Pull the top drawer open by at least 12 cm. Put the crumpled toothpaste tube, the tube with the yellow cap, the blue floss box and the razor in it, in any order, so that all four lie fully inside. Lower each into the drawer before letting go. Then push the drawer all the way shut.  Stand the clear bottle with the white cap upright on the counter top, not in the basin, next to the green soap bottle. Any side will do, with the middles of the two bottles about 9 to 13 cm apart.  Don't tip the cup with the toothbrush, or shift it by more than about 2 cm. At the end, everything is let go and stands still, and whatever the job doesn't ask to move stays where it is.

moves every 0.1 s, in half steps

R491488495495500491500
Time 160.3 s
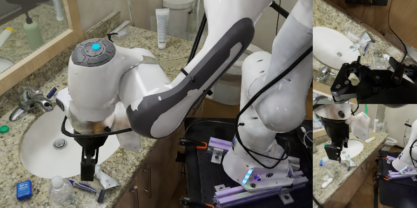C543 R456653357484598508501508400088e570543386

R481474490490500481500
R458464479485500472500
R435458470482500468500
R412472459485498474500
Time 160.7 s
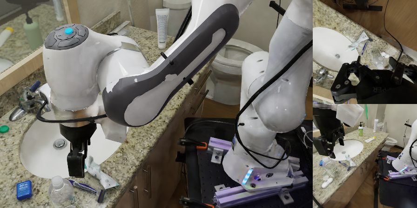C543 R451648355493600503500503400088e564543386

R399492451490498481500
R409508455494498485500
R424518463497498488500
R452514478501498492500
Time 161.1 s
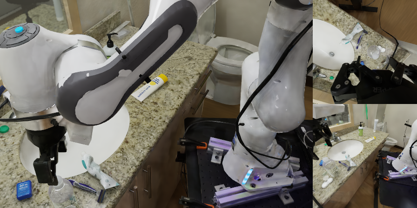C543 R439648349498600499501499400088e549545386

R473506489503498494500
R493498495
R502494498
R506494501
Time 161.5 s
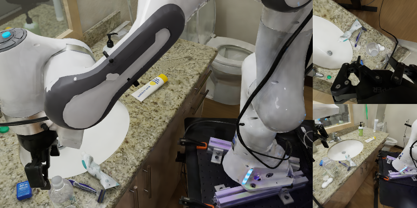C543 R436649347499600499502499400088e545546386

R506496503
R504496502
hold
hold
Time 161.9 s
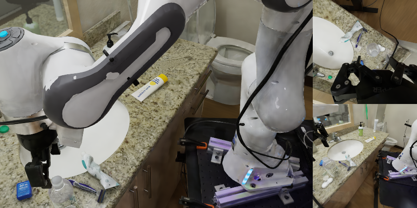C543 R436648348500600500502500400088e545546386

hold
hold
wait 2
R500520498
R500538498
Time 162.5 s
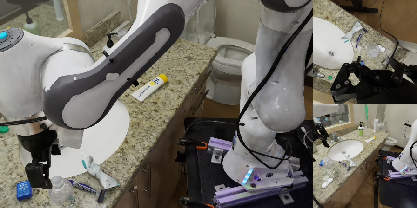C543 R437649348501600500502500400088e544547386

R502568498
R502592496
R502598496
R504594497
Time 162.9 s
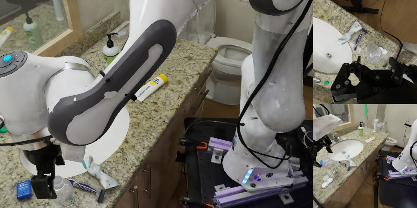C543 R437660347502600501502501400088e540548385

R502576496
R500562498
R500542500
R500530500
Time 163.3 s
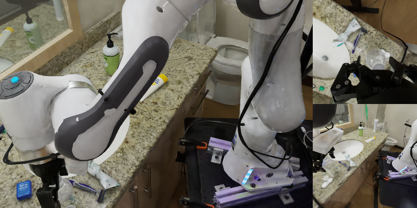C543 R437669347503600501502501400088e535550385

R500518500497502506492
R502510502497502506492
R502506502497500506485
R502504502497500506491
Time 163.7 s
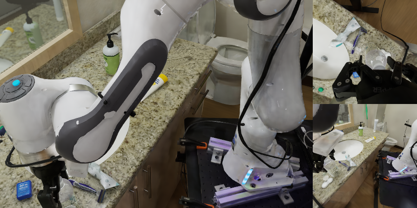C543 R437671347503600500502500400075e535550385

R502504502499500506460
R502504502499500506460
R503502504500500504460
R505500505500500502460
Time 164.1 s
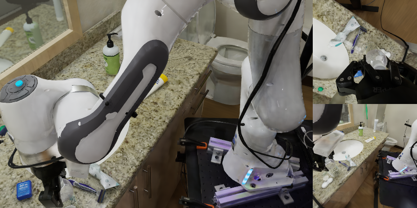C543 R437671346501600500502500400057e535550385

R506482503500500502460
R506466503500500500460
R506438503
R504410502
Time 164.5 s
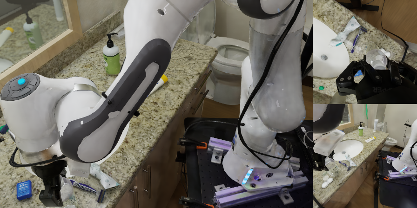C543 R437669347500600500502500400057e537550385

R506404501
R504404498
R504428497
R504452497
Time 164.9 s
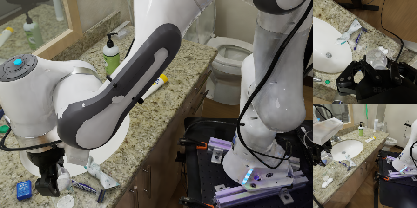C543 R437660347498600501501501400057e542548385

R505470495
R503478494497498496490
R503480494497498496490
R503480494497498496490
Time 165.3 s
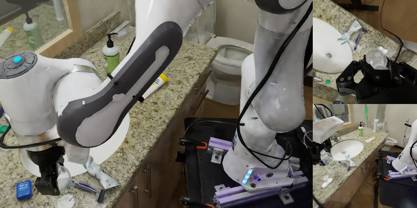C543 R438659347499600500500500400057e542547385

R500480496
R498482498
R498488500
R500494500
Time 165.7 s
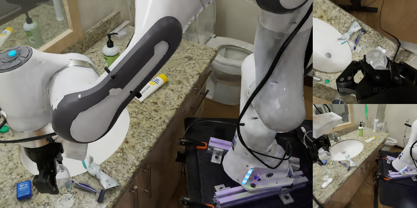C543 R437656347500600499501499400057e543547385

R500500502
R500504502
R500504502
R500504502
R500504502
R500504502
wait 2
R500504500
R500504498
R508502517500506500490
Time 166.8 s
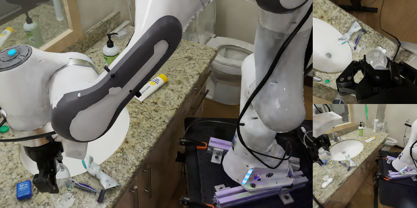C543 R438656347500600500501500400057e543547386

R514500536500512500490
R526498572500522500490
R538490601500532502490
R551484631502544502490
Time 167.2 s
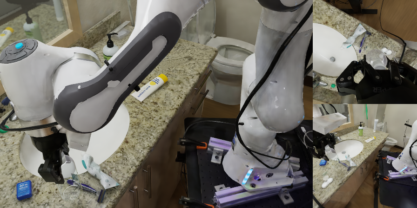C543 R440657357502600499492499400057e546546387

R562480651502554504490
R569478658502560504490
R573478660501562506490
R573478658501564506490
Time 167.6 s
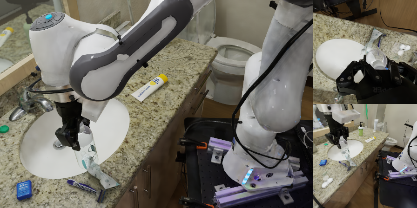C543 R448656381503600499466500406057e556543390

R572480656501564506490
R570480654501566506490
R568482651501566506490
R566482651503566506490
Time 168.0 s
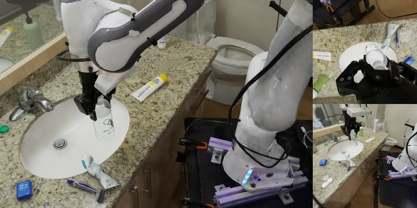C543 R458654405502600498439500421057e566542391

R564482651503566504490
R564482653503566504490
R563482657506566503490
R563482659506566501490
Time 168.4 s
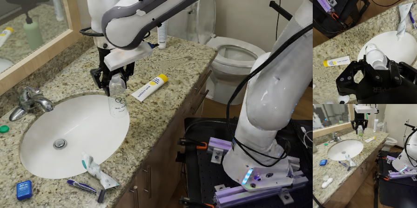C543 R467653429500600497417499444057e571542392

R563482659506564501490
R563482659504564500490
R561480659504562498490
R557478662504562498490
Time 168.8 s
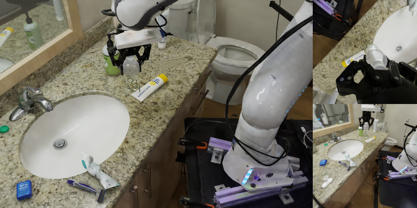C543 R477652452499600498404498472057e572542394

R553478664504562497490
R544482669504560497490
R539486672503560494490
R521494678503560494490
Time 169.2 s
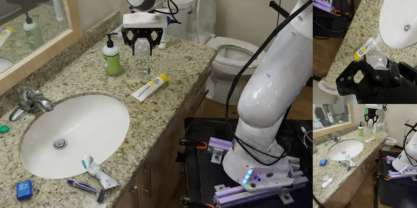C543 R486649475497600499400497501057e568543398

R504500682501562492490
R476506678501562492490
R455512674499560492490
R441518654499554494490
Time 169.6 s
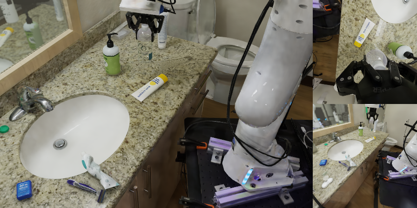C543 R486649499498600500404498529057e557545409

R439520636499546494490
R446536608499538494490
R455548589498532496490
R468566561498522496490
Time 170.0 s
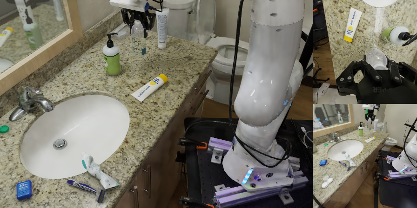C543 R480654513498600499411499545057e545551420

R477578540500516496490
R485576526502510496490
R485566520504508498490
R486550516504506500490
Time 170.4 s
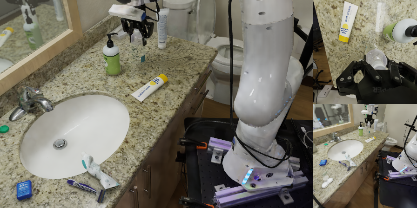C543 R479665516500600498412501548057e540555424

R488536513504506500490
R489528511504506500490
R491526509504504500490
R491518509504504500490
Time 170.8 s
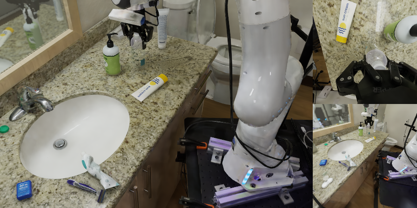C543 R479669517501600498412502548057e538556426

R491514507504504500490
R491508507504504502490
R491506507504504502490
R491506507504504502490
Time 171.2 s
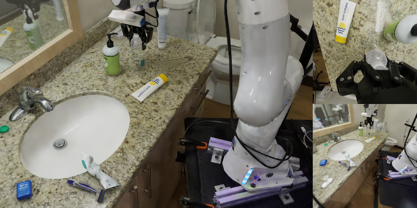C543 R479670517500600498413501549057e538556426

R493506507504504500490
R493506505
R496504503
R496502500
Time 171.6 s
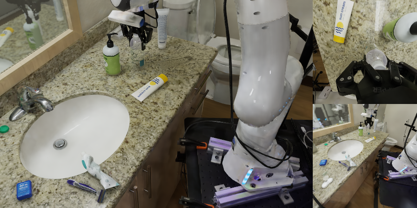C543 R478671518500600499413500550057e538557426

hold
hold
hold
hold
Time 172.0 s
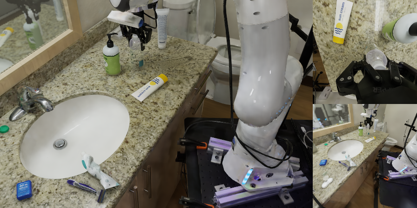C543 R477671517500600499414500550057e537557426

hold
R504498502
R504498502
R504498502502500500532
R504498502502500500532
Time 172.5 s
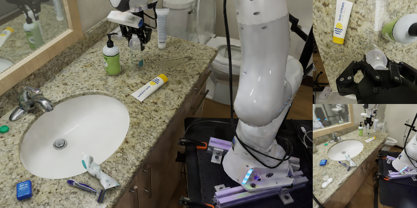C543 R477671517500600500413500550061e537557426

R504498502500500500532
R506500499500500500523
R504482497500500500514
R504462497500500500505
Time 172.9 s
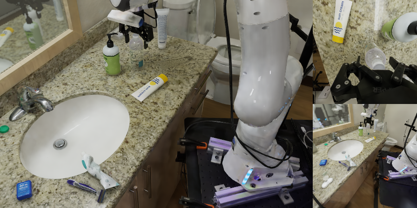C543 R477670518499600501414499550089e538556426

R503428494
R503400492
R509390489
R513392490
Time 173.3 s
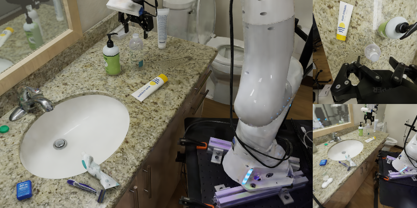C543 R478657519498600502414498550089e542553423

R538418488496498500495
R558442489496498500495
R584476486498498502491
R603502482498496502495
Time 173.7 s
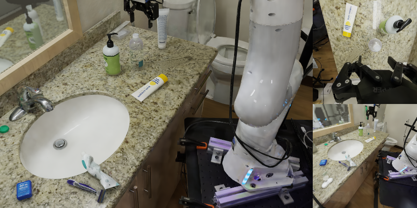C543 R485647519498600503414497551080e548550419

R632520478499494506488
R650526478501492510492
R666528478503492512485
R672526475505492513491
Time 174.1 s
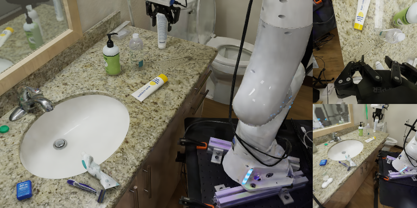C543 R507650520496600503414495551065e557546415

R673524473506492515485
R669524470506492515492
R665524470508492515486
R662526473508492515491
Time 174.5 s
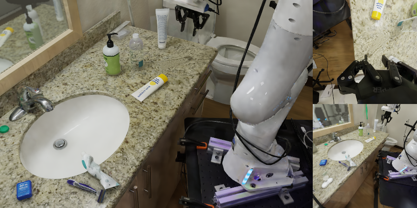C543 R533654518490599505414489550047e568544408

R652538478512492520486
R643550483513492524493
R620572488516492530491
R604588492518494534500
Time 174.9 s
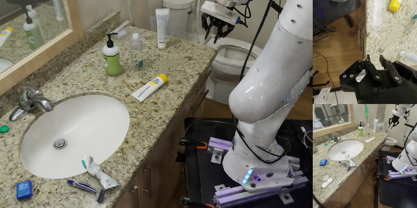C543 R555662516479597511415476547035e575543405

R581598500520494535495
R566606508522496533500
R550610518523496529500
R543612525521496525500
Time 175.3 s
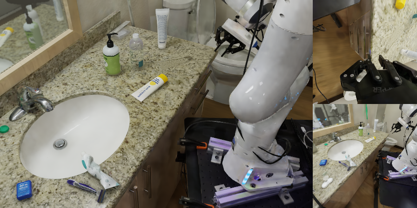C543 R564676514458589520423454544032e573545412

R537612531520496521500
R532606534520496521500
R528588538518496518500
R523572539516496514500
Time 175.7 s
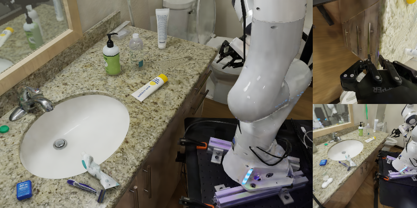C543 R568691514448582526429442541032e564550427

R516546536511496509500
R508524533509496505500
R502510531508496503500
R501500528508498501500
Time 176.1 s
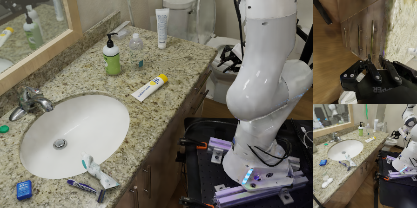C543 R569696515446580526430440539032e561554433

R501498526508498501500
R501498522508498501500
R504500519
R503504510
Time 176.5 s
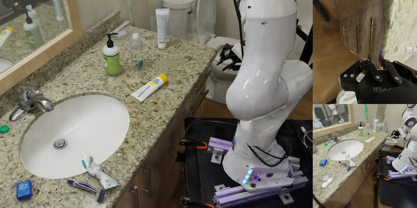C543 R569695518446579529430439537032e561554434

R501504506
hold
hold
hold
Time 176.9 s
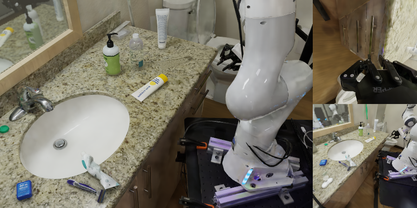C543 R569696518446579529430439536032e561555435

hold
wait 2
R494514501503502510500
R485532504508502519500
R479562508516502532500
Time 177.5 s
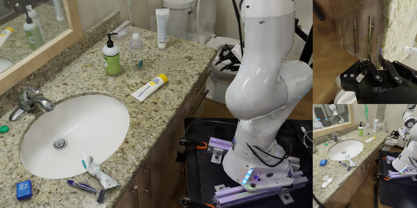C543 R566696519441574532435433535032e561557438

R476588511521500541500
R478596513521500539500
R480596516518500532500
R475578521511498522500
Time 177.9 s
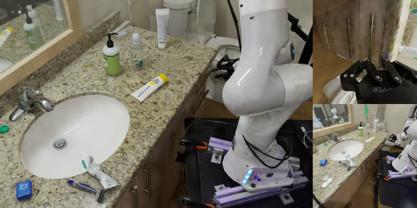C543 R563707520428556540451417527032e563567451

R467560524508498515500
R463542526505498511500
R461530525503498506500
R470522518
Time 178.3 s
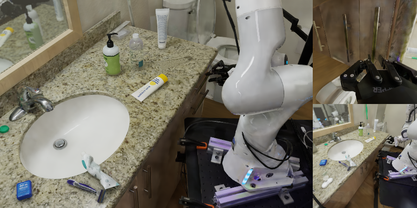C543 R557714524424550541456414524032e563575458

R478518511
R489514505
R498510500
R500508496
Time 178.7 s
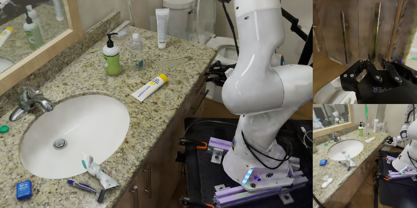C543 R555715525424550541456413523032e562576459

R500508496
R500506496
R501506494
R501506494
R500506496
R500504496
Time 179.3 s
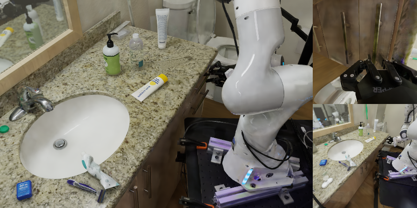C543 R555716525424550541456413524032e562577459

hold
hold
hold
hold
R500500500500500500468
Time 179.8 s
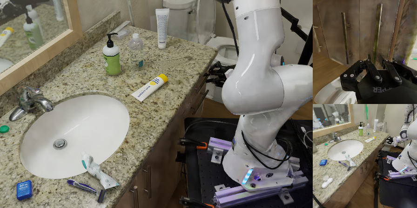C543 R555716525424550541456413524031e562577459

R500498500500500500468
R500500500500500500472
R500500500500500500482
R515498492497500496488
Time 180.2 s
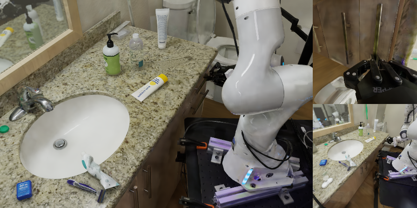C543 R555716525424550541456413524013e562577459

R530498484495500491488
R554500470489500478488
R580500457482500466490
R604500444474502452490
R617502436469504444490
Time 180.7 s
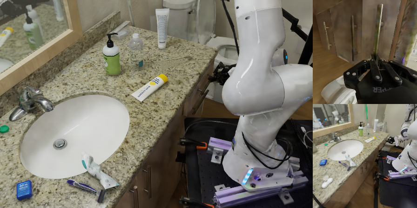C543 R562716521430561536445421528013e561573456

R623502434467504440490
R623502434467504440490
R623502432469504442490
R625500431471504444490
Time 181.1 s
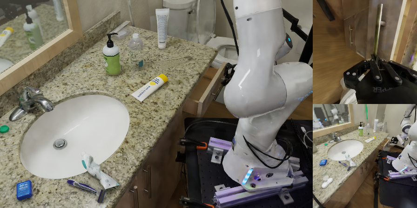C543 R576716514449582526427443537013e558567450

R621500432474504450490
R617500436477504457490
R602500444484504468490
R587500450489504476490
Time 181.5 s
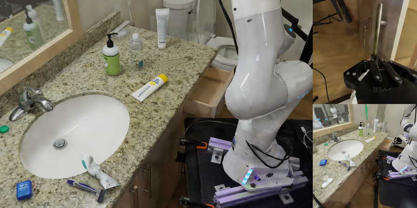C543 R589716507464591519419459542013e556565448

R569500460492504483490
R559500465494502487490
R544500473493502489490
R535500478495500491490
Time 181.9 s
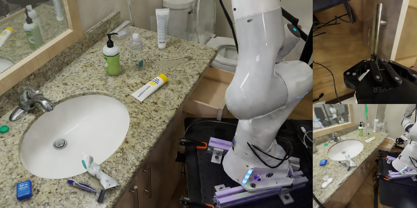C543 R594716504467593518418462544013e556565447

R528500481495500493514
R526498483495500493514
R526498483495500493514
R524498483497502494512
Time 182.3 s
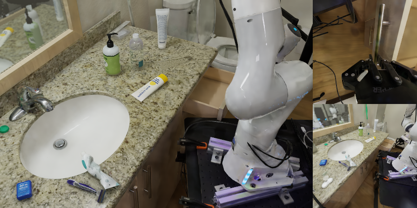C543 R596716503468593517417464543025e556565448

R515498490
R511498491
R507498495
R502498496
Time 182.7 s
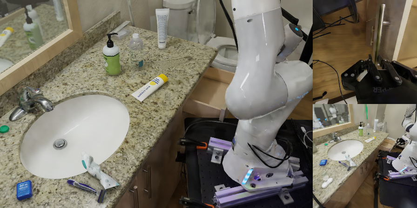C543 R597716502470594516417466544027e556565447

hold
hold
hold
hold
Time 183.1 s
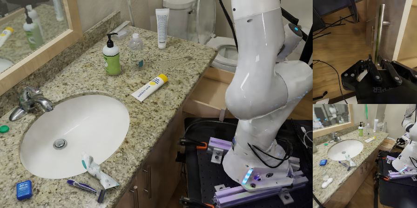C543 R597716502470594516417466545027e556565447

hold
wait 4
R500478498498500498500
R502458498495500493500
R496428500492500487500
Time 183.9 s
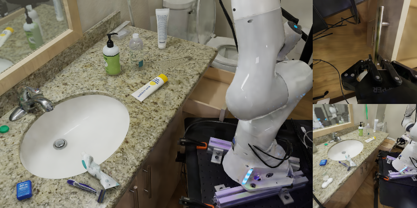C543 R598714501473595513416470545027e555563445

R490406503492500481500
R458390515492500481500
R426382525492500481500
R395372534490494481500
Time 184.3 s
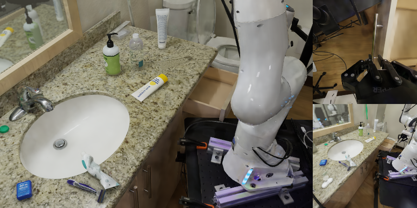C543 R599702501485599507413484546026e553555434

R385374536490490481500
R402402530495490489500
R395412536495468495517
R394412540488446499517
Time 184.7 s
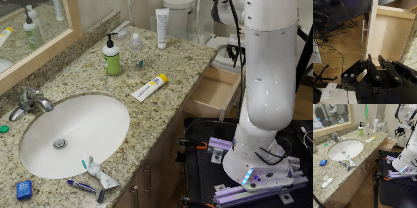C543 R583686505497600500407497536034e554548418

R391410547486424502529
R388406561485410504519
R390412561487402508523
R391416555489398511514
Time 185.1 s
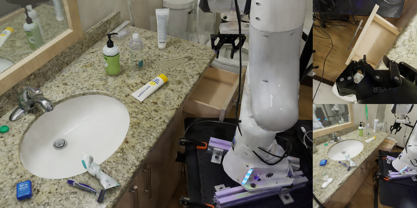C543 R567677510498600492400498494062e555547415

R388426543491396511519
R385434532492394513511
R379446517496394516510
R376454505498394520500
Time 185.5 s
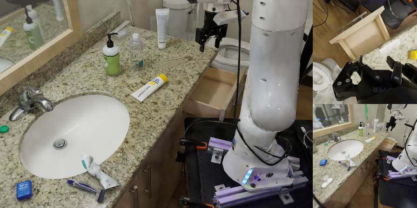C543 R551671513498599489416493446078e555547416

R374462491499394522500
R373468483501394526500
R376472473503394529500
R377478467503396529500
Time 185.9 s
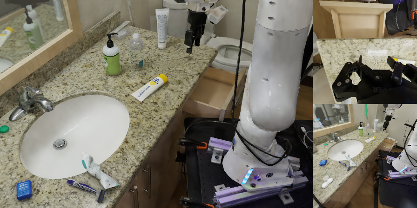C543 R534670510495599488456487411080e556546414

R382488457504398533500
R383496451504400535500
R392506446504404535500
R398512445506406535500
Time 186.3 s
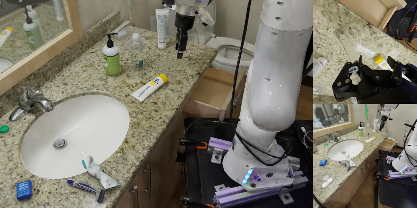C543 R519671503488598485506486401080e557546413

R404518442506408535500
R411522439506410537500
R420522442506420535500
R430520447504428533500
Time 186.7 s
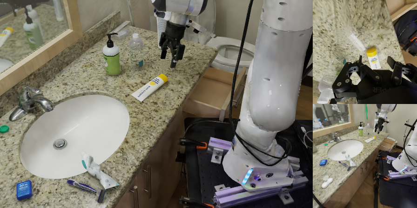C543 R507676493480596480549492413080e556546412

R444516461505444525500
R455512472504456521500
R467506488502472514500
R476502499501484510500
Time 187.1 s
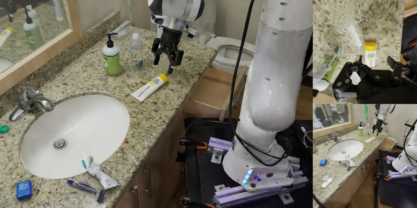C543 R503678487477595477566498425080e555546412

R481498506501492506500
R483498508499494506500
R483498508500496504500
R481498508
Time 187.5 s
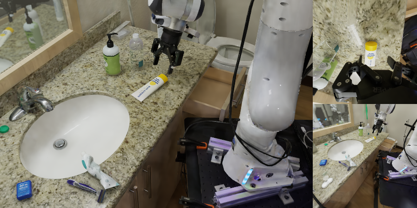C543 R503678487476594477567499426080e555546412

R485498508
R487498508
R493498507
R498498504
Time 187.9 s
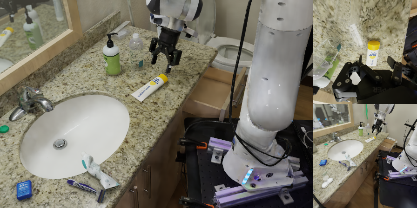C543 R501678488475594477568500427080e553546413

hold
R500498496
R500498496
R500498496
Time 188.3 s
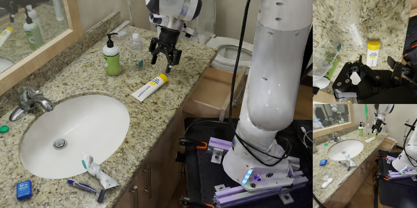C543 R501678488476594477568499427080e553547413

hold
hold
hold
R497518494500498502500
R491536489500496502500
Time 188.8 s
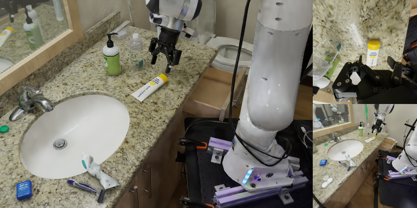C543 R500678488475594476568500427080e552547413

R488558482
R488578480500494498500
R490580483502494496500
R493576489505496495500
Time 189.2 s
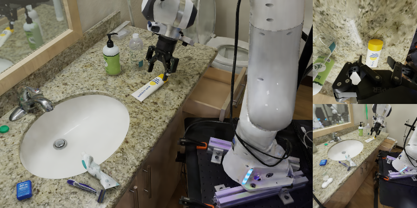C543 R497686484474593473570499429080e545549415

R498560498507498495500
R500544502506500497500
R503526506506500497490
R503514508506502499490
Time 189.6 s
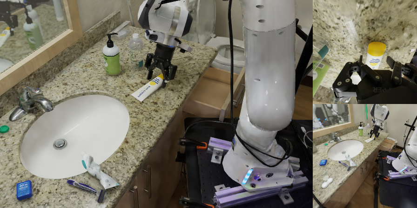C543 R497692483476593473571498430073e540551416

R503506510506502499483
R503504510506502501491
R503504510506502499460
R503504508506500499460
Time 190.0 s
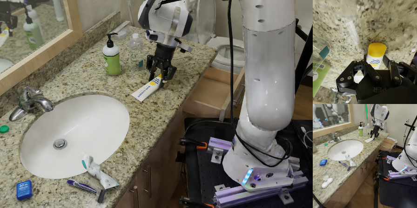C543 R497692484476593474571499429052e540552416

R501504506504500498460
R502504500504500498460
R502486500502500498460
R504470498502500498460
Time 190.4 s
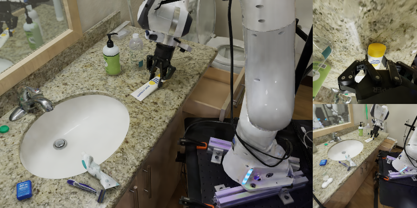C543 R496692485476594475571500430047e540551416

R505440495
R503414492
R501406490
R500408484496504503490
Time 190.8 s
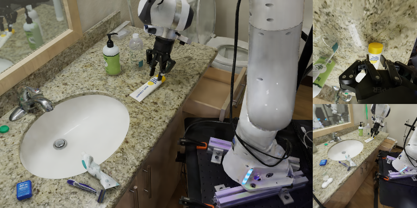C543 R496684487478595478572501430038e546549414

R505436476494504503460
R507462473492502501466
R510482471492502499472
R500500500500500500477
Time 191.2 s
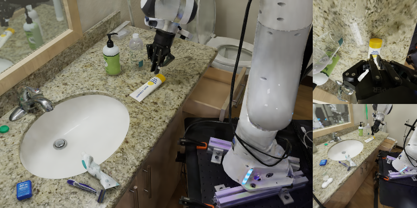C543 R496679487475594479571503430018e552547413

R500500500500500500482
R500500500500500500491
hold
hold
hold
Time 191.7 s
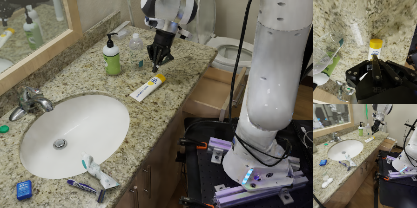C543 R496679487475595480571504430000e552547413

R502500496498498500540
R504502497496498500540
R508504497494498499540
R513506495492496497540
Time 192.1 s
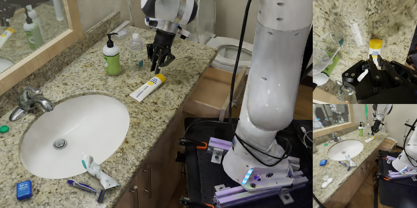C543 R496679487475595479571504430027e552547413

R513504494490496497540
R513502495490494497540
R505516495490496497539
R497530494492496497530
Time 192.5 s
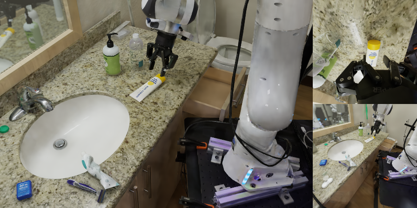C543 R497681486476594477572502431063e550547413

R491546491494498497521
R487556488494498497512
R485556488
R485552494
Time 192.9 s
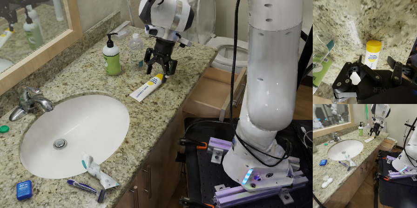C543 R496688483476594474573500431080e544549415

R488540501
R492530503
R493516507500500500490
R495508507500500500490
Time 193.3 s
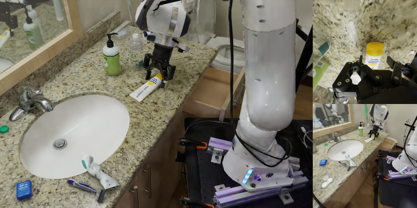C543 R495692483478594474573499432074e540551416

R497502508500500502483
R497500508500500502490
R497500508500500502483
R495500505500500500491
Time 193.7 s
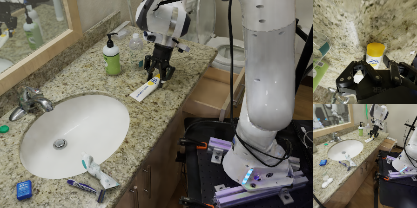C543 R495692483477594474573499432054e539552416

R495500505500500500460
R498502504500500500460
R500502502500500500460
R502502500500500500460
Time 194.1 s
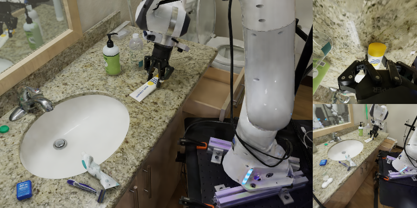C543 R494692484477594474573500432047e540552416

R502502500500500500460
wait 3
R502480498
R502460498
R504432498
R506404497500504500490
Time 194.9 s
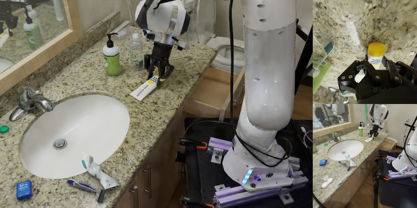C543 R495690485478594475574500433047e542551416

R520394498498514502490
R532392498496522503490
R563404500494536503490
R587418500492546503490
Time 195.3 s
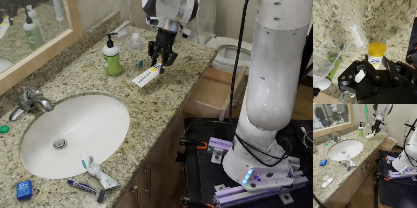C543 R500678490476595480566501425047e553547413

R622426509492562499490
R645428518492574497490
R666440526495584489490
R674450527496590485490
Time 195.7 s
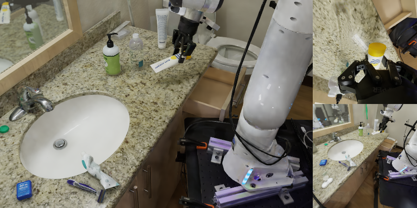C543 R519671497476596485541496409047e567544410

R678468526497592477490
R678480524495590471490
R676492511491584459490
R673500499484576450490
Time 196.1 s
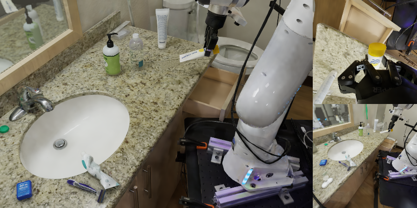C543 R552668503488599493492492401047e577544406

R654504478477562443490
R639502471471552438490
R618518472469542438490
R606534475471534440490
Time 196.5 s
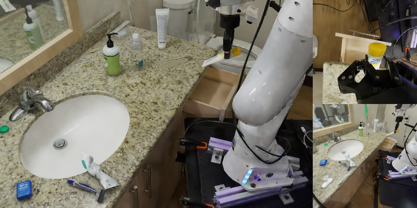C543 R572670499510598481465486407047e574544409

R576564485476526451490
R551586494481518459490
R526606503486512470490
R505618513492508479490
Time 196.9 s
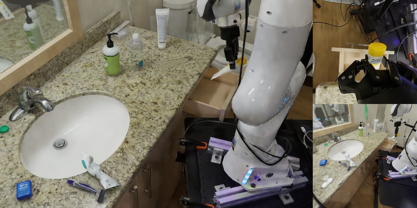C543 R578682497524593471456484412047e562548420

R485616520497506490490
R477608525500504496490
R464590534505504505490
R455576541509504511490
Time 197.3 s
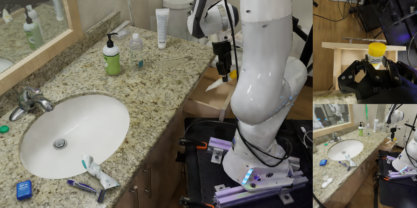C543 R573700499524593471453485413047e550555432

R453562541513506522490
R453556539518506532490
R466546530521508539490
R477538521523508543490
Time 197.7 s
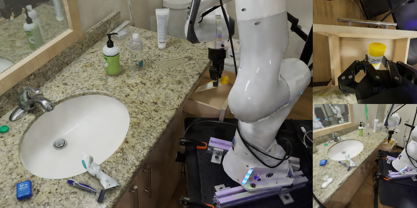C543 R565710505508597479453485413047e550559439

R482534512525508543490
R483532506525508543490
R475536507525508543490
R467540510525506543490
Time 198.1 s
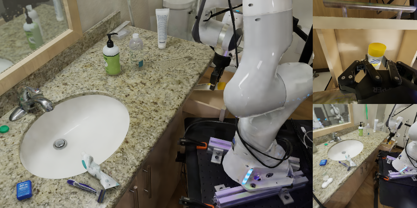C543 R562717508484598491452485413047e557561443

R462542514523504539490
R462546515522504537490
R468540518515502526490
R473536521512502518490
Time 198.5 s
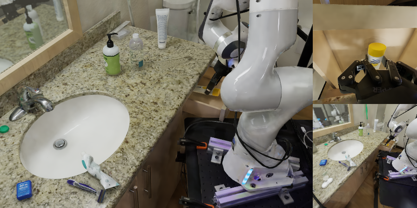C543 R557724508466594502452484413047e565565449

R481522520507500509490
R486510514
R491500511502498500519
R493494507502498500519
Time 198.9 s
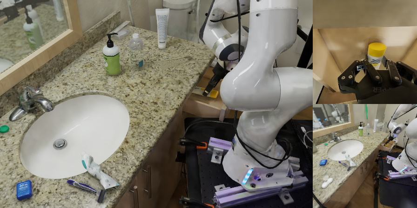C543 R556727510464593503453484413050e566567452

R495492505502500500519
R498494502502500500512
R498494500
R498494500
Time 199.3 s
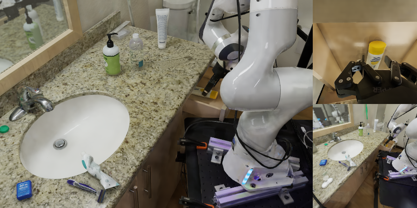C543 R555726511463593504453485413066e566567452

R500494498
R500494498
R500494498
R498494498
R498496498
R498496496
R498498496
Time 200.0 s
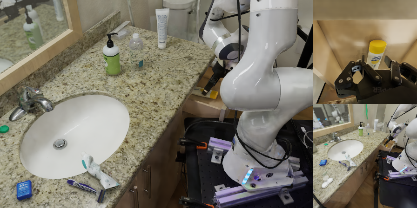C543 R555726511463593504453485413066e566567451

R501500494
R501500494
R500500496
hold
hold
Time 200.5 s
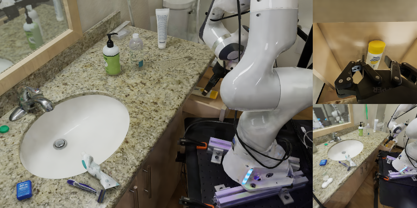C543 R555726511463593504453485413066e566566451

hold
R508482499498498496500
R517464496495498493500
R527432491492498485500
R536406486488498480500
R533372474483498474500
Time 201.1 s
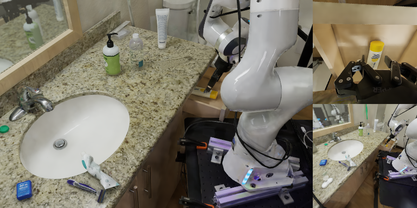C543 R560718511471596501454487412066e565561445

R531348463478498469500
R523344457476498467500
R518346454478500467500
R498362451484500470500
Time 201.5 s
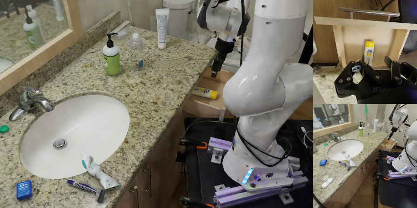C543 R562696508487599491456486411066e564551428

R482374453487498472500
R453396456494496479506
R430414461500494484506
R402426462507492489509
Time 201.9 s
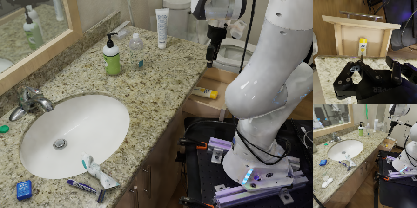C543 R553681503496599490459489409072e567545414

R380432461509490491505
R361434449511488493509
R352436440511486493505
R355446420511484493506
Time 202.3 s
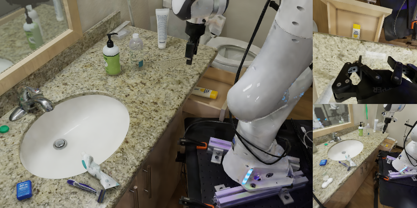C543 R530672496497600496468495406082e568543404

R361454404509484495500
R371468388505484495500
R380478377503484494500
R387486369503486494500
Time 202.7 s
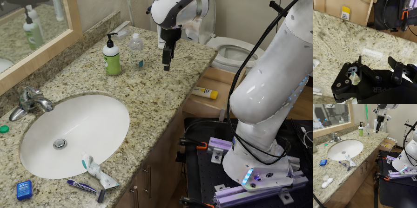C543 R507668479498600499479498402083e569542397

R387490367501486494500
R385492365500486496500
R382494365500486496500
R380494364498486496500
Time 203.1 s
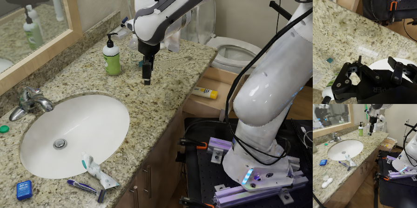C543 R489667458499600500490499401083e569542392

R377496366498488498500
R375494368498488498500
R371494369498488498500
R367498369498486496500
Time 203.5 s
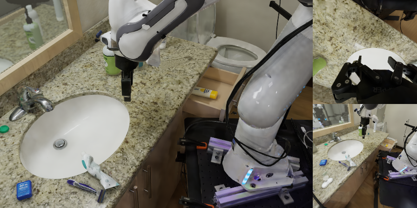C543 R472666435498600500500500400083e567542390

R363502366498486496500
R364506362497486496500
R364508360497486494500
R364510360497486494500
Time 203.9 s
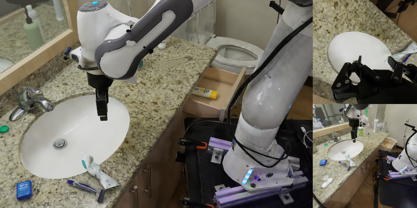C543 R454665413497600500511500401083e559543391

R362514362497486494500
R361520368499486492500
R360526376499486492500
R357536384499488492500
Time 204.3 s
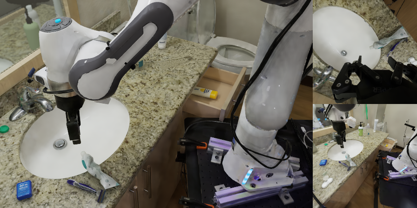C543 R439666393496600499520500402083e547545393

R354542390499488492500
R351550397501488490500
R349556403501488490500
R357556414501492492500
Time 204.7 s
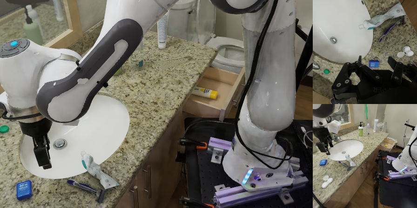C543 R419670373497600499531500405083e528554395

R366556427501494492500
R391550450503498492500
R413544469503500492500
R440534493505502493500
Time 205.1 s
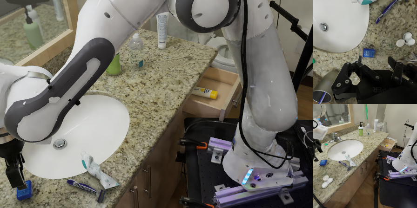C543 R406674362498600497536498407083e515563394

R461526507505504495500
R476522517507506495500
R483518522507506495500
R489518523507506495500
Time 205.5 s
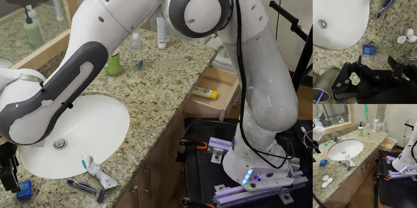C543 R403675361498600497537498407083e512566394

R489520521507506495500
R490520517505506495500
R491516511502506496500
R493510505
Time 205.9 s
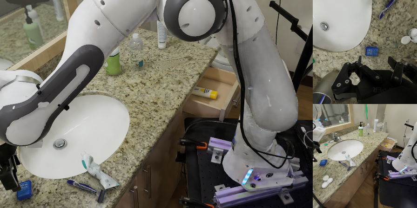C543 R402677363500600499535499406083e510568394

hold
R500496500
R504494498
R504494500
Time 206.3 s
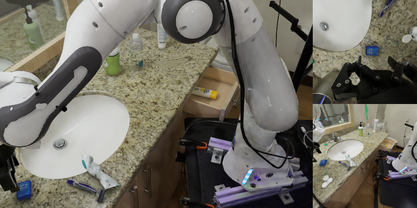C543 R401678363501600499533499406083e509569394

R506496503
R506496503
R506496503
R506496503
R506496503
R506496503
R506498503
R506498501
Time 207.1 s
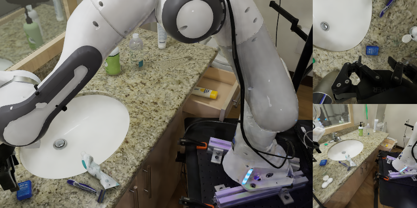C543 R401677363500600499533499406083e509569394

R506500501
R506502501
hold
hold
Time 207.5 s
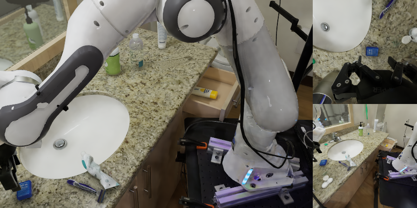C543 R402677363501600499534499406083e510568394

hold
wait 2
R494520497
R493540495
R491562493
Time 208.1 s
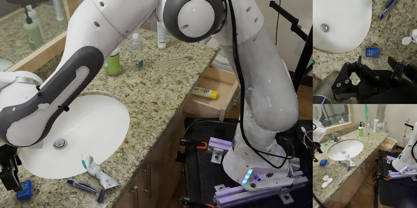C543 R403679364502600500534499406083e509569394

R483582490500502502500
R481584490
R479580489
R479562489
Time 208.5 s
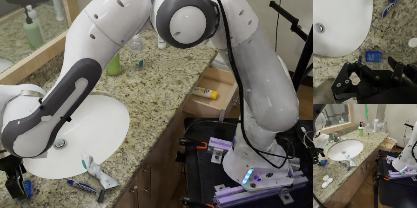C543 R403689364502600499533498406083e507572394

R481546490
R481530492502500504492
R481520492502500504492
R481514492502500504484
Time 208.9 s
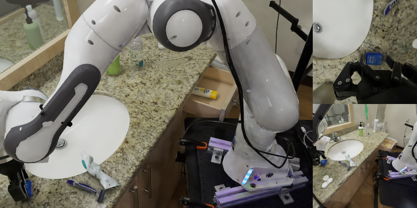C543 R403692363502600499533498406074e505574394

R481514492502500504491
R481514492502500504485
R483514494500500502493
R485510494500500502460
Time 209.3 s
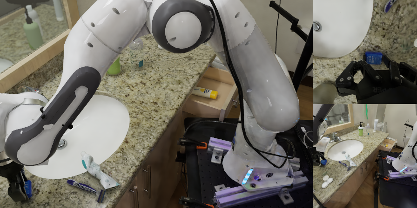C543 R402693363501600499533499406059e505574393

R488506499500502502460
R492502499500502500460
R496500500500500500460
R502482500500500500460
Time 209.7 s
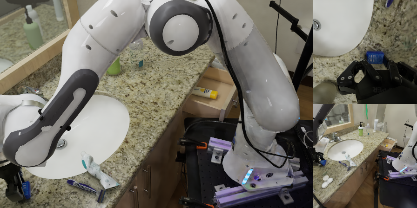C543 R400693362500600499533499405052e504575393

R508464503500500498460
R510436503
R514412504
R520406502
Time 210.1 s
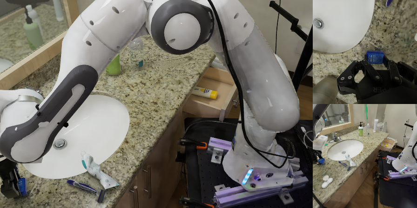C543 R398688363498600500532501405052e505574393

R524412499
R529438497497498496490
R531462498497498494490
R531480498497498494490
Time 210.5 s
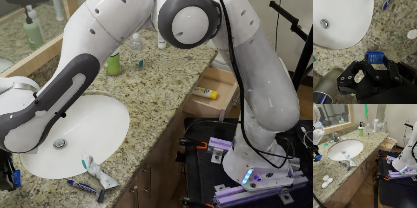C543 R398680363497600501532502405052e507571393

R532488498497498494490
R531488498497498494490
R531488498497498494490
R529488497497498494490
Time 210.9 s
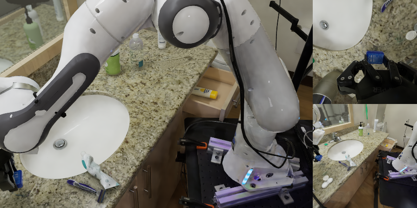C543 R399680363499600500532501405052e508571393

R522488501
R514490504
R508494503
R502500502
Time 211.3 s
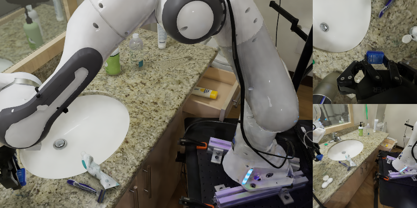C543 R402678363501600499532499405052e509569393

hold
R496504498
R494504497
R494502497
R494502497
R494502497
R494502497
R494502499
R494502499
R509496511
R523492523500504502490
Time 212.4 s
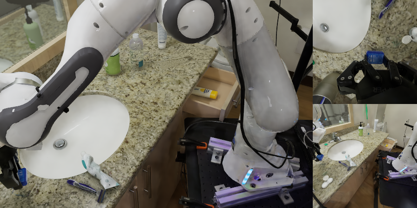C543 R402678363501600499532499405052e510568394

R554482549500508502490
R582470570500512502490
R615456599500516502490
R641446618500520502490
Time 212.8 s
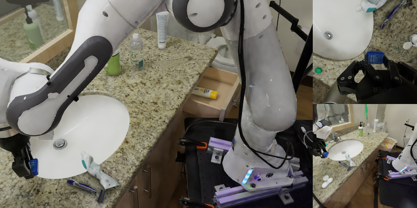C543 R410676372502600498526497404052e517562396

R655446632502522502490
R664448641503522504490
R661456647503522504490
R657464650503522504490
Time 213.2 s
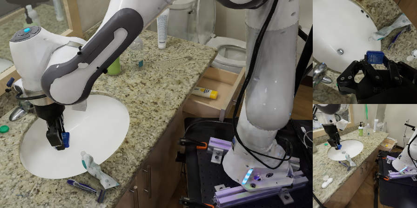C543 R428670390503600497517496401052e533551398

R648472655503522504490
R638478660503522506490
R629484661501522506490
R622486660501522506490
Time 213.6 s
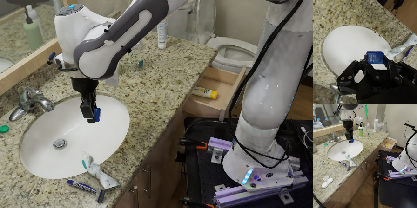C543 R450668417503600496504496400052e550545397

R620488658501522506490
R616490655501522506490
R619490651502522504490
R619490647502522504490
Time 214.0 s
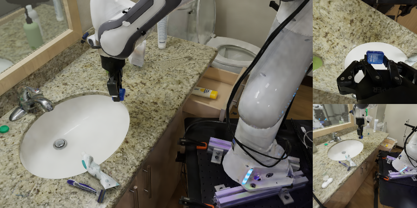C543 R467668441503600495492496400052e558543397

R624490642500520504490
R628490639500520502490
R637490634500520500490
R642490628500520500490
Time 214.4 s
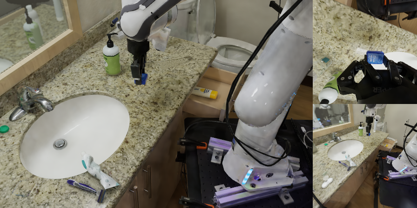C543 R486668463502600493480494402052e563543399

R648488625500520498490
R652488621498520496490
R657490618499518494490
R657490614499518494490
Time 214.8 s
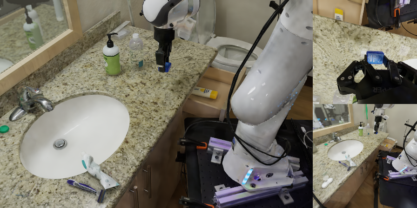C543 R505669479501600492470492405052e566543401

R658498606497516494490
R659504600495516491490
R661518584495514491490
R662530574493512489490
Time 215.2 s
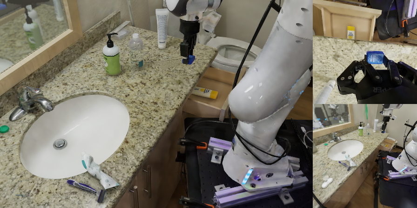C543 R532670494502599489460491409052e568543405

R662538558493508489490
R661542550493508489490
R646544542495506489490
R632546538495504491490
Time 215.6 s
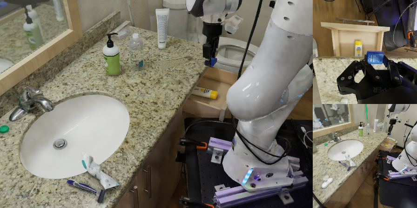C543 R555677498504599484454487412052e568544411

R609562535499502492490
R589578533501502494490
R561600528
R538616523504500500490
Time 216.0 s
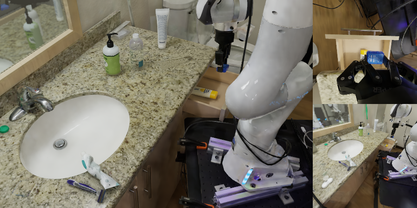C543 R567688500505598483452487413052e566547419

R524622517
R519624512506500501490
R517616508
R515608508506500503490
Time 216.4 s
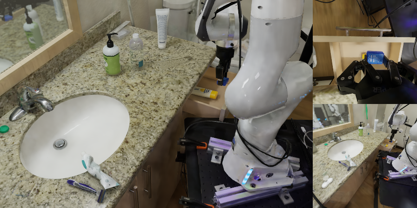C543 R570705500504599484452487413052e560553432

R515602508506498503490
R517598508505498505490
R517586510506498503490
R514576514506500503490
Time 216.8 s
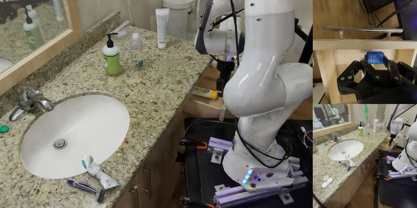C543 R572719498502599484452487413052e558560442

R510562517506500503490
R506550521507500505490
R503532523506498503490
R501516522506498503490
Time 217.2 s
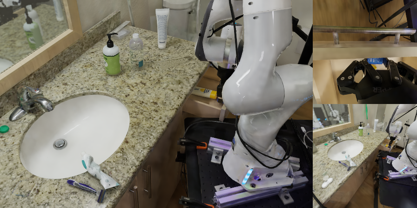C543 R573727498500599485452487413052e559564448

R501506522506498501514
R500500520506498501514
R500500518504498500514
R500500516504500500507
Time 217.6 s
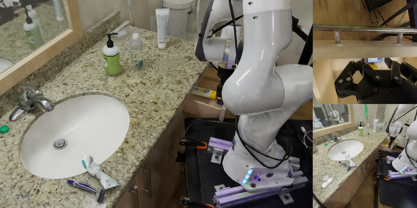C543 R572727499500599486453488413066e559565448

R500500514
R501502510
R502502504
hold
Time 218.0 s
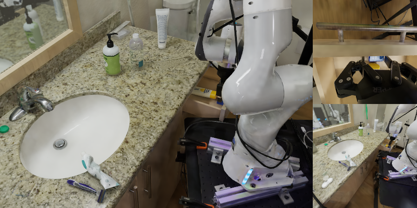C543 R573727500500599487452489413066e560565448

hold
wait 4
R498480504
R495460505
R493426509500500502500
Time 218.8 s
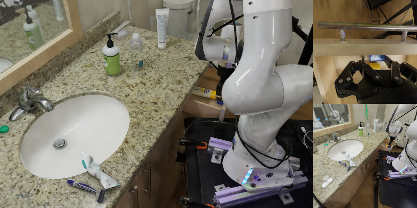C543 R572726502500599488453489413066e560564447

R489394507
R482356500
R475328491
R464318482498500500500
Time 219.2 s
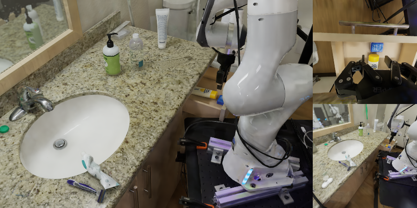C543 R571710506499599489454490412066e561557438

R459318471498498500500
R440334460500488500493
R427350455500478500493
R403374452504462500485
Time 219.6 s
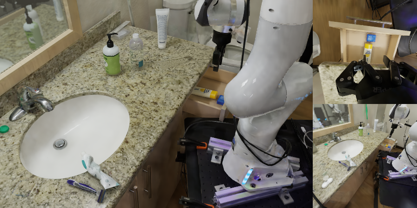C543 R561687507499600491462491408058e565547420

R387392450506450501491
R364408441510436501483
R351416433510424503490
R345430413508416503487
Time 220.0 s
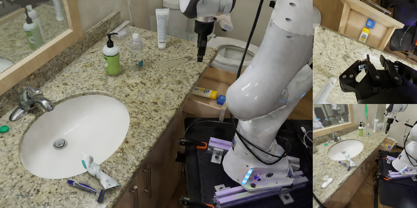C543 R539673503499600497493497400038e567544408

R349442397506412503495
R360460376502410502500
R370474363500410500500
R377484354498410500500
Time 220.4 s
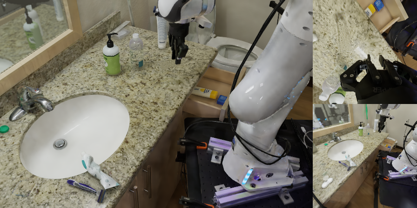C543 R514668488498600499538500408034e568543400

R379490350496412500500
R379492350496412502500
R377492352494412501500
R379492352494412501500
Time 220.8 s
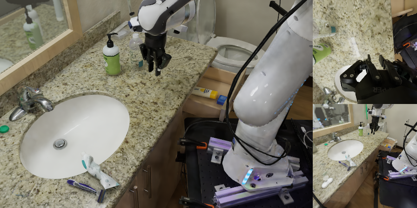C543 R493668468498600497575500434034e568542397

R379492354494412501500
R385492349494412499500
R390494348492412499500
R403496341492412497500
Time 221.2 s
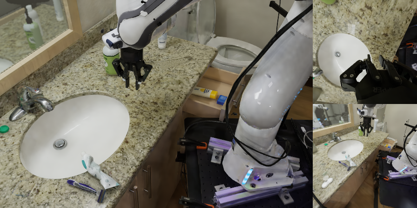C543 R474667445497600495597501474034e565542395

R413498336490412497500
R430500328491412495500
R443500322491412493500
R452502319491412493500
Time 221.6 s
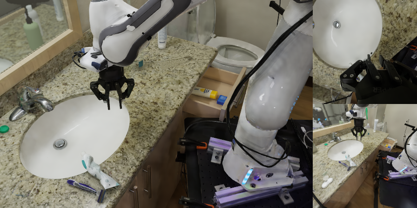C543 R462667419500600492598501519034e561543394

R454506317493412493500
R451514325493414493500
R446520332493416491500
R440530344491420489500
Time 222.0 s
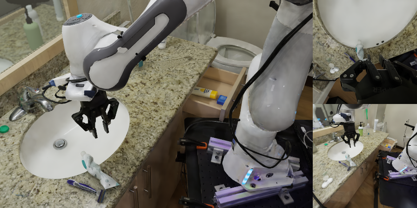C543 R454668392505599491580502560034e554544392

R433538353492422487500
R433544373494430487500
R435546391497438488500
R447538423499452488500
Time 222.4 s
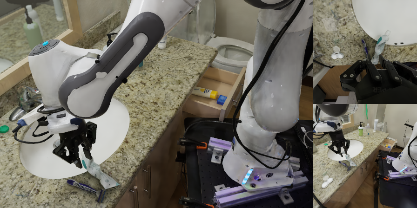C543 R444674371510599489555503583034e541548391

R460530447501462490500
R477518475503476490500
R491508495505486493500
R501502506505492493500
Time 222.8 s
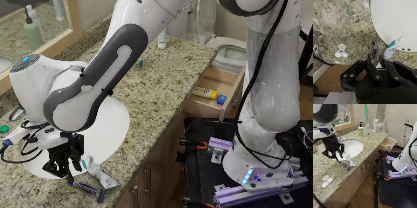C543 R440677365513599490545504589034e533551391

R507498509505496495500
R511498509505496495500
R511498509505498495500
R509498509505498495500
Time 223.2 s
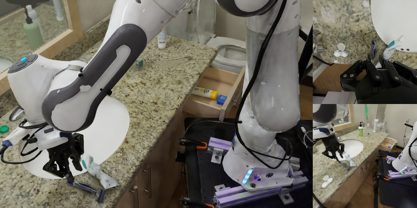C543 R440677366515598491543502590034e532551391

R505498507
R502500504
hold
hold
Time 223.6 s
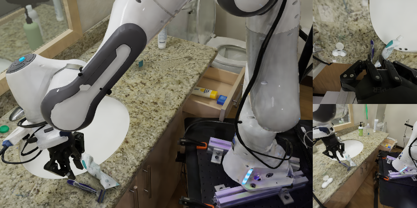C543 R441676367516598492543501590034e532551391

hold
hold
hold
hold
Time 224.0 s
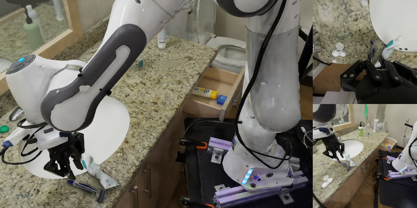C543 R441677366516598492543500590034e532551391

hold
hold
R502518498500498500500
R505538495500494500500
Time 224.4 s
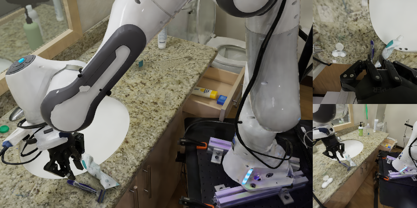C543 R441677366517598492543500590034e531552391

R507560491500490502500
R505574489500488502500
R505574491500490504500
R507568493498492504500
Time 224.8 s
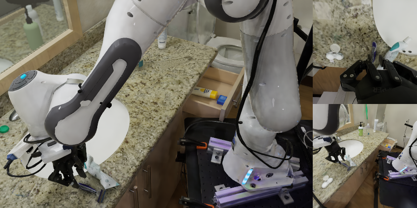C543 R442686365518598494540498592034e527554391

R507550495497496506500
R504536497497496506500
R504520498497496506494e498502514
R502510498497496506494e502498514
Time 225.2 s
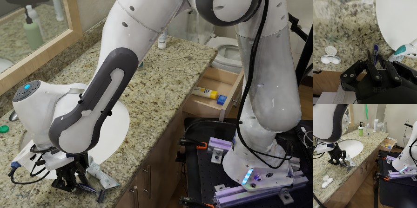C543 R442692365519598494539499592030e524556391

R502504498497498506489
R502502500497500506493
R502502498497500506489
R504502498497500506494
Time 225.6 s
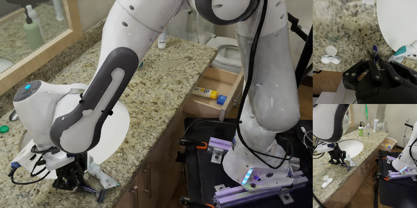C543 R442692365518598493538499592017e524556392

R506502499500500504482
R506500501500500502486
R506498501500500502487
R506498501500500500487
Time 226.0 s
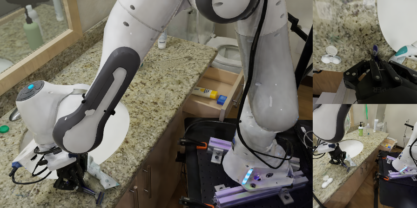C543 R442692364516598493538501592014e524556393

R500484502500500500487e509494511
R494468503e511492511
R485452504
R479440506
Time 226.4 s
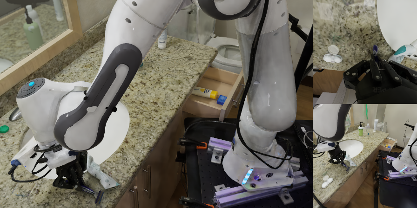C543 R441690365515599492538502592014e525555394

R475432503
R472428501
R472432499
R472440497
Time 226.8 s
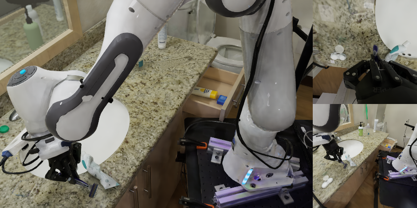C543 R438682365514599493538501592014e527554394

R480456498
R488472497
R494482497
R496486498
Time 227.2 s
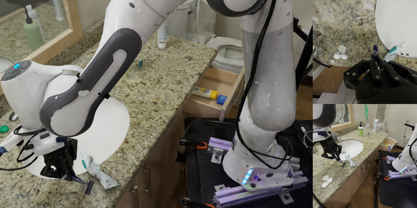C543 R436679365514599493538501592014e528554394

R496486498
R496486498
R495488495
R495494495
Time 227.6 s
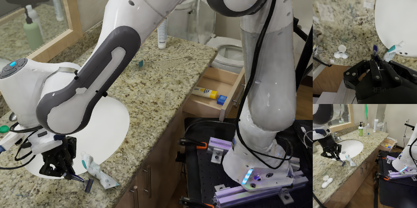C543 R436677365515599494538500592014e528554394

R497498496
R498504496
R498506496
R498506496
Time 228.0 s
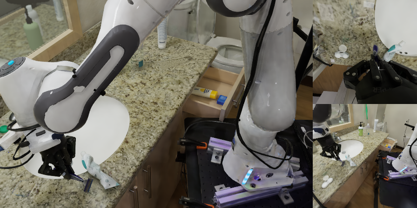C543 R436677365516598493538500592014e528554394

R498506498
hold
hold
hold
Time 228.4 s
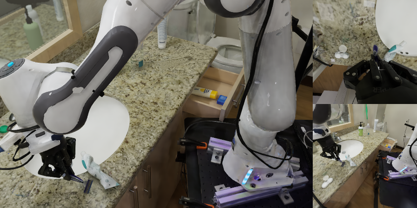C543 R436678365517598492539500592014e527554394

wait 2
R506492519502508500490
R512486538502516498490
R523474575503534494490
R535460607503548492490
R553450645505564491490
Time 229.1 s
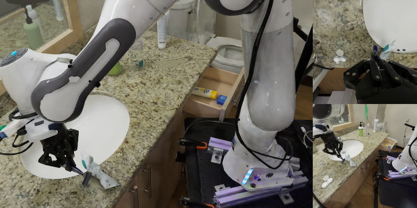C543 R436676374518598489553499585014e529553396

R570446670507574489490
R585450682510580487490
R593456683510584487490
R597466679509586489490
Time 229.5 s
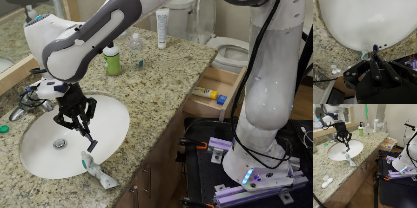C543 R444669401519597485581493558014e537549400

R598474673509588489490
R600484671509588489490
R600490669510588487490
R598494667510590487490
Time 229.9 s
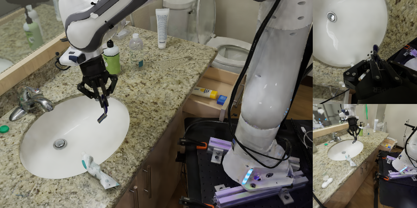C543 R456668429517597480598486517014e544547404

R597496665510590487490
R595496665511590489490
R595494663512588487490
R601494659512588487490
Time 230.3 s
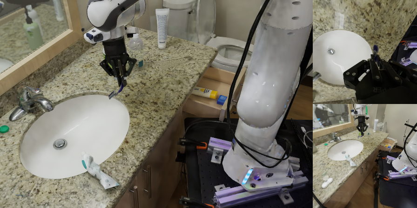C543 R469668456513597477594480472014e547547409

R605494660512588485490
R616496653514586482490
R625498650515586480490
R640500638515584474490
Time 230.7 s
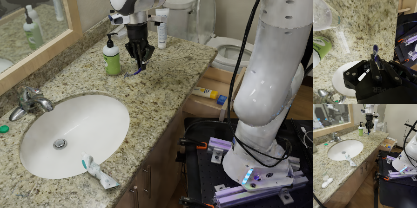C543 R487667479510597477571477433014e551547413

R650502627516584472490
R661502614516582470490
R669500603516582468490
R676500596516582466490
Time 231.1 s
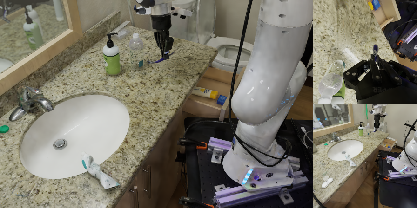C543 R510667496513597479533476409014e554547416

R678498592516582466490
R681500587514580465490
R683502583515576463490
R683508567511568463490
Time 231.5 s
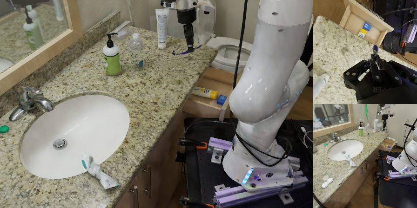C543 R537668509519596479491481402014e557548420

R683514553509560461490
R678520530505548460490
R674524513501538460490
R653526503498530464490
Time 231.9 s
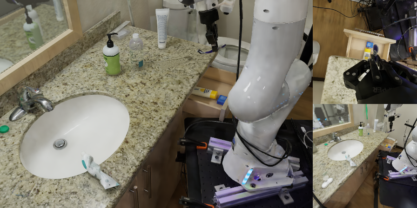C543 R563671513529592475464486408014e558550425

R637528497498524466490
R609548497500518470490
R589566499499514474490
R554590505500508480490
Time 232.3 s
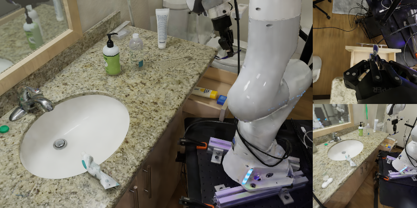C543 R578677511536588469454488412014e556553431

R531610510502502484490
R508618517505500493490
R492620519508500501490
R471608525514502516490
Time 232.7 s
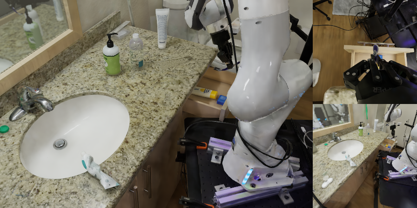C543 R579694513538587470453491412014e551559439

R460592529521504529490
R458574529524504537490
R463560526525502543490
R474550517527502546490
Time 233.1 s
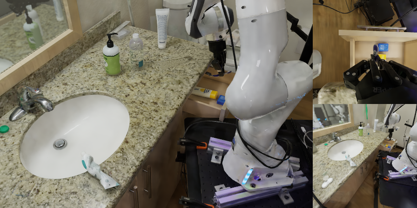C543 R572707518521595478451491413014e553563444

R483544510527500546490
R488544503529500546490
R490542499529500546490
R490550497527500544490
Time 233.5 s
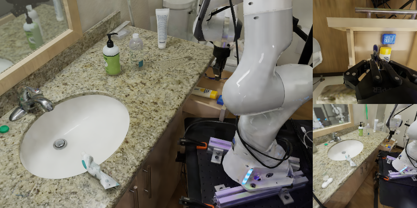C543 R569715520497600491451490413014e561564447

R490556499527500540490
R490556501521498529490
R492554501514496516490e559530531
R490548503509496505490
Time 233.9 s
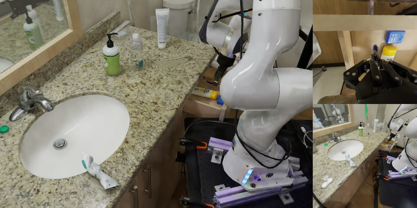C543 R568722520482598499451490413014e570566451

R485542506506496501490
R489526509504496498490
R495514509504496498490
R501506508504496498519
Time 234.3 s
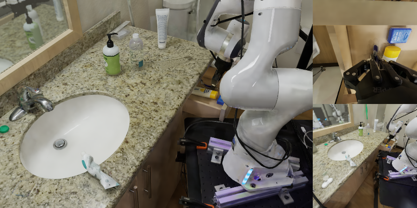C543 R566727520481598499451490413014e572569454

R505500507504496498519
R505500505504496498519
R504500502504496498509
R504502500
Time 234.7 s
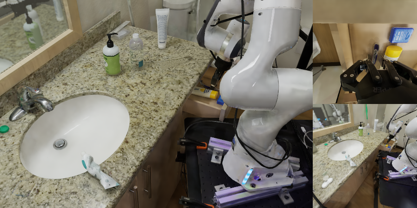C543 R566727521481598500452491413033e572570454

hold
R502502496
R503502494
R500500496
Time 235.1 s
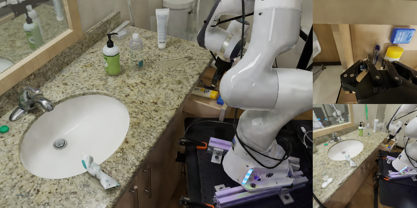C543 R566727521481598501453492412032e572570454

R500498496
R500498496
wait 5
R506476499498500498500
R510456497498500496500
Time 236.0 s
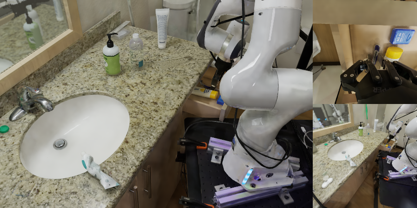C543 R566727521482598501454493412032e572569453

R519422492495502491500
R522392485491504489500
R519356474488504484500
R514332465486502480500
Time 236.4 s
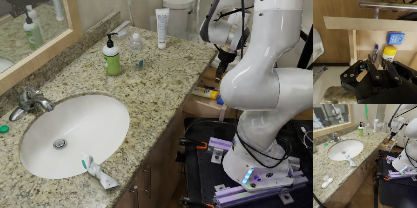C543 R571714521488599499455494411032e570562446

R505326460484504480500
R497328457486504480500
R473344460490506485507
R454358464494508487507
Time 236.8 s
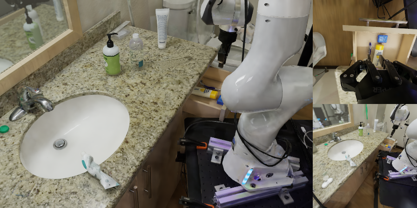C543 R570691518498600494455494411036e567551430

R421378470499510492513
R398394475502512496508
R371408470506512499514
R351416464506512501507
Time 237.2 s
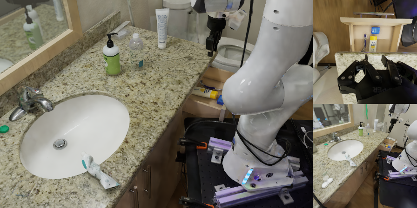C543 R555676517500600497452498412052e566546418

R340432442506512503509
R336444426504514502500
R338462404502514502500
R342476390502514504500
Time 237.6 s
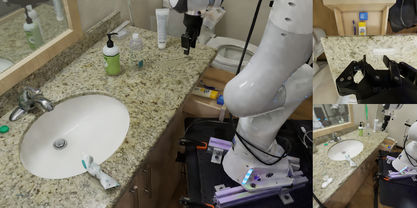C543 R532669509498600501449500414058e564544410

R343484384502514504500
R343488384502514504500
R341490386503516506500
R336490387503516506500
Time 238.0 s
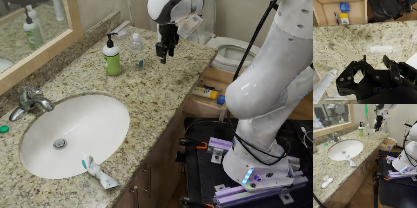C543 R505668491498600502446501416058e562543403

R337490385503516508500
R337490383503516508500
R346490374503516510500
R353492367503516510500
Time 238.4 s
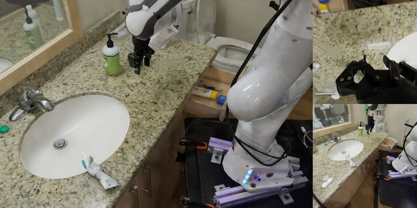C543 R482668473496600505442502419058e559543399

R365492355503516510500
R376492346503516510500
R391492336503516510500
R406492329503516510500
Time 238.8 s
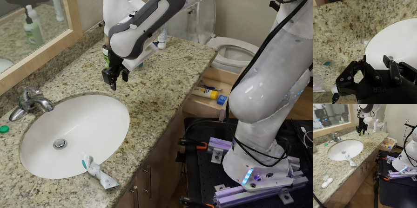C543 R463668449492599507438500421058e557543395

R421490323505516511500
R431490320507514509500e512498465
R446492316509514509500e516498466
R456496313509514511500
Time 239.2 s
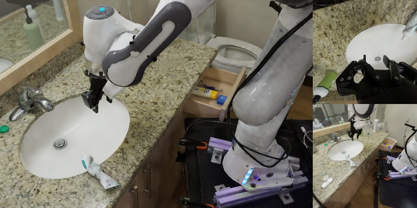C543 R452669421488599511435501424058e557543390

R474504316507516511500
R490510319507516511500
R507518328509516511500
R518522335508514513500
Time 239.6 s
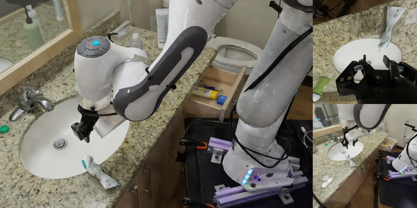C543 R451672394485598515432501427058e558543386

R528522354507514511500
R532522371507512511500
R526514406505512509500
R517508429503510508500
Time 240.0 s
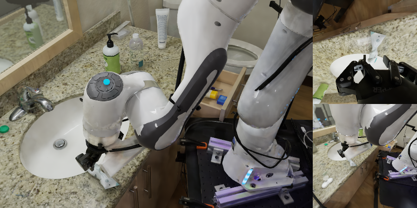C543 R456677375482596520429501429058e558544382

R505498460501508508500
R496492479499508506500
R491490489499506506500
R489488491500506504500
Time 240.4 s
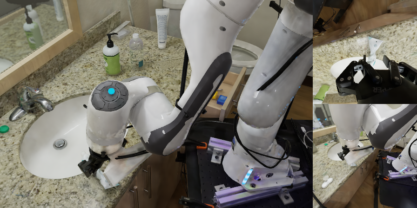C543 R458678372481596521428501430058e559544381

R489488491500506504500
R491488491498504504500
R491488491
R491488493
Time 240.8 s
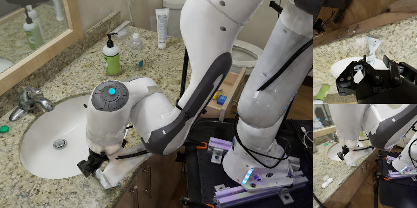C543 R457677371480596520428500431058e559544381

R495490495
R496494498
hold
hold
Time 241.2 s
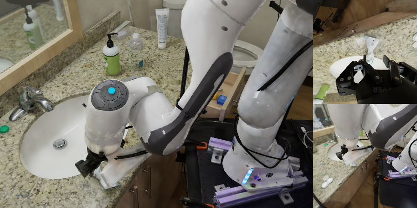C543 R456676370479596520427499431058e559544381

hold
hold
hold
hold
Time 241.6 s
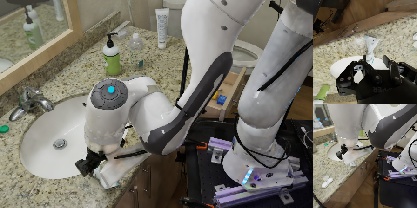C543 R456676371480596520427499432058e559544381

hold
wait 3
R499520506
R495540509
R488562515
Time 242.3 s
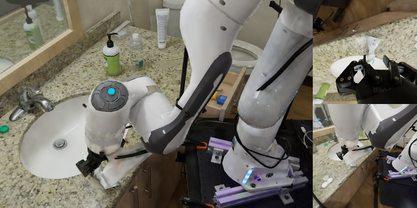C543 R457678372480595522428501431058e557544382

R484580516
R479582506494500501500
R475576493490500501500
R474558485488502503500
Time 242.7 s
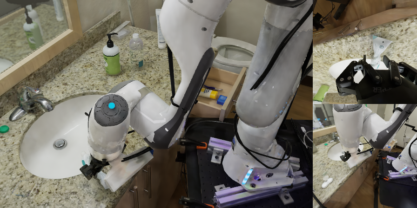C543 R456688376481595525429504430058e546546391

R476542485488502503500
R480526483490502503490
R484516484492502503490
R488508484493502505481
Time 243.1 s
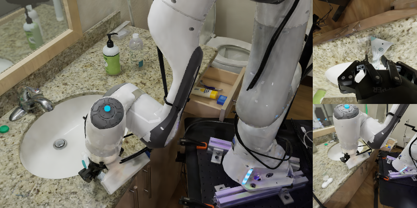C543 R455691376482596522428503430046e541548396

R490506487493502505489
R491506489495502505482
R491504489495502505491
R491504489494502503465
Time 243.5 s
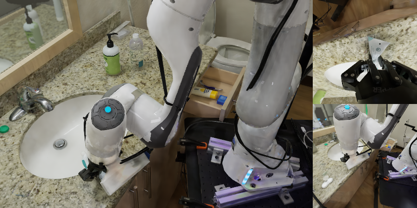C543 R454691375480596522428501431026e540548396

R495504491494500501474
R497504496496500502475
R500506498498500500481
R504488500498500500481
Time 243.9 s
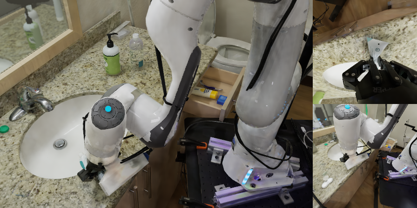C543 R453691375479596521428499431020e540548396

R506470501498500498481
R506442501
R505414505
R507408511508496503490
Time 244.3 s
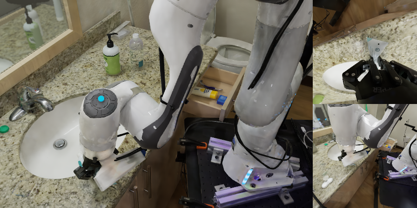C543 R452686372482597515426497432020e544547394

R510412517511496505490
R519440523514496504490
R524462521512496501490
R524480517510496499490
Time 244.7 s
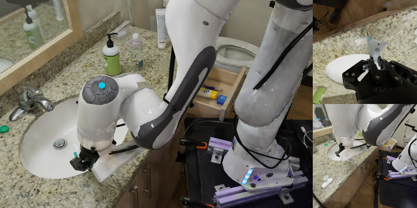C543 R451679373479596517427496432020e552544386

R523488511508496499490
R519490508508498499490
R517490506506498499490
R513488506506498499490
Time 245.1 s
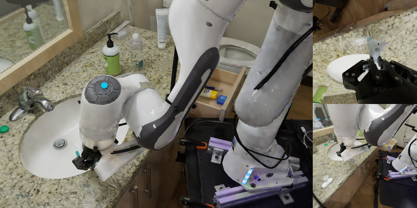C543 R453678374480596518427497431019e554544384

R511490505506498499490
R507492505
R504496502
hold
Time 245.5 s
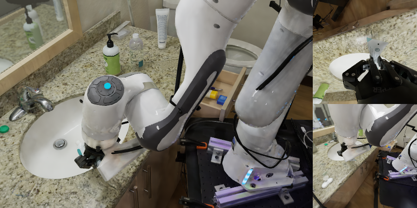C543 R454677375479596521428500431019e557544382

hold
R498504498
R496504498
R496504498
R496504498
R496504498
R496504498
R496502498
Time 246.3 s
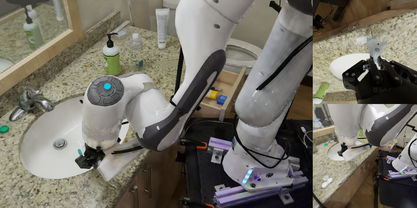C543 R454677375480596521428500431019e557544382

R496500500
R494500499
R494498501
R496498502
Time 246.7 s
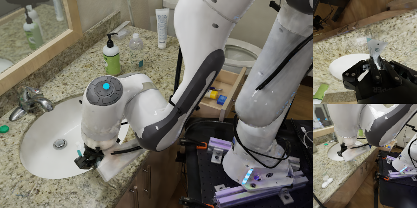C543 R454677374480596520428500431019e556544383

hold
hold
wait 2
R504492521
R506484537
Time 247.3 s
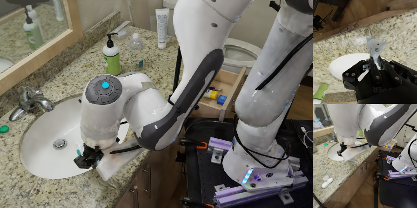C543 R453677375480596520428499431019e557544383

R511470574500496500490
R520456601502494502490
R534448635502492504490
R548442655503490506490
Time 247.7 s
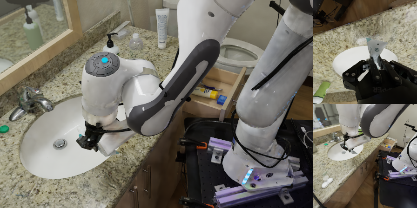C543 R454674388483597517429500430019e560544382

R560450669501490506490
R568458673499488506490
R576474672497488506490
R578486669498488504490
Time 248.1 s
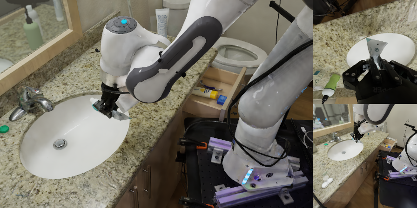C543 R463667419482597515433499426019e570543383

R579496665496488503490
R577500661496488503490
R583500659494488503490
R589500660492488501490
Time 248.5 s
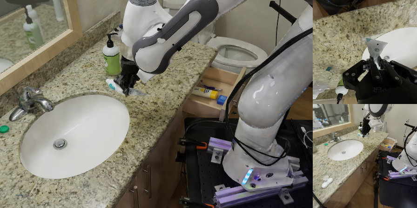C543 R474666445482598511437497423019e573542388

R602504653490488497490
R611506647487488492490
R618504635485488490490
R625504630483488488490
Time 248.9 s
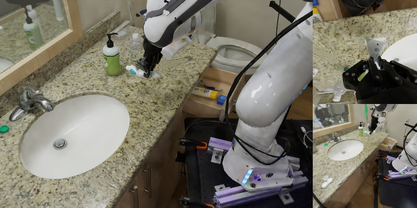C543 R492667468485599504441495419019e574542393

R635504619482488486490
R641504614480488485490
R644506606480488483490
R647506603480486481490
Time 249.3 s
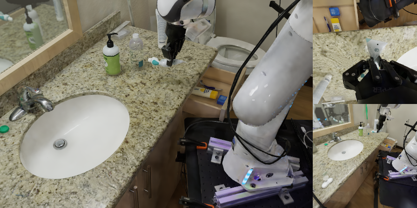C543 R514666484491599494445490417019e573543399

R651510585479486477490
R657512567477486475490
R661516536475486471490
R664516508474486469490
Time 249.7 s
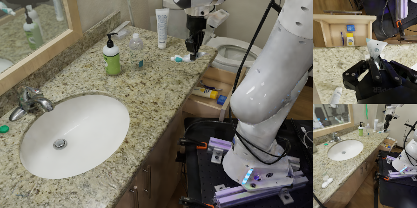C543 R538667493503598482449485415019e570543405

R658518479474486467490
R650516458474486467490
R631522449478488469490
R615526450479490473490
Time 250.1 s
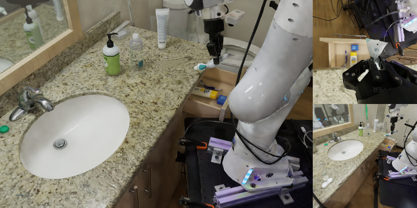C543 R560670488519593469452482414019e569544408

R590552457485492478490
R571576462486494482490
R543602475492494487490
R521620491495496489490
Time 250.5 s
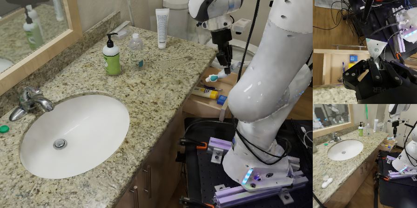C543 R569678482527589463453479415019e567545413

R502626504501496494490
R489626511
R465612520505500505490
R450598526507502509490
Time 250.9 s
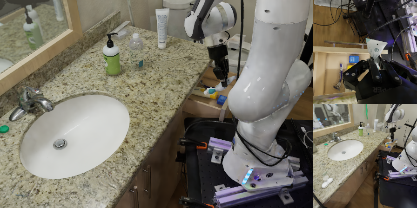C543 R568695483528588463453479414019e558549424

R437582537510504515490e447534554
R432572544513504522490e456532545
R441562541519506528490
R449556536524508535490
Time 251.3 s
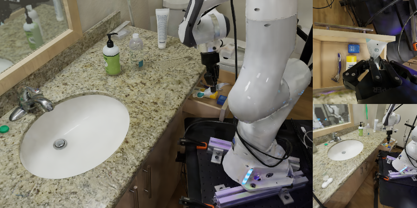C543 R558705488517593468454479414019e553554431

R463548526525510539490
R472542517527510542490
R481542510527512544490
R485542506527512542490
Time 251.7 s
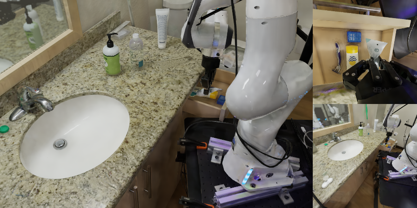C543 R552712492493597478454478414019e555555435

R487548505527510542490
R490554503527510540490
R494558501524508531490
R498560502519508525490
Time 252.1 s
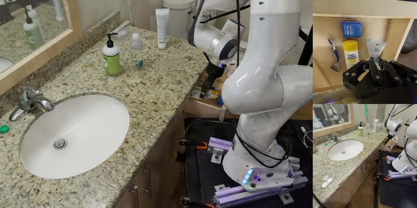C543 R549719493471595491454478414019e561558440

R502554500512506514490
R499550506509504507490
R501534506506502501490
R502522504
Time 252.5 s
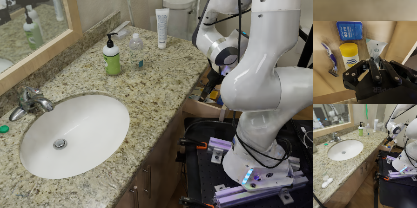C543 R548725494464593495454478414019e564562446

R506512501502502496519
R508506499502502496519
R510504497502502496519
R511504495502502496511
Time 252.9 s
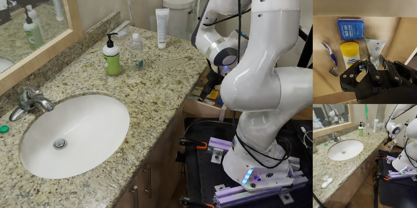C543 R547725495465593497454480414037e564563447

R509504493
R505504491
R503502490
R501500492
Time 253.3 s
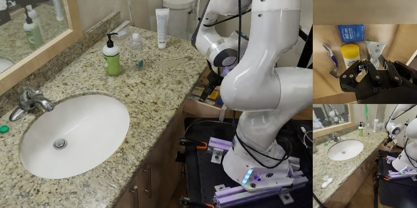C543 R548726494466594497453480414038e564563447

R500498496
hold
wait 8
R508478501498500498500
R516458500497498494500
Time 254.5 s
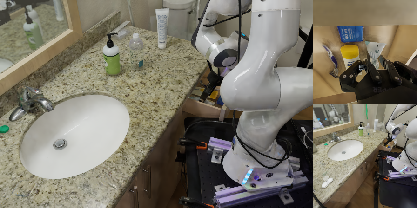C543 R549726494466594497454481414038e564562446

R530426500493498489500
R539400495490498485500
R542376487484498480500
R543362479483498478500
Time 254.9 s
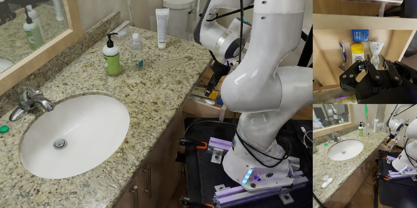C543 R556714496475597493455482413038e564556437

R554370472482498480500
R566384468482500482500
R587418462484502486488
R606446460485502488488
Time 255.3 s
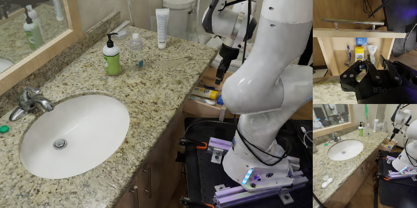C543 R566698495483598487455481413031e568548423

R628472457485502490480
R646486457483502492490
R646494459483502494482
R641496465484500496492
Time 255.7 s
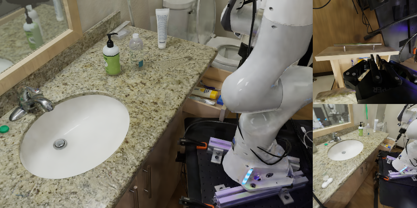C543 R585696489486597482454478414010e573547420

R622518477486498496487
R607542483486496496495
R576578491489496495495
R553606496489496495500
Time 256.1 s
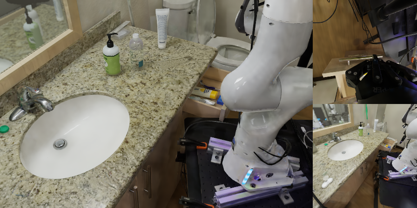C543 R598700485485597480454475415001e575549425

R532618506491498495500
R519620510493498495500
R504600521495498495500
R493578527
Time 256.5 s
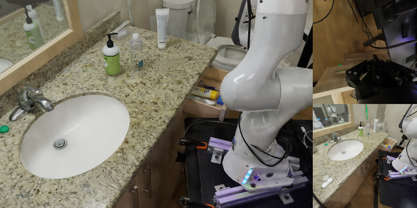C543 R599714484487596477454473415001e574556437

R482548534
R473526539500500500500
R469512541502502502500
R465506538
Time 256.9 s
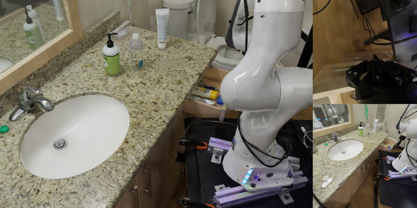C543 R594717488486596478455473415001e572559442

R451506542503504506500
R436508549505506511500
R412508560508508519500
R397510570511508524500
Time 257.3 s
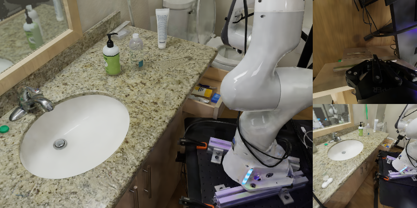C543 R586718493480596481454474415001e572559442

R390510573513508526500
R390510573513508528500
R392510574513506526500
R394510574513506526500
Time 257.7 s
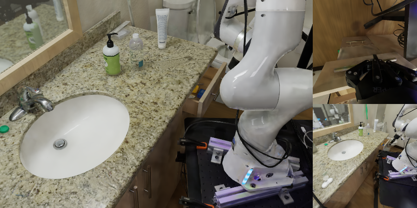C543 R570718501467594489454474415001e572560444

R405510567509506521500
R416510562508504517500
R431510554505502511500
R442510547503502506500
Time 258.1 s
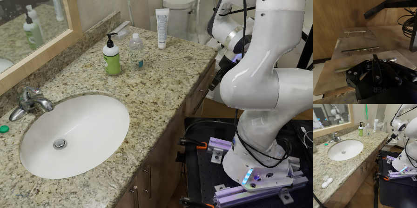C543 R559718507459591493454474415001e571562446

R455510541
R463510536
R474510529
R481510526
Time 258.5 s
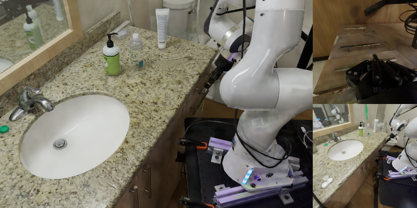C543 R555718509458591494455474414001e571563447

R485510522
R485510520
R485510520
R485510520
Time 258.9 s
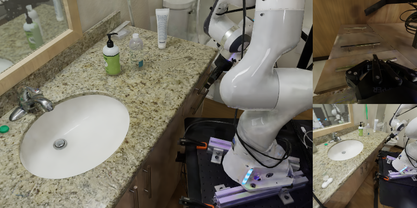C543 R555718510458591494455474414001e570563447

R486510518
R488508513
R493506507
R498504502
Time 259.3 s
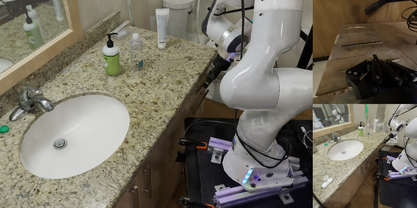C543 R554719512458591494454474415001e570564449

hold
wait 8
R515492490
R533486480
R552466470499498494514
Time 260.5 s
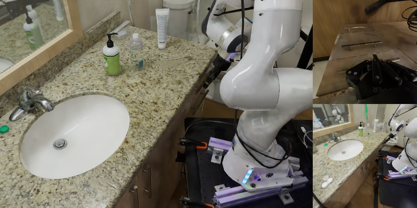C543 R554719512459591495454474415002e570564448

R569448460499498490509
R570422452500496480526
R561402447501496472517
R549372446503494462540
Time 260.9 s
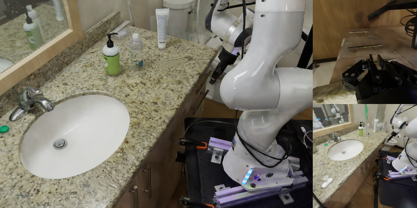C543 R561712512465594495453478415022e569560443

R541350447506494452536
R539348448508494451540
R536356450510496455539
R534390450508498465539
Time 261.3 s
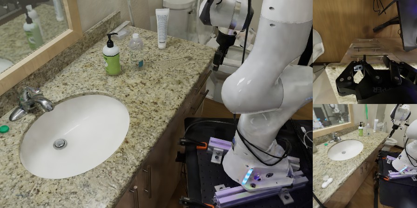C543 R564689510491600498452494412063e567548422

R536420450503498474530
R536458454500500484520
R533484462497500492512
R530500465497500496500
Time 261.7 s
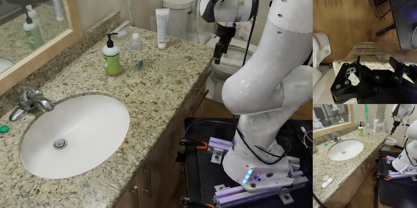C543 R565680508498600501452500412089e569545412

R528508469495498495500
R528508471495498495500
R525506473
R521504478
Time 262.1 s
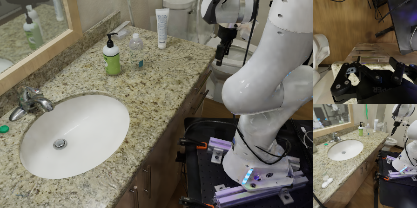C543 R567681506500600499452499412089e570545412

R514500484
R507496491
R504496497
R502496500
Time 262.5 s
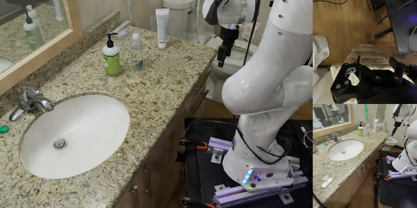C543 R568681504500600498453499412089e570544411

hold
hold
hold
hold
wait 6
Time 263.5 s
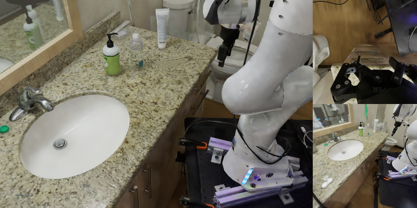C543 R569681504500600499453499412089e570544410

hold
hold
hold
hold
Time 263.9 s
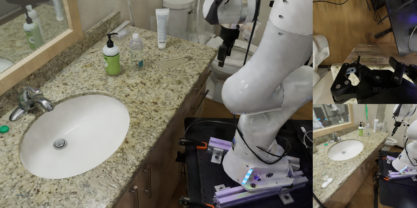C543 R569681504500600499453499412089e570544410

hold
hold
hold
hold
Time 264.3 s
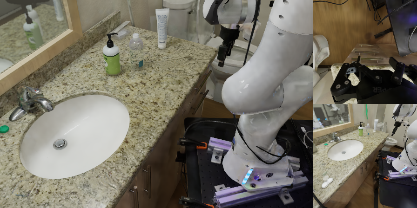C543 R569681504500600499453499412089e570544410

done
